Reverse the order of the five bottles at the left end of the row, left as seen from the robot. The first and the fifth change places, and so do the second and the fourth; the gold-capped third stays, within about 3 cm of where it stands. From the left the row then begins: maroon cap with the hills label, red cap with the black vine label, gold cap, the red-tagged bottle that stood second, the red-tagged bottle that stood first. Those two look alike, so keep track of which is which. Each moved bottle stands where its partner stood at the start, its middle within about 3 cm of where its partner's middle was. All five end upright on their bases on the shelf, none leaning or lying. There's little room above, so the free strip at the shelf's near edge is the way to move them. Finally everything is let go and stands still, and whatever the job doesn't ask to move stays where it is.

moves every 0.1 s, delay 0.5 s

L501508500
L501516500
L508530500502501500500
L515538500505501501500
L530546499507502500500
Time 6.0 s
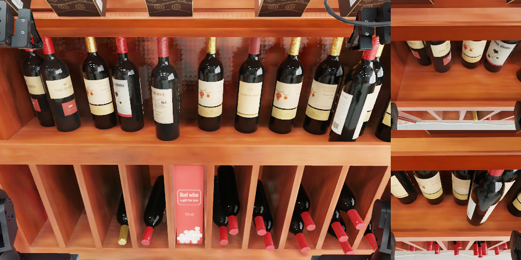C531 R585532381498556583600502502098 L413531387499558581600500501098

L539550499509501499500
L547548499510500498500
L549544500511498497500
L549538503511496497500
L547534505511494497500
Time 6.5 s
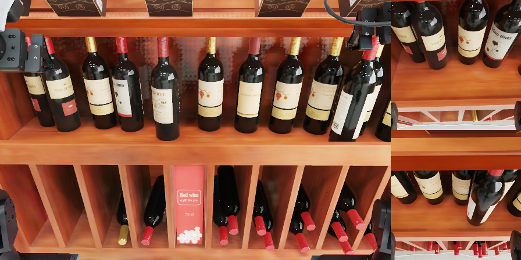C531 R585532381498556583600502502098 L417544387501556583600501498098

L546530509511493498500
L546533511510493499500
L544528516508494500500
L542527519506495501500
L533515524505496501500
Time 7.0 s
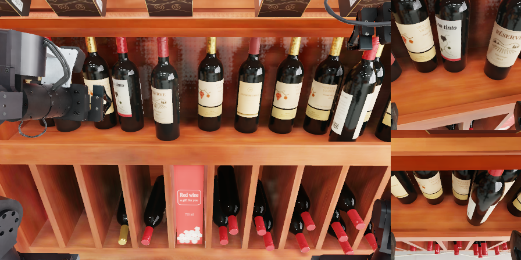C531 R585532381498556583600502502098 L448561388517536592598500482098

L529503530504497500500
L519489531505498498500
L513486528505499498500
L507488519504500498500
L505489513503500498500
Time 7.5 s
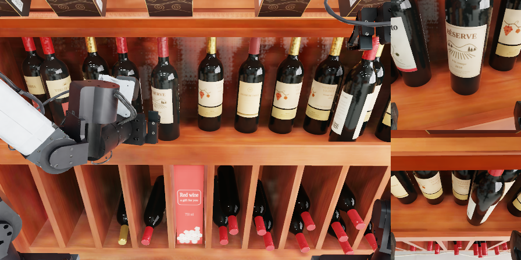C531 R585532381498556583600502502098 L468574393517526595598502482098

L506489509503501498500
L506488508503501498500
L506489508503501498500
L506488508503501498500
L505491506
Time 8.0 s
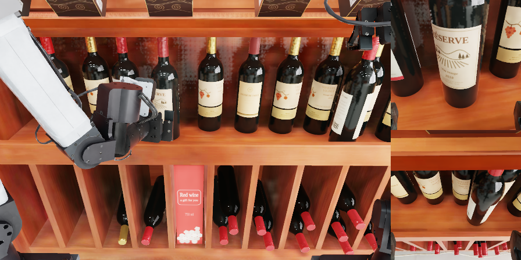C531 R585532381498556583600502502098 L473576401515525596599503484098

L503495503
L501498501
hold
hold
L501500506
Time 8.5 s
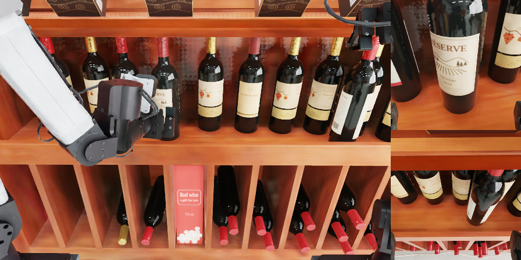C531 R585532381498556583600502502098 L474574403516523596599502484098

L502500512
L505500524
L507500533
L509500541
L511502545
L511503541
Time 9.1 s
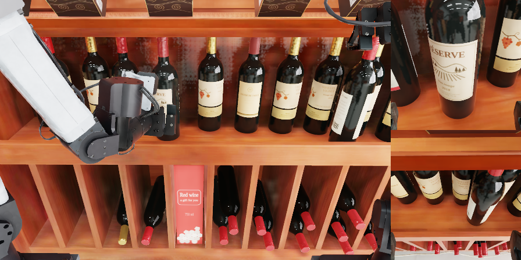C531 R585532381498556583600502502098 L475573404516522596599501483098

L510504535
L508504524499502501490
L506504518499502501490
L504505508498502501495
L502505503
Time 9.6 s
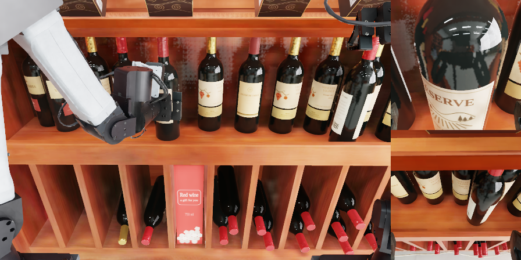C531 R585532381498556583600502502098 L477572421514521597599500485098

L502504500
L501504500
L501504500
L500505499
L500503499
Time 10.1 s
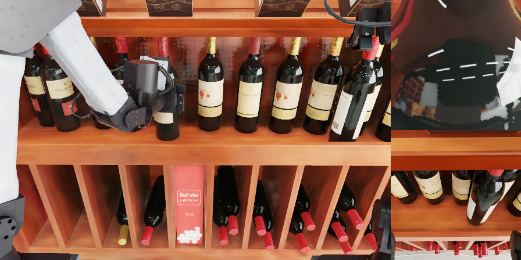C531 R585532381498556583600502502098 L480572430516521596599500483089

L500503499
L500502500
hold
hold
hold
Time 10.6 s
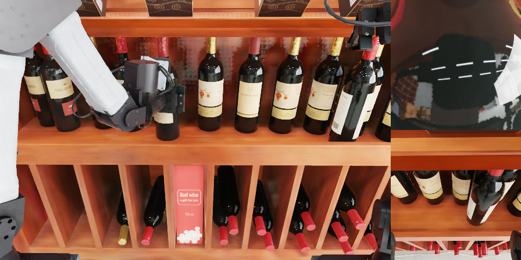C531 R585532381498556583600502502098 L480573430517522596599501483089

hold
L500499500500499500460
L500498500500499500460
L500497500500499500460
L500495500500500500460
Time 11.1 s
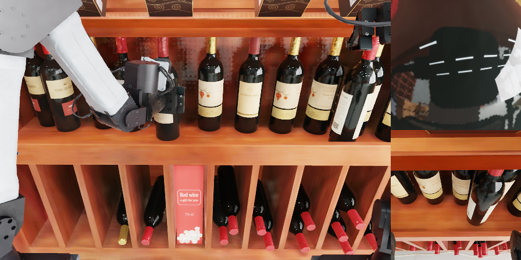C531 R585532381498556583600502502098 L480573430517523596599501483089

L501464500508499495460
L502433501516499490490
L504415500519499488490
L506398499523499485490
L512403497522500485490
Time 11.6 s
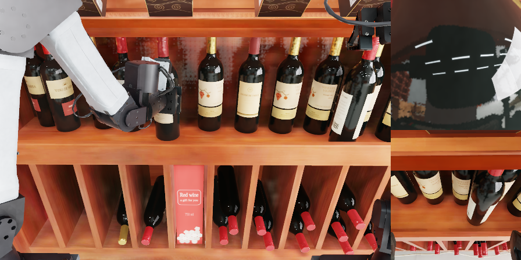C531 R585532381498556583600502502098 L480573430517523596598501482070

L518409496521500485490
L530412492520501485490
L540415488519502485490
L552415486519502483490
L558415486518501482490
L565415491517499481490
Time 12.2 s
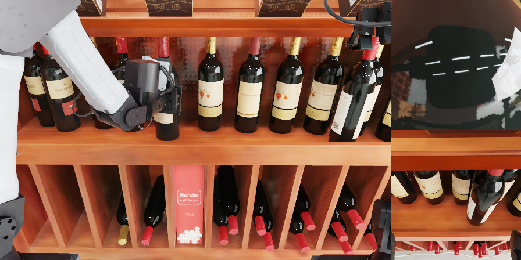C531 R585532381498556583600502502098 L481573430517524596598502482070

L568419494515498481490
L566422498514497481490
L562422501513496481490
L553420503513495480490
L546415504514495479490
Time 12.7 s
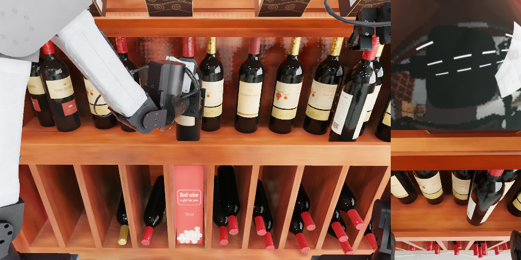C531 R585532381498556583600502502098 L503570422526522594596502473070

L535413504514495479490
L528411503513495479490
L518413503513494480490
L513413503513494479490
L507427502512495481490
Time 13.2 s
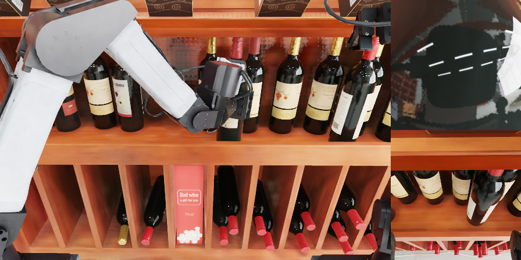C531 R585532381498556583600502502098 L528571420531523592595503468070

L504440501510496484490
L501467499506496490490
L501489497502497495490
L499495499501498497529
L498504501500498500529
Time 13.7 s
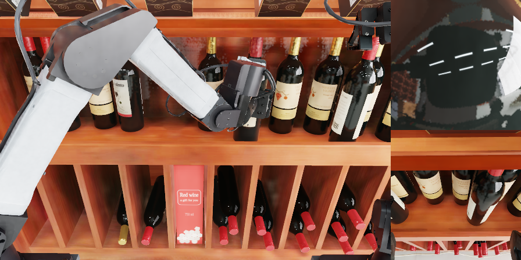C531 R585532381498556583600502502098 L538571420532522592594502467070

L499504501500498500523
L500504500
L500503499
hold
hold
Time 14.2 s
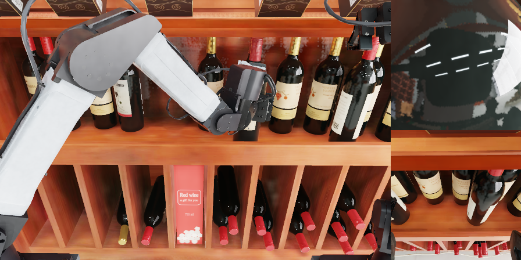C531 R585532381498556583600502502098 L538573421531522593595502468086

hold
hold
hold
hold
hold
hold
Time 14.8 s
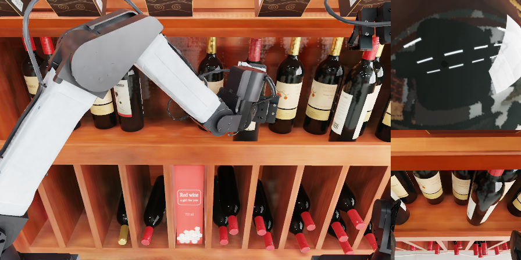C531 R585532381498556583600502502098 L538574421530523593595502468098

L494496486500498499500
L486493472500497499500
L477494456500493499500
L471488448501491498500
L464479456503487496500
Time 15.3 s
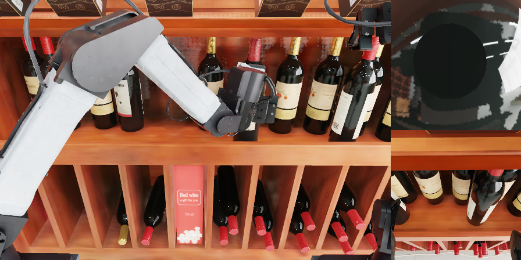C531 R585532381498556583600502502098 L537574421529522593595503470098

L458479466503484496500
L440483484503478496500
L426486496502474497500
L418488506502471497500
L417487513502469496500
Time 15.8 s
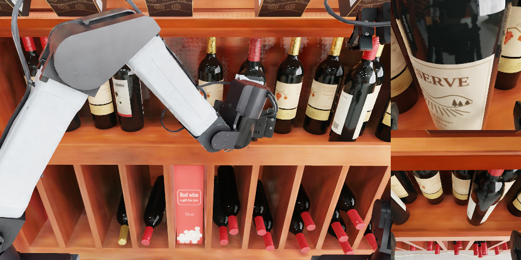C531 R585532381498556583600502502098 L532577406522524595597504476098

L418484521503468495500
L422481523505469493500
L426483524506470493500
L429486524505471494500
L436488522505474495500
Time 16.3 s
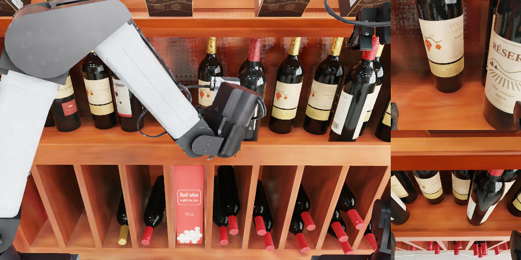C531 R585532381498556583600502502098 L508575404494523597600505505098

L444489521505476495500
L456492515504482497500
L465494512503486497500
L473498507502490499500
L477499506501491499500
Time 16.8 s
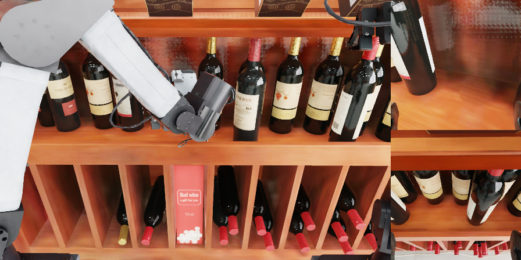C531 R585532381498556583600502502098 L478575415457522588590506543098

L484499503501494500500
L490498502502496499500
L494498500501497500500
L494499500
L494499500
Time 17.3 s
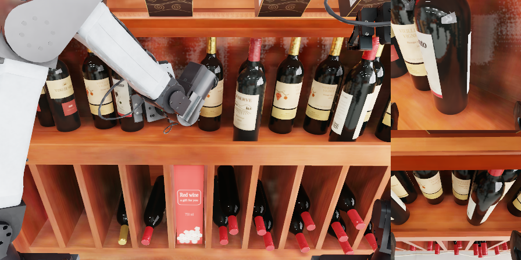C531 R585532381498556583600502502098 L465573420442522579581504559098

L494499499
L495499499
L496500499
L498500500
hold
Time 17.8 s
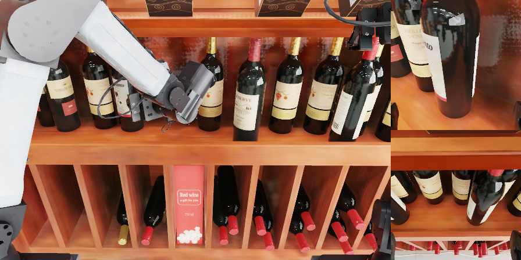C531 R585532381498556583600502502098 L464573421441522577580502560098

hold
hold
hold
L495500507
L490500514
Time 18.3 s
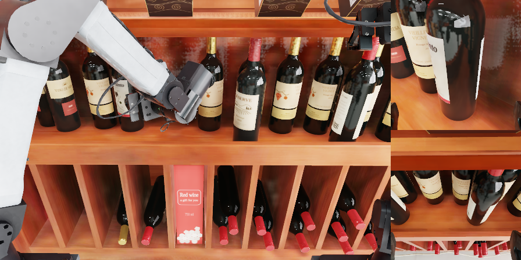C531 R585532381498556583600502502098 L462573420439521576579502562098

L478502528
L471507538495502504500
L467513541491504507500
L470516540489506508500
L482512533490507506491
L492507527493508504491
L500502517496507502495
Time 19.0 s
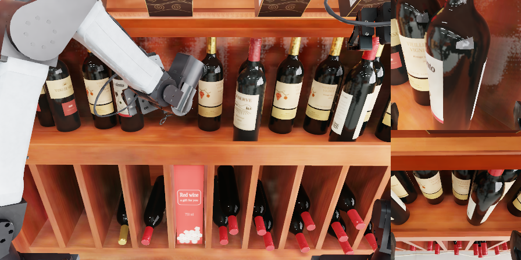C531 R585532381498556583600502502098 L455569429437518575575491565098

L502502510497505502500
L506501507498505501500
L506500506499504500500
L506499505499504500500
L506499505500504499500
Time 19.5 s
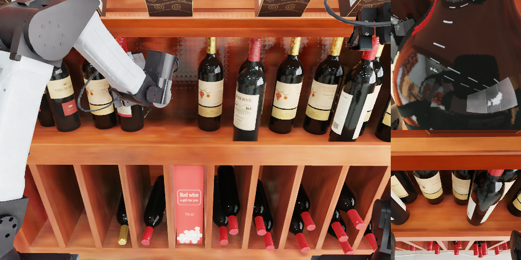C531 R585532381498556583600502502098 L445573441437520575576500565090

L505500504500503499500
L503500503
L502500502
hold
hold
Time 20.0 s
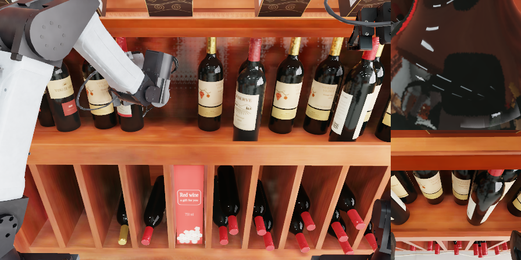C531 R585532381498556583600502502098 L445573442438521576578503563090

hold
hold
L499499499500500500460
L499499499500500500460
L500497499500500500460
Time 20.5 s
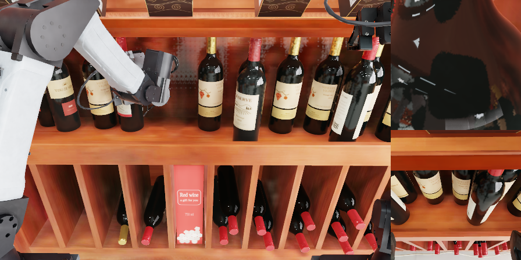C531 R585532381498556583600502502098 L446573443440521577579502561090

L500496500500500500460
L499471498506498498460
L498446497513496496490
L498434494516496495490
L499423492518495494490
L505426490517498494490
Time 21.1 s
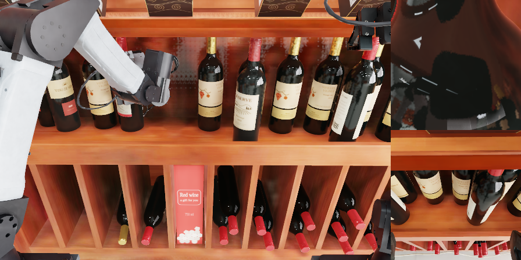C531 R585532381498556583600502502098 L446573443439521577579502562072

L510428488517501494490
L521428483517507494490
L531429479517512493490
L542428475516517493490
L549428475516521492490
L553428473517524492490
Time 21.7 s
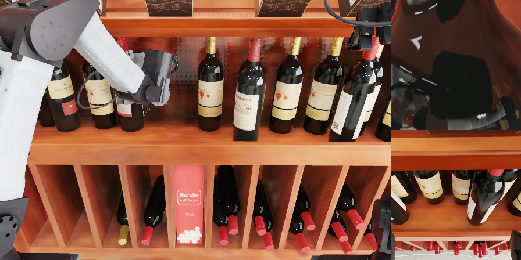C531 R585532381498556583600502502098 L447573443441521578580503560072

L555426473517526491490
L555425472517526491490
L556423473517526490490
L556424475517525489490
L556426476516524488490
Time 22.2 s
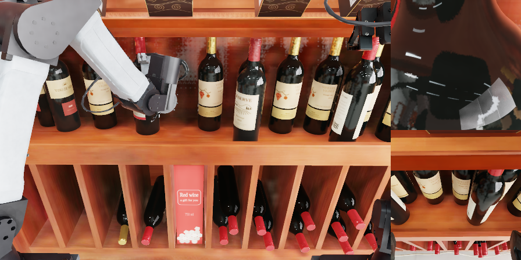C531 R585532381498556583600502502098 L466573436465522591594502535072

L553423480517521487490
L549419483517518486490
L539419487517513485490
L532418491516510485490
L523420495516506484490
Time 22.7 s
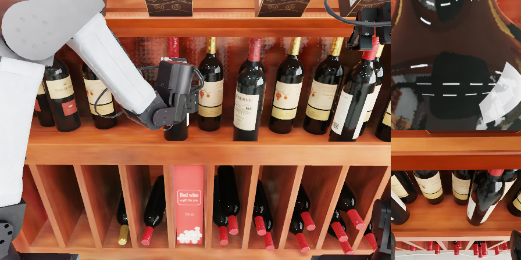C531 R585532381498556583600502502098 L488573428497522597600503502072

L517422498516504484490
L511434500514501485490
L508447500512500487490
L506470498507500492490
L505492496502501497490
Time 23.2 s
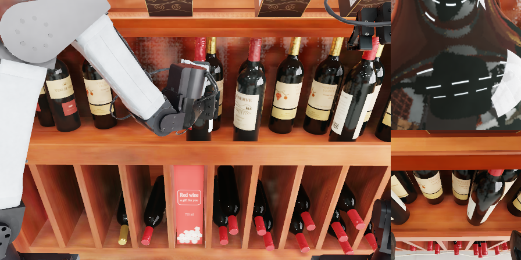C531 R585532381498556583600502502098 L505573421521523595598502478072

L503496498501501499527
L502503500499500501527
L502503499499500500521
L503503499
L502503498
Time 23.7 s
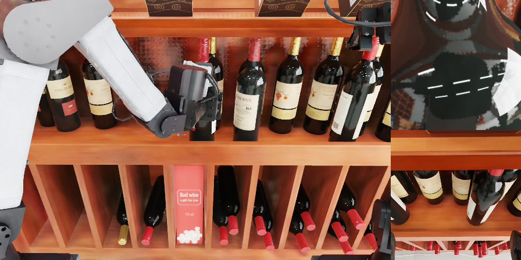C531 R585532381498556583600502502098 L506573421522522595597502477072

L502501498
L502501498
L503501497
L502501498
hold
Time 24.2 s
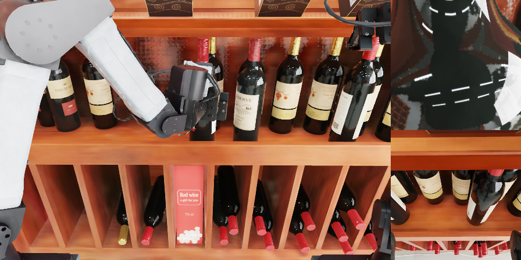C531 R585532381498556583600502502098 L506573422522522595597501477097

hold
hold
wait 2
L494498486
L487496473
L478497459501498500500
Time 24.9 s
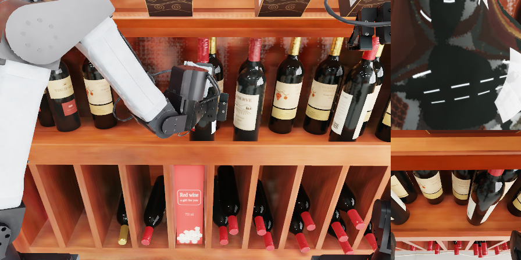C531 R585532381498556583600502502098 L506573422522523595597501477097

L473489454503495499500
L462487461503492498500
L452489469502489498500
L432492480502485498500
L419493485502482498500
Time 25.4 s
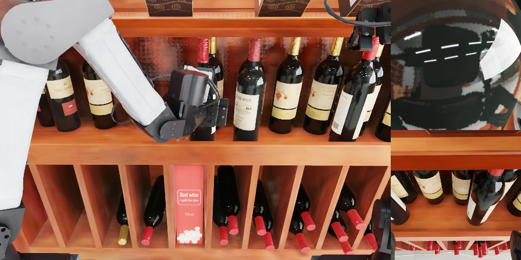C531 R585532381498556583600502502098 L505576415523525594597503475097

L412494491502481499500
L408495498502479499500
L411496501501481499500
L415498501501482500500
L418499502501484500500
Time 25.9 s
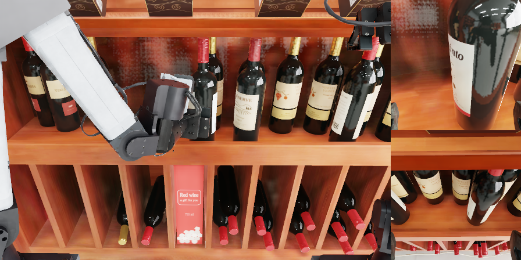C531 R585532381498556583600502502098 L491574402516523596599503483097

L421501503500486501500
L425501511499488501500
L429501518499489501500
L436500523500491501500
L443500527500493501500
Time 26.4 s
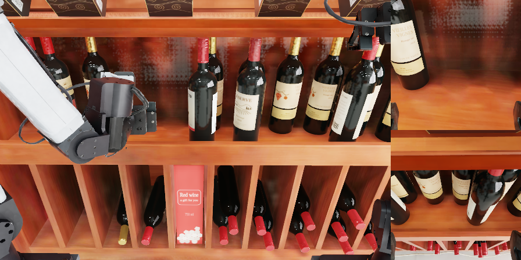C531 R585532381498556583600502502098 L455572404488522597599502512097

L457497524501496501500
L468495518501497501500
L479496513
L483496512501499501500
L489498507
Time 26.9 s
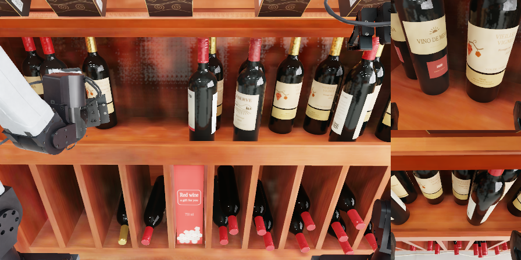C531 R585532381498556583600502502098 L418574412463524590593501537097

L494497504
L496497501
L497496501
L496497501
L496496501
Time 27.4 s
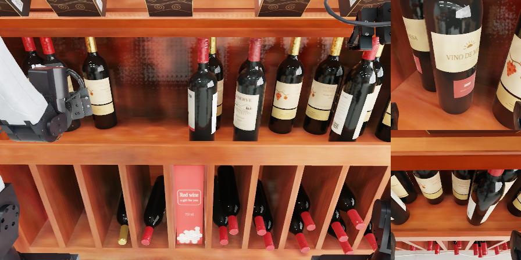C531 R585532381498556583600502502098 L409574418459524588591500542097

L497497500
L499498500
hold
hold
hold
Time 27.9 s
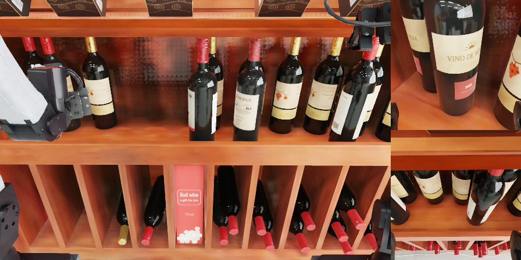C531 R585532381498556583600502502098 L408574418459523588591500542097

L496500507
L493500515
L486500532
L481501545
L480502549
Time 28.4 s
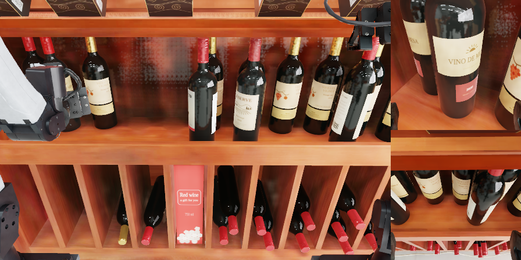C531 R585532381498556583600502502098 L408573418460523589591501541097

L482504548
L489504537498503500491
L492504527499502500491
L498505514498502500495
L500507506
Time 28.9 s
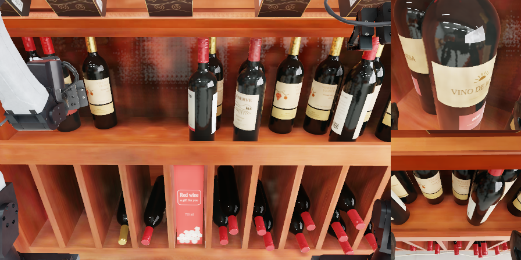C531 R585532381498556583600502502098 L400572432458521588590500543097

L501506502
L501506501
L500506501
L500506501
L500505501
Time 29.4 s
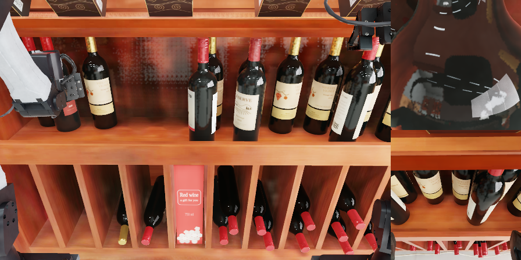C531 R585532381498556583600502502098 L397572442459521589591500541089

L500503501
hold
hold
hold
hold
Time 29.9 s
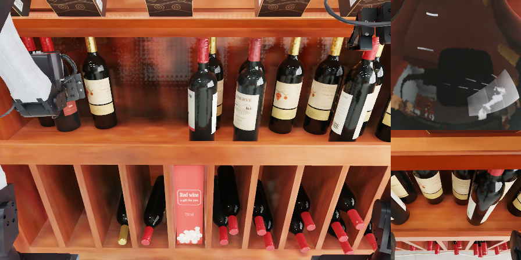C531 R585532381498556583600502502098 L397573443460523589591501541089

L500499500500500500460
L500498500500500500460
L499497499501500500460
L499495499501499500460
L499464500510499501460
L500431502519499502490
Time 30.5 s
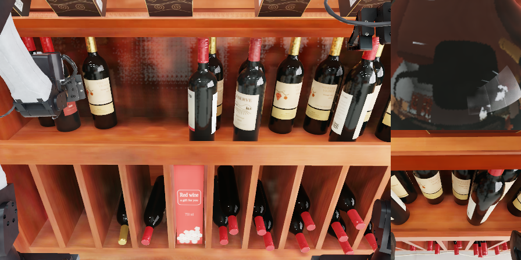C531 R585532381498556583600502502098 L397573443461523589592501540071

L502418499522499502490
L503405497525499502490
L507408490525498502490
L511411484525498501490
L516416471525497501490
L522420463524496500490
L527423458524495499490
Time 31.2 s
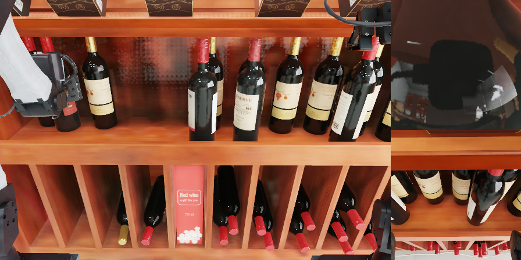C531 R585532381498556583600502502098 L397573443461523589592501540071

L528426457524494497490
L531429464524491495490
L533433470524489493490
L542438483522486492490
L548444490520484491490
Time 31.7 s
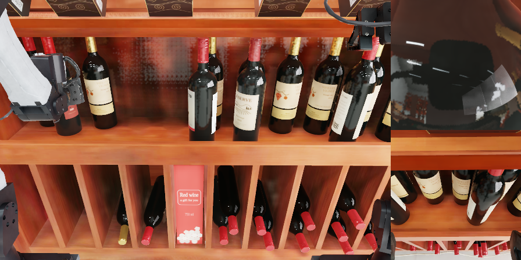C531 R585532381498556583600502502098 L404573433461524589592503540071

L550445498520482490490
L549440509522481489490
L541438519522481489490
L533441524521481490490
L520443529520482490490
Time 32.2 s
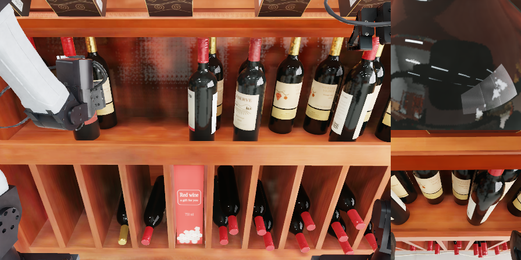C531 R585532381498556583600502502098 L422571423459523588591504542071

L510443531519483491490
L499441530519484492490
L492439529519486492490
L490439521519488492490
L486439515518489492490
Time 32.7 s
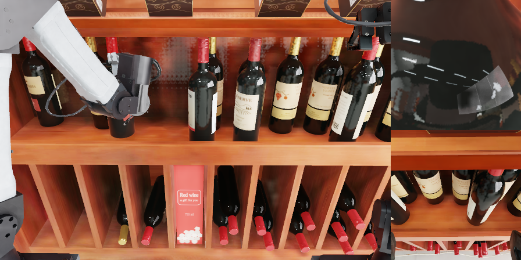C531 R585532381498556583600502502098 L446571432452522585587504549071

L488451506516490493490
L492462501514492494490
L496481498509495496490
L497495497504496498490
L498495498503497498528
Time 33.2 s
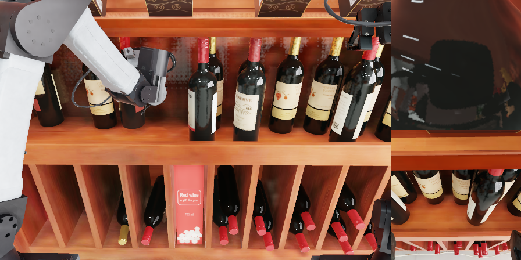C531 R585532381498556583600502502098 L448570442448521582585503553071

L500501499501498499528
L500500499501499499523
hold
L499502498
L499502498
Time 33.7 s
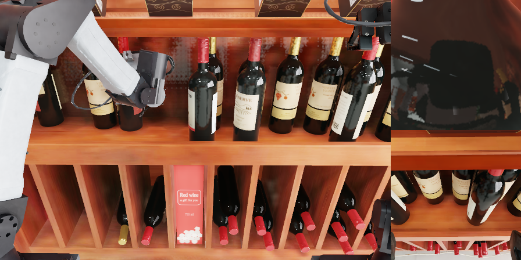C531 R585532381498556583600502502098 L447573443446522581584504554073

L499502498
L499502498
L499502498
L499502498
L499501498
L499501498
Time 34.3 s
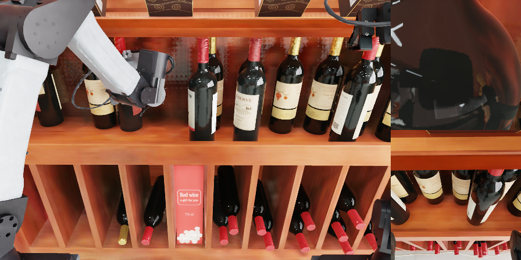C531 R585532381498556583600502502098 L447573443446522581584503555098

L499501498
L500501498
L500502499
hold
L506499486
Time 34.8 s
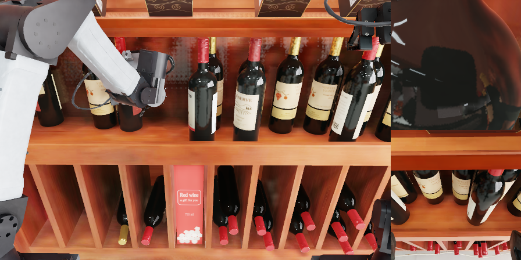C531 R585532381498556583600502502098 L447573443446522581583502555098

L513497472501501500500
L518495459501503500500
L523485454504505498500
L513477459505507497500
L502479463504508497500
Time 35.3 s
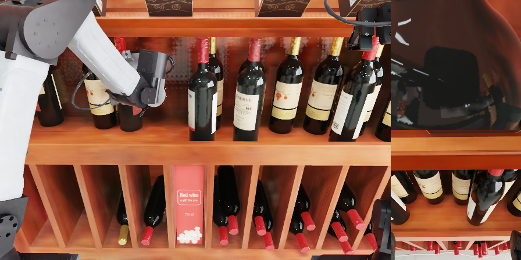C531 R585532381498556583600502502098 L446573443445522581583503556098

L481485471502510499500
L469489477500514500500
L455491486499519501500
L444492494499521502500
L441493503499523502500
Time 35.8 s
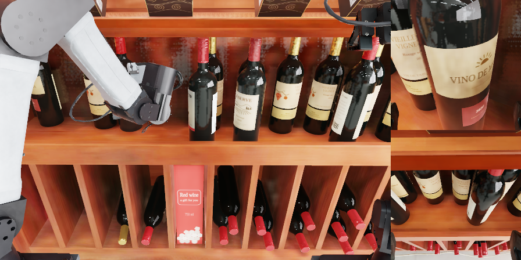C531 R585532381498556583600502502098 L452576425450522584586505550098

L445494509499526502500
L447494514499527502500
L450494517500528501500
L455491516502527501500
L458489516503526501500
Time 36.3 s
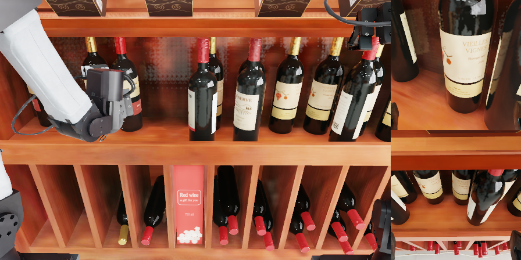C531 R585532381498556583600502502098 L426574418459522589591501541098

L469487515504520501500
L476485511504514502500
L487488509503512502500
L488489509502510502500
L495490508502509502500
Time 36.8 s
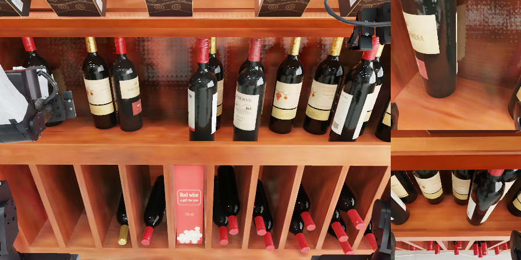C531 R585532381498556583600502502098 L397577421472526592596500529098

L501489507503508502500
L504489506503507502500
L503489506503505502500
L501488506503504503500
L501488506503504503500
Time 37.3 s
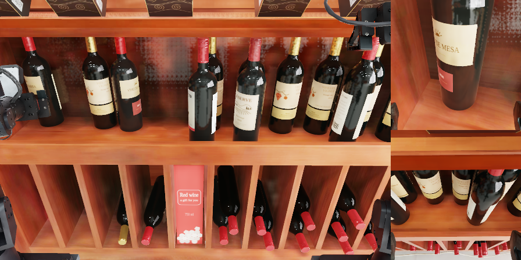C531 R585532381498556583600502502098 L385576423481525595598498521098

L501490505502503502500
L501494502
L501497501
L500498500
L499498500
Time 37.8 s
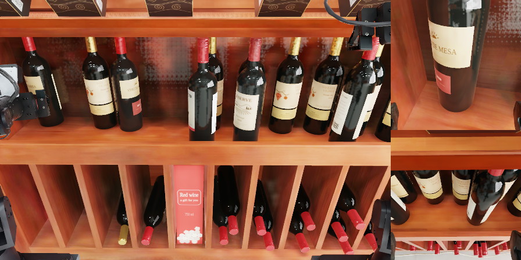C531 R585532381498556583600502502098 L385575424485524596599498516098

L499498500
L499498500
L500498500
L500498500
L500498500
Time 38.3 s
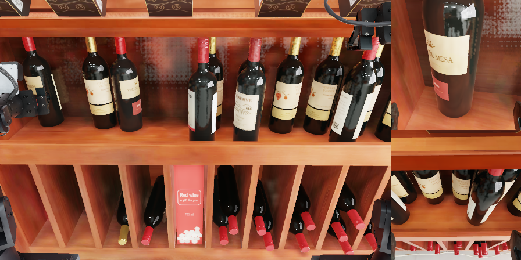C531 R585532381498556583600502502098 L386574425487523596599499514098

L500498500
L500498500
L500498500
L499498506
L498498512
L498499525
L498505534
L499513544
L498514548497499499500
L497513544
L497513539
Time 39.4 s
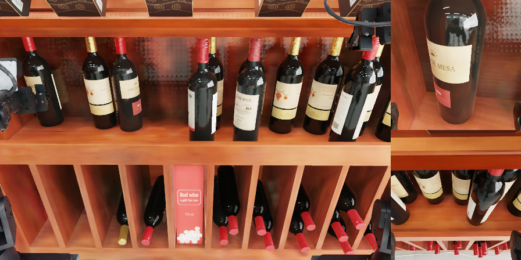C531 R585532381498556583600502502098 L384570428486520597599500514098

L498514529498499498491
L500515521498499498491
L502516512497499497495
L504516507497499497500
L504516504497499498500
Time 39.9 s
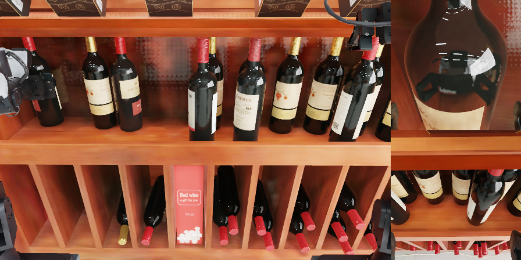C531 R585532381498556583600502502098 L383570445487520597599501513098

L504516503497499498500
L504516503497500498500
L504516503497500498500
L504514502498500498500
L502508501
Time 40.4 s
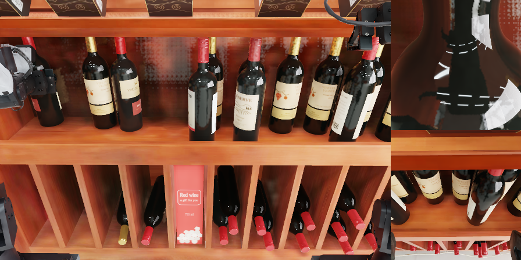C531 R585532381498556583600502502098 L381570451486520597599501514090

L501503500
hold
hold
hold
hold
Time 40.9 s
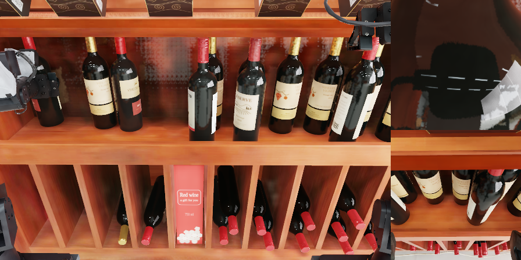C531 R585532381498556583600502502098 L382574452486523596599500514089

hold
hold
hold
L500500499499500500460
L500500499499500500460
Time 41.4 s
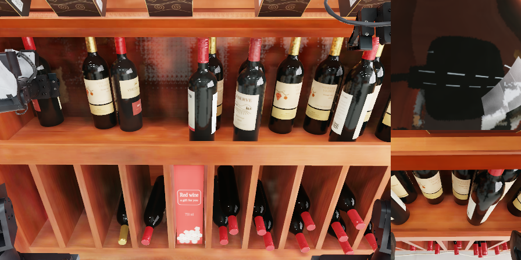C531 R585532381498556583600502502098 L382574452486523596599499515089

L500498499499500500460
L500497499499500500460
L499461500508500503460
L497425501517500507490
L499410498520501508490
L501395495523501509490
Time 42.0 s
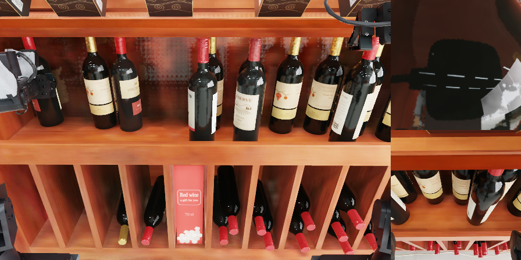C531 R585532381498556583600502502098 L382573452486522596599499515071

L505399488523502509490
L509402481523503509490
L520406471523505509490
L530409465523508509490
L543412459522511509490
L554416458522513509490
L564418460522515508490
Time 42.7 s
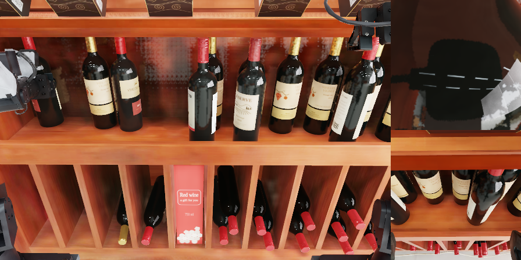C531 R585532381498556583600502502098 L383573450486523596599499515071

L569421464523515507490
L571423472523514505490
L570425477523512504490
L569426485523509501490
L567427491523506499490
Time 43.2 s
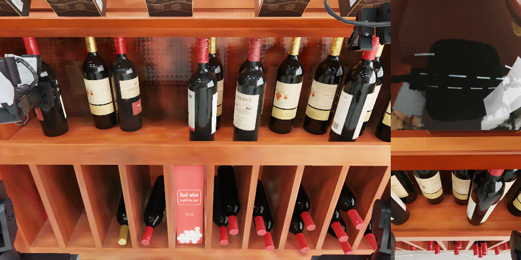C531 R585532381498556583600502502098 L395573435492524597600499509071

L566428498522504497490
L566428502522502495490
L565428506522502493490
L564427512521502492490
L559425524521504491490
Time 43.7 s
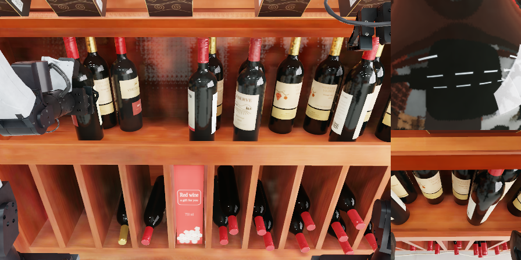C531 R585532381498556583600502502098 L432571424514523596599500486071

L556422531521507491490
L546421535521509491490
L540420536521511492490
L530420534521511492490
L524419531522510493490
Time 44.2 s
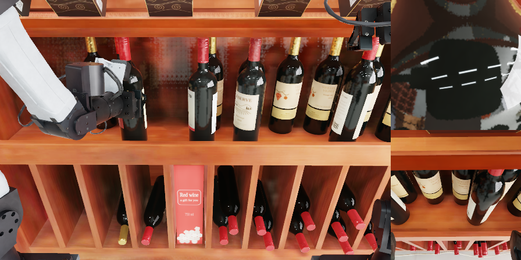C531 R585532381498556583600502502098 L461571421526522594596501474070

L518419524522508492490
L513418520522506493490
L506431514519504493490
L502443511517502494490
L499469508510501497490
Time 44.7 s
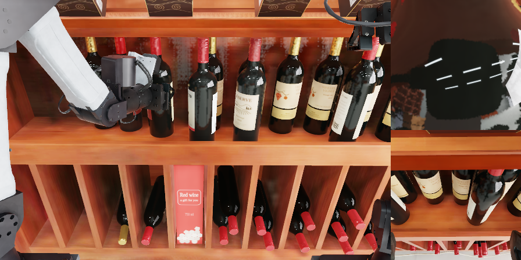C531 R585532381498556583600502502098 L479571432538522590592499462070

L497490505504501500490
L498494504502501500529
L500502504500501501529
L500501504500501501523
L499502503
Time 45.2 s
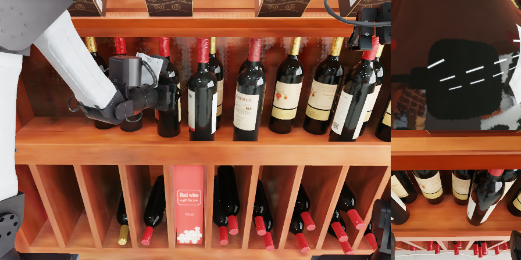C531 R585532381498556583600502502098 L482573434542523588590499457070

L499498503
L499497503
L499497503
L499497503
L499498502
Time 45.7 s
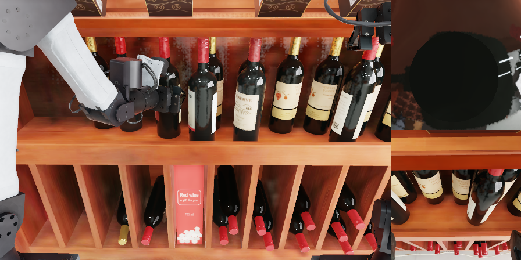C531 R585532381498556583600502502098 L483574434542523588590499457098

L498499502
L498499501
hold
hold
hold
L494497487
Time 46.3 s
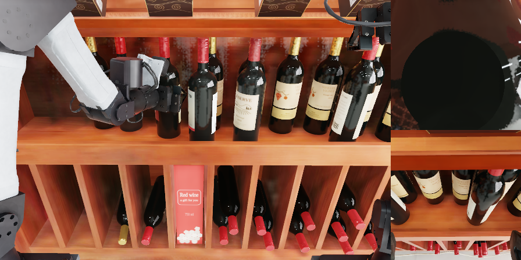C531 R585532381498556583600502502098 L483574434542523588590500457098

L489496473501501500500
L480497455
L475492445
L474491440502499499500
L475494438501497499500
L484498445501494499500
L492498454501490499500
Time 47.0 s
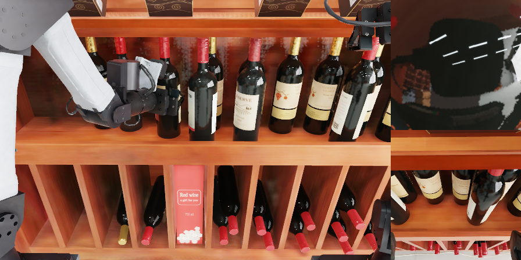C531 R585532381498556583600502502098 L480575428543524587590500456098

L512499465500486499500
L523499472500482498500
L534500476500480498500
L540499481501478498500
L533499490501483498500
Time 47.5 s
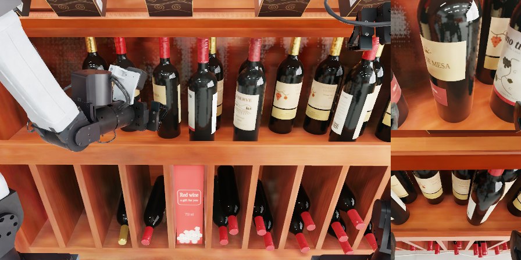C531 R585532381498556583600502502098 L473573407542523588590501457098

L522498495500487498500
L511498498500489498500
L510498498501490498500
L506499497501493498500
L500501497500494498500
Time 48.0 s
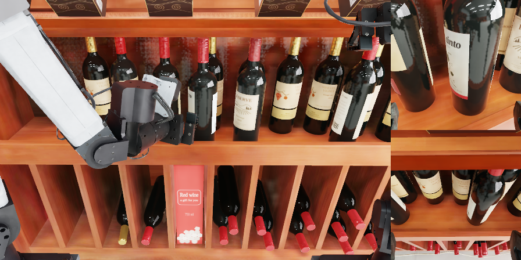C531 R585532381498556583600502502098 L492573396534523591593503464098

L496501498500495498500
L497501497500497499500
L499501497
L499500497
L499501497
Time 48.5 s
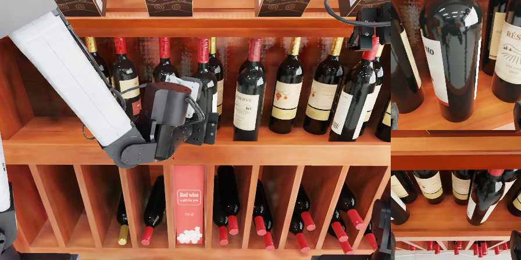C531 R585532381498556583600502502098 L499573396526522594596503473098

L499501498
hold
hold
hold
hold
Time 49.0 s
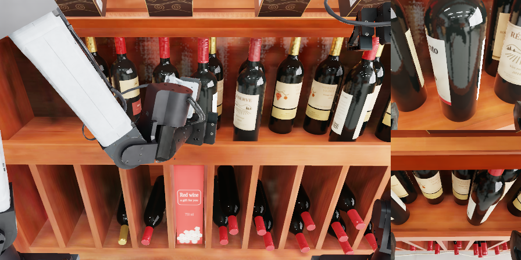C531 R585532381498556583600502502098 L498573395523522595597502475098

L501501505
L503501511
L508500524
L512498535
L513497546
L515498549
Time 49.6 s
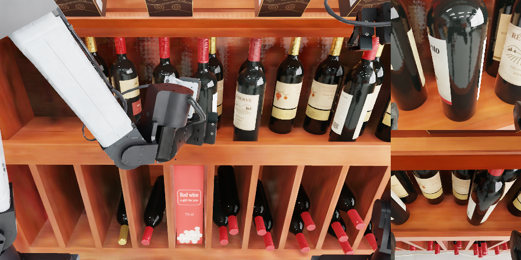C531 R585532381498556583600502502098 L498573395523522595597502476098

L515498545
L514498540500504501500
L511498530500504501491
L508497523501503500491
L505497514501503501495
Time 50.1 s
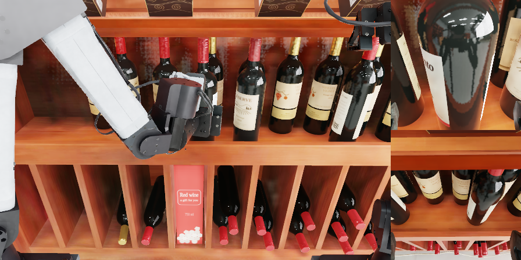C531 R585532381498556583600502502098 L501573406520522595598501479098

L503499509
L501498506
L500498506
L500498506
L499498506
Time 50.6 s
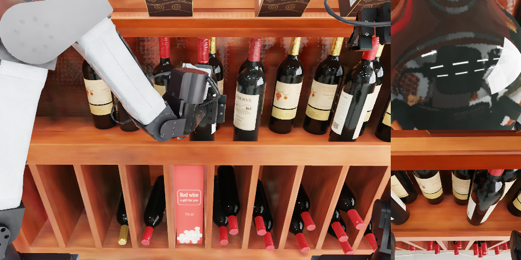C531 R585532381498556583600502502098 L506574419521522595598501478089

L499499504
L500500502
hold
hold
hold
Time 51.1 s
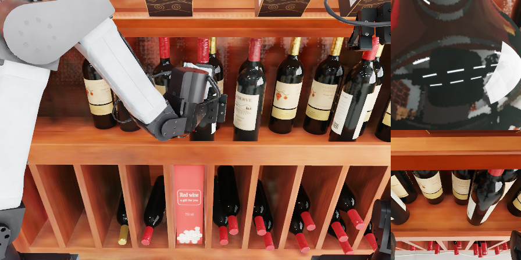C531 R585532381498556583600502502098 L506573420522522595597501477089

hold
hold
L500499500500499499460
L500498500500500499460
L500497500500500499460
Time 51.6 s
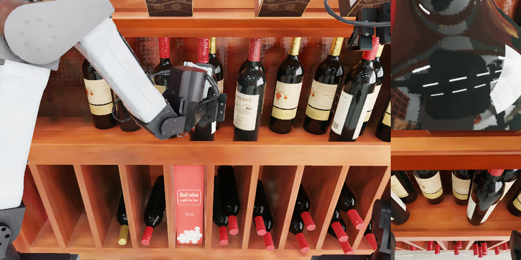C531 R585532381498556583600502502098 L506573421523522595597502476089

L501496500500500500460
L501471500505499494460
L502446500511499488490
L504432501514498485490
L506418501516497482490
L507422501515493482490
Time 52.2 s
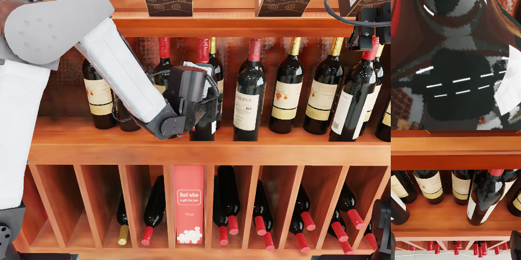C531 R585532381498556583600502502098 L506573421523522595597502476072

L506426502514488482490
L500426499514485482490
L494426497514485481490
L478430495513486482490
L464432495513487482490
L452434490514490483490
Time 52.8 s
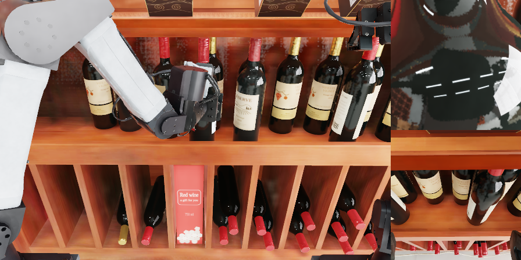C531 R585532381498556583600502502098 L506573421521522595597503478072

L444433486514492484490
L442434490514493486490
L446435494515495486490
L455435497516497487490
L462436498516498488490
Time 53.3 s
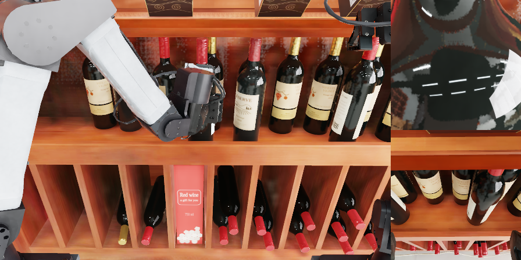C531 R585532381498556583600502502098 L503573418513522597599502486072

L464435500517500488490
L461435502517500489490
L454434505518501490490
L451433507519502491490
L445433510520505494490
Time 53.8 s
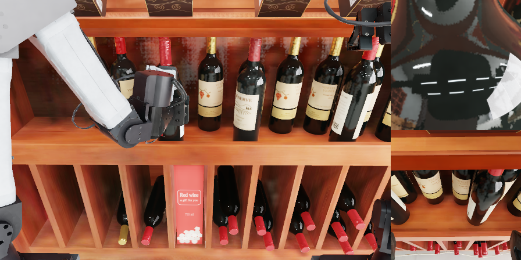C531 R585532381498556583600502502098 L482573416508522597600501492072

L442432511522507496490
L441430510523509498490
L442433506522510500490
L448435504521510502490
L455433504522511503490
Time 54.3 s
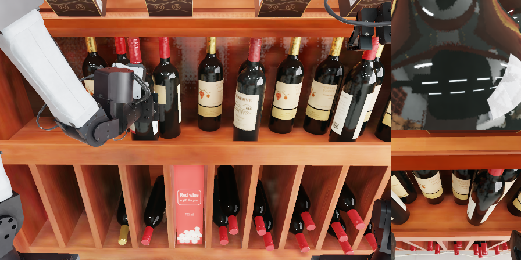C531 R585532381498556583600502502098 L459573419507523597600501492072

L459432510522512505490
L459433516521513506490
L460430530521512507490
L462428541521511507490
L474423547522510508490
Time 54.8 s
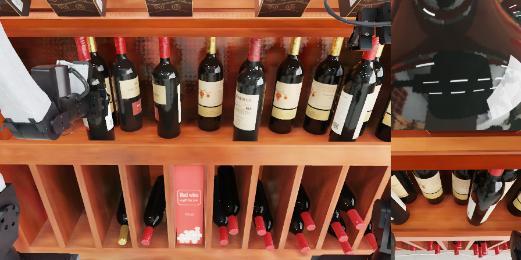C531 R585532381498556583600502502098 L429573424506523597600500494072

L483419548522508507490
L499419545522507507490
L509419542522505506490
L513422532521504506490
L515425525521504506490
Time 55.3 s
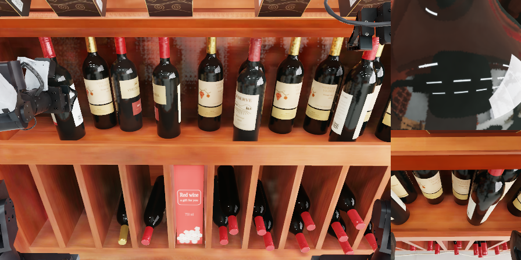C531 R585532381498556583600502502098 L405572433510523597600499490072

L513438515519503505490
L508450510516502505490
L505473505510501503490
L505491502504501501490
L501495501502500500521
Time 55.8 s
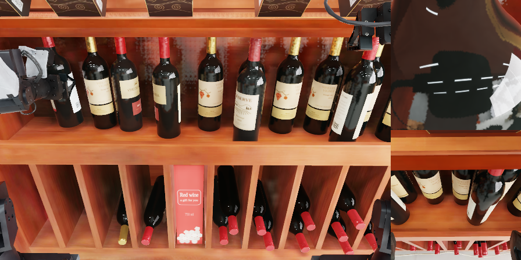C531 R585532381498556583600502502098 L403570445512521597599499488072

L498502501500499500521
L499501501500499500518
L501502501
hold
hold
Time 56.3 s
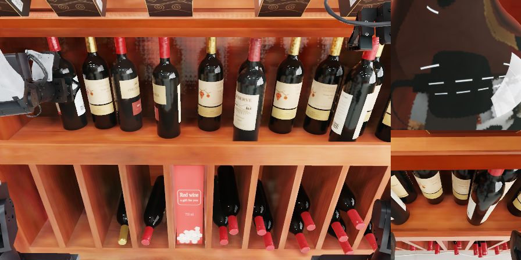C531 R585532381498556583600502502098 L404573446514523596599499486073

L502499501
L502499501
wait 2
L499497485501501500500
L499495470501502500500
L501498450
L499493436501503500500
L501489434503503501500
L504491436502502501500
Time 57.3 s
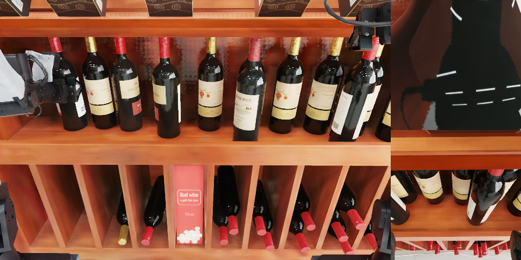C531 R585532381498556583600502502098 L404573447514522597599499486092

L518496448
L529497458
L546498467501502500500
L557499472500500500500
L568499475
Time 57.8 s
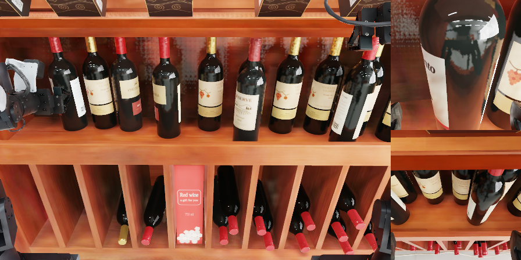C531 R585532381498556583600502502098 L402574425512523597599498488092

L569499476500495499500
L569501479500494499506
L566502482500492498506
L565502485500492498500
L566502487499492499500
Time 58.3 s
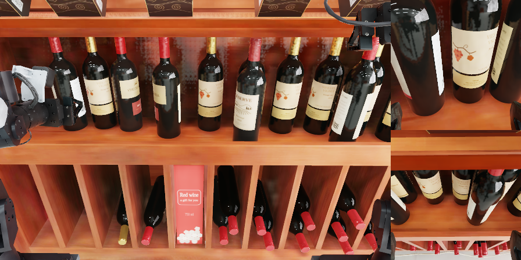C531 R585532381498556583600502502098 L419573413517523596599500483092

L567502490499493499500
L569496491501493498500
L570498488501494498500
L571500487500495499500
L571500487500496499500
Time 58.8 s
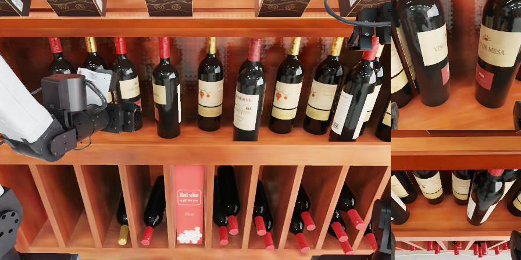C531 R585532381498556583600502502098 L457573406524523594597501475097

L572498487501497498500
L568498488501498498500
L563499488500499499500
L544499494
L530498498500499499500
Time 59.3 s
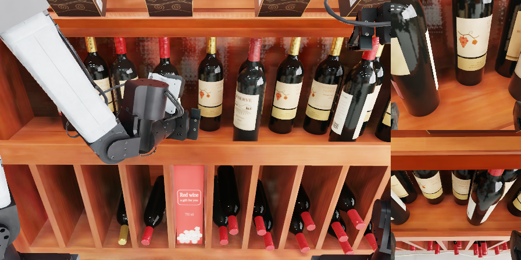C531 R585532381498556583600502502098 L494573400527523593596502471097

L519498500
L517500498
L512501496
L505502496
L500502497
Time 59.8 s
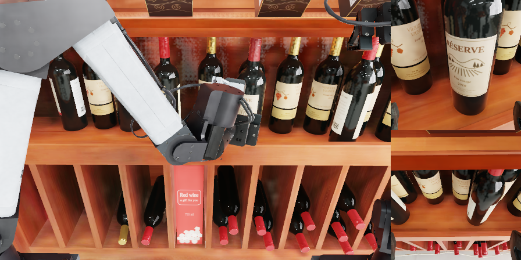C531 R585532381498556583600502502098 L523573396530522593595503469097

L500502497
L500502497
L500502497
L501502498
L500501499
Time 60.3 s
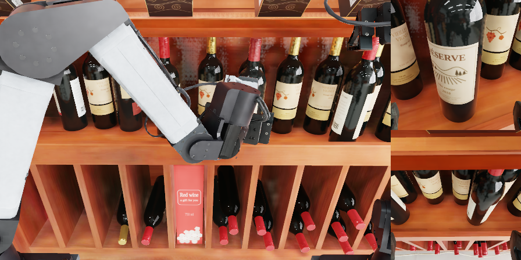C531 R585532381498556583600502502098 L528573396530521593595502469097

L500501499
hold
hold
hold
hold
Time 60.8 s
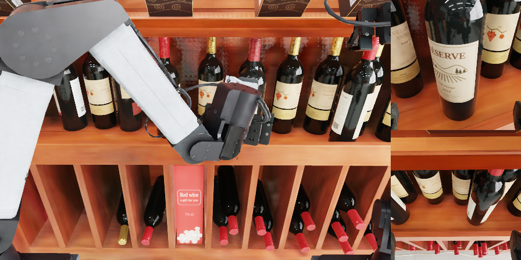C531 R585532381498556583600502502098 L528573396529522593595502470097

L502500506
L504500511
L507500525
L510500534
L511500546
L514500550
L515500546500503501500
L514501540500504501500
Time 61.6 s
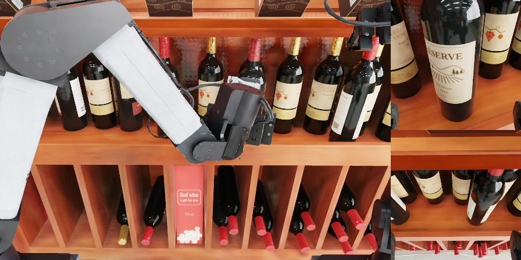C531 R585532381498556583600502502098 L530573397529522593595502470097

L511501529500504501491
L508501522500504501491
L505500513500503502495
L502500508500503501500
L500500506
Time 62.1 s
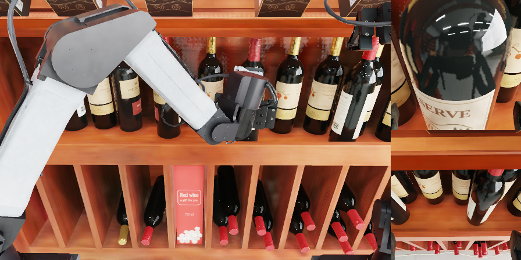C531 R585532381498556583600502502098 L535573414526522594596501473097

L499500506
L499500506
L498500506
L499500505
L500500503
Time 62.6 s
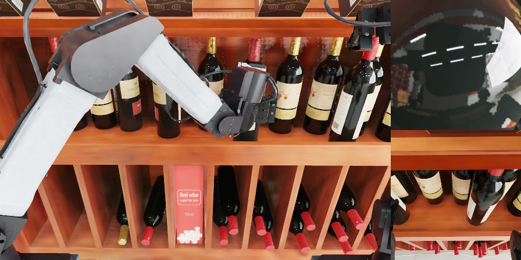C531 R585532381498556583600502502098 L538574420528522593596501471089

hold
hold
hold
hold
hold
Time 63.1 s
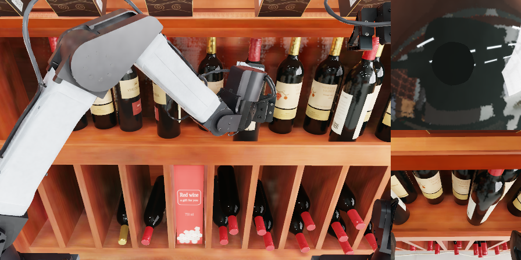C531 R585532381498556583600502502098 L537574421529523593595501470089

L499499500501499500460
L500498500501499500460
L499497500500500500460
L500496500500500500460
L501467499505499494460
L501437499510498487490
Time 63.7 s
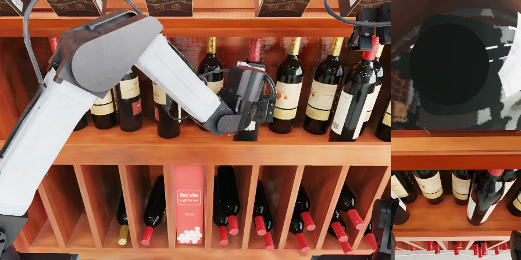C531 R585532381498556583600502502098 L538574421530523593595502469080

L497420498512497483490
L494403497515496480490
L485406495514494480490
L476411493513491481490
L461418494511486482490
L450415496511482482490
L444418499511480482490
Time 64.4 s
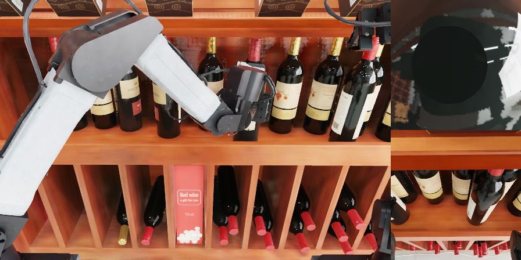C531 R585532381498556583600502502098 L538574421530522593595502469070

L441420503511479482490
L436423502511480482490
L432425498511481483490
L428428492512486484490
L426430487513490485490
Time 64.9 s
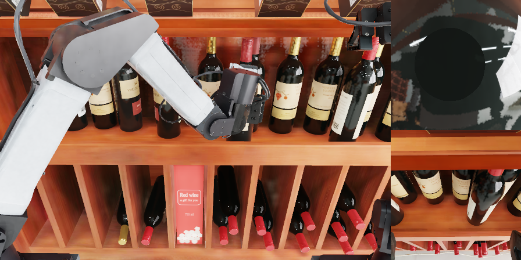C531 R585532381498556583600502502098 L531574420524521595597502475070

L429431487513493486490
L435434490513495487490
L445435493514496487490
L453435494514497487490
L460434496515499487490
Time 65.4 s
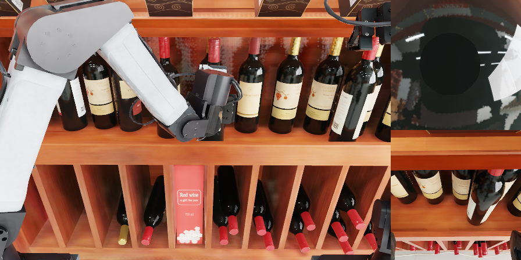C531 R585532381498556583600502502098 L509574419510521597599501490070

L462435497516499487490
L462435499516499488490
L461436501516499489490
L456435504518500490490
L453434507519501490490
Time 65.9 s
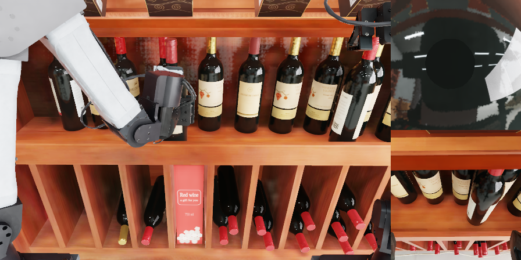C531 R585532381498556583600502502098 L484573416504522598600502495070

L445434510519502492490
L441433512520504494490
L440432512521504496490
L441431510522505498490
L447432501521504500490
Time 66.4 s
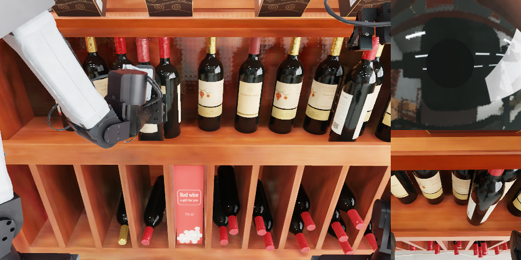C531 R585532381498556583600502502098 L465573418503521598600501496070

L451433494521504501490
L453433494521503502490
L451434499521502503490
L445435501521501505490
L440436503520501506490
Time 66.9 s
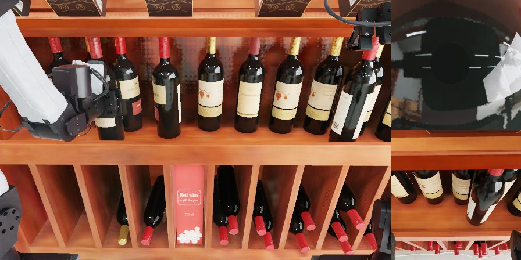C531 R585532381498556583600502502098 L436573424498522598600501501070

L441435509519501507490
L444434517519502508490
L457432527519503509490
L466430532519504510490
L478427539519506510490
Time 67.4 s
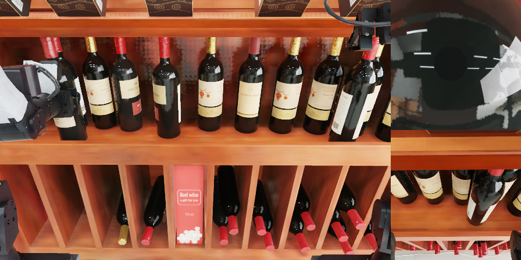C531 R585532381498556583600502502098 L409572422492522597600500508070

L486425544519508510490
L495420549520511510490
L501416552520513510490
L504415546520512510490
L507415538520511510490
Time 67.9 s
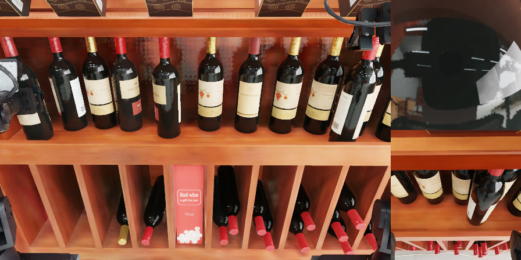C531 R585532381498556583600502502098 L384572427486522597599500515070

L508418529520509510490
L509420525520509510490
L510433517518507509490
L510444511516505507490
L510470505509504504490
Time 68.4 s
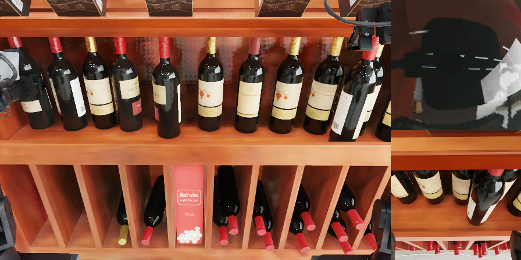C531 R585532381498556583600502502098 L380571444494522597600499507070

L511492502503503501490
L508493501502502501514
L505501500499502500513
L505500500500501499511
L505501500
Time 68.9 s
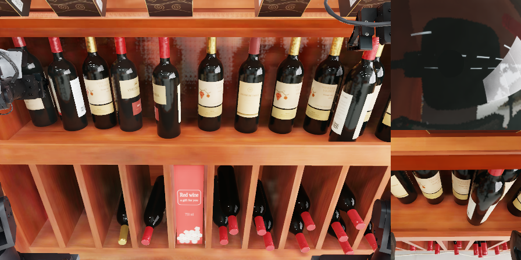C531 R585532381498556583600502502098 L379573449497522597600499503070

L505501500
L505501500
L505501500
L505500500
L505501500
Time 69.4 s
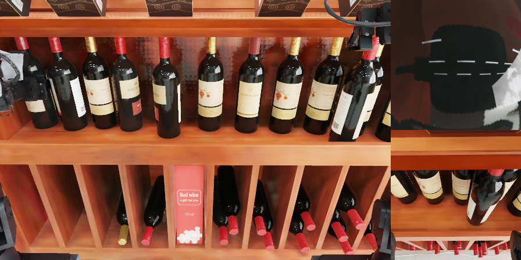C531 R585532381498556583600502502098 L379573449498522597600500502082

L504501500
L504501500
L503501500
L503501499
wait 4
L500499487
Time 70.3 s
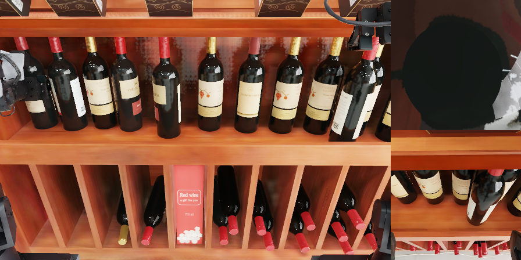C531 R585532381498556583600502502098 L380573449498522597600499502082

L498496476
L498494468
L499485468503501502500
L500483463504502502500
L499485458503501503500
L497486454503501503500
L497485453503501503500
L497487457503500504500
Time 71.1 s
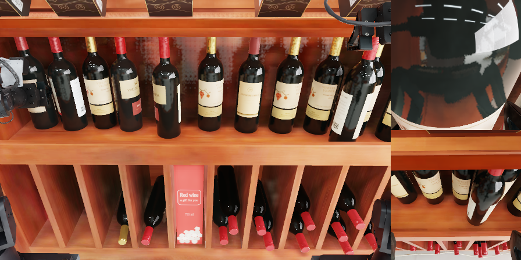C531 R585532381498556583600502502098 L382577443499525597600497502082

L498487461503500504500
L497490476503500504500
L496492488502500503500
L496493495502500503500
L496493496502500503500
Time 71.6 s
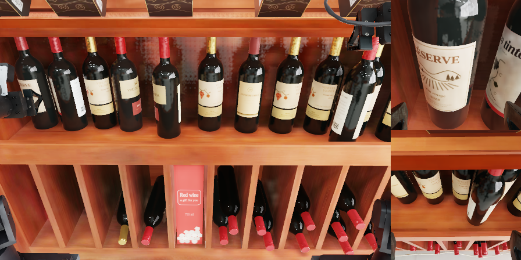C531 R585532381498556583600502502098 L382576425500525597600495501082

L496493496501499503500
L495493496501499503500
L495493496502499503500
L496494496501499503500
L498496497
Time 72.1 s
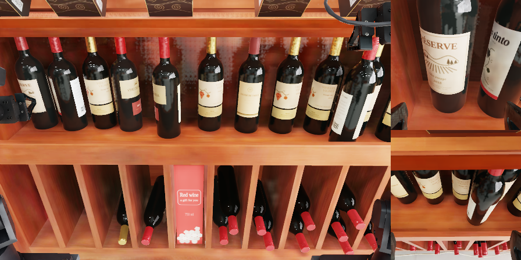C531 R585532381498556583600502502098 L382575419501524597600496500082

L500496499
hold
hold
hold
hold
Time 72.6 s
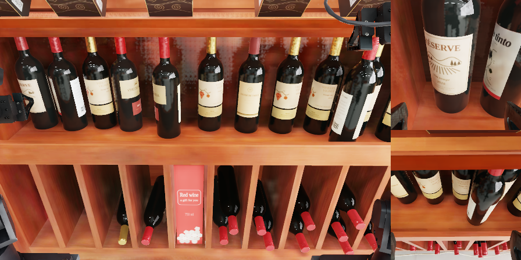C531 R585532381498556583600502502098 L381573418500523597600498501082

hold
hold
hold
hold
hold
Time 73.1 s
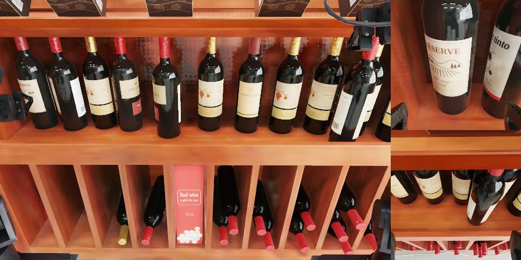C531 R585532381498556583600502502098 L381573418500522597600499500082

hold
hold
hold
hold
hold
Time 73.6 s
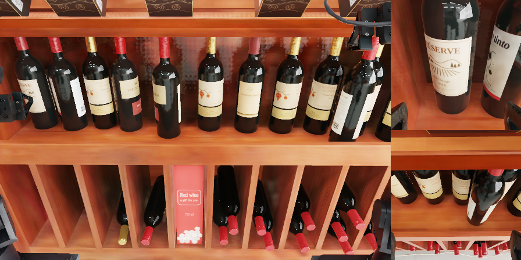C531 R585532381498556583600502502098 L381573418500522597600499500082

hold
hold
hold
hold
hold
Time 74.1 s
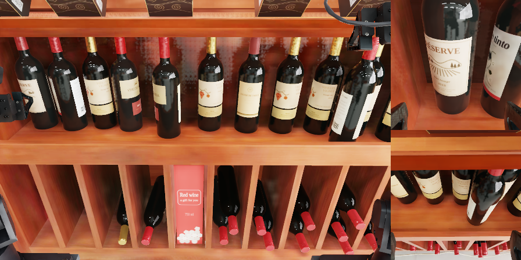C531 R585532381498556583600502502098 L381573418500522597600499500082

done
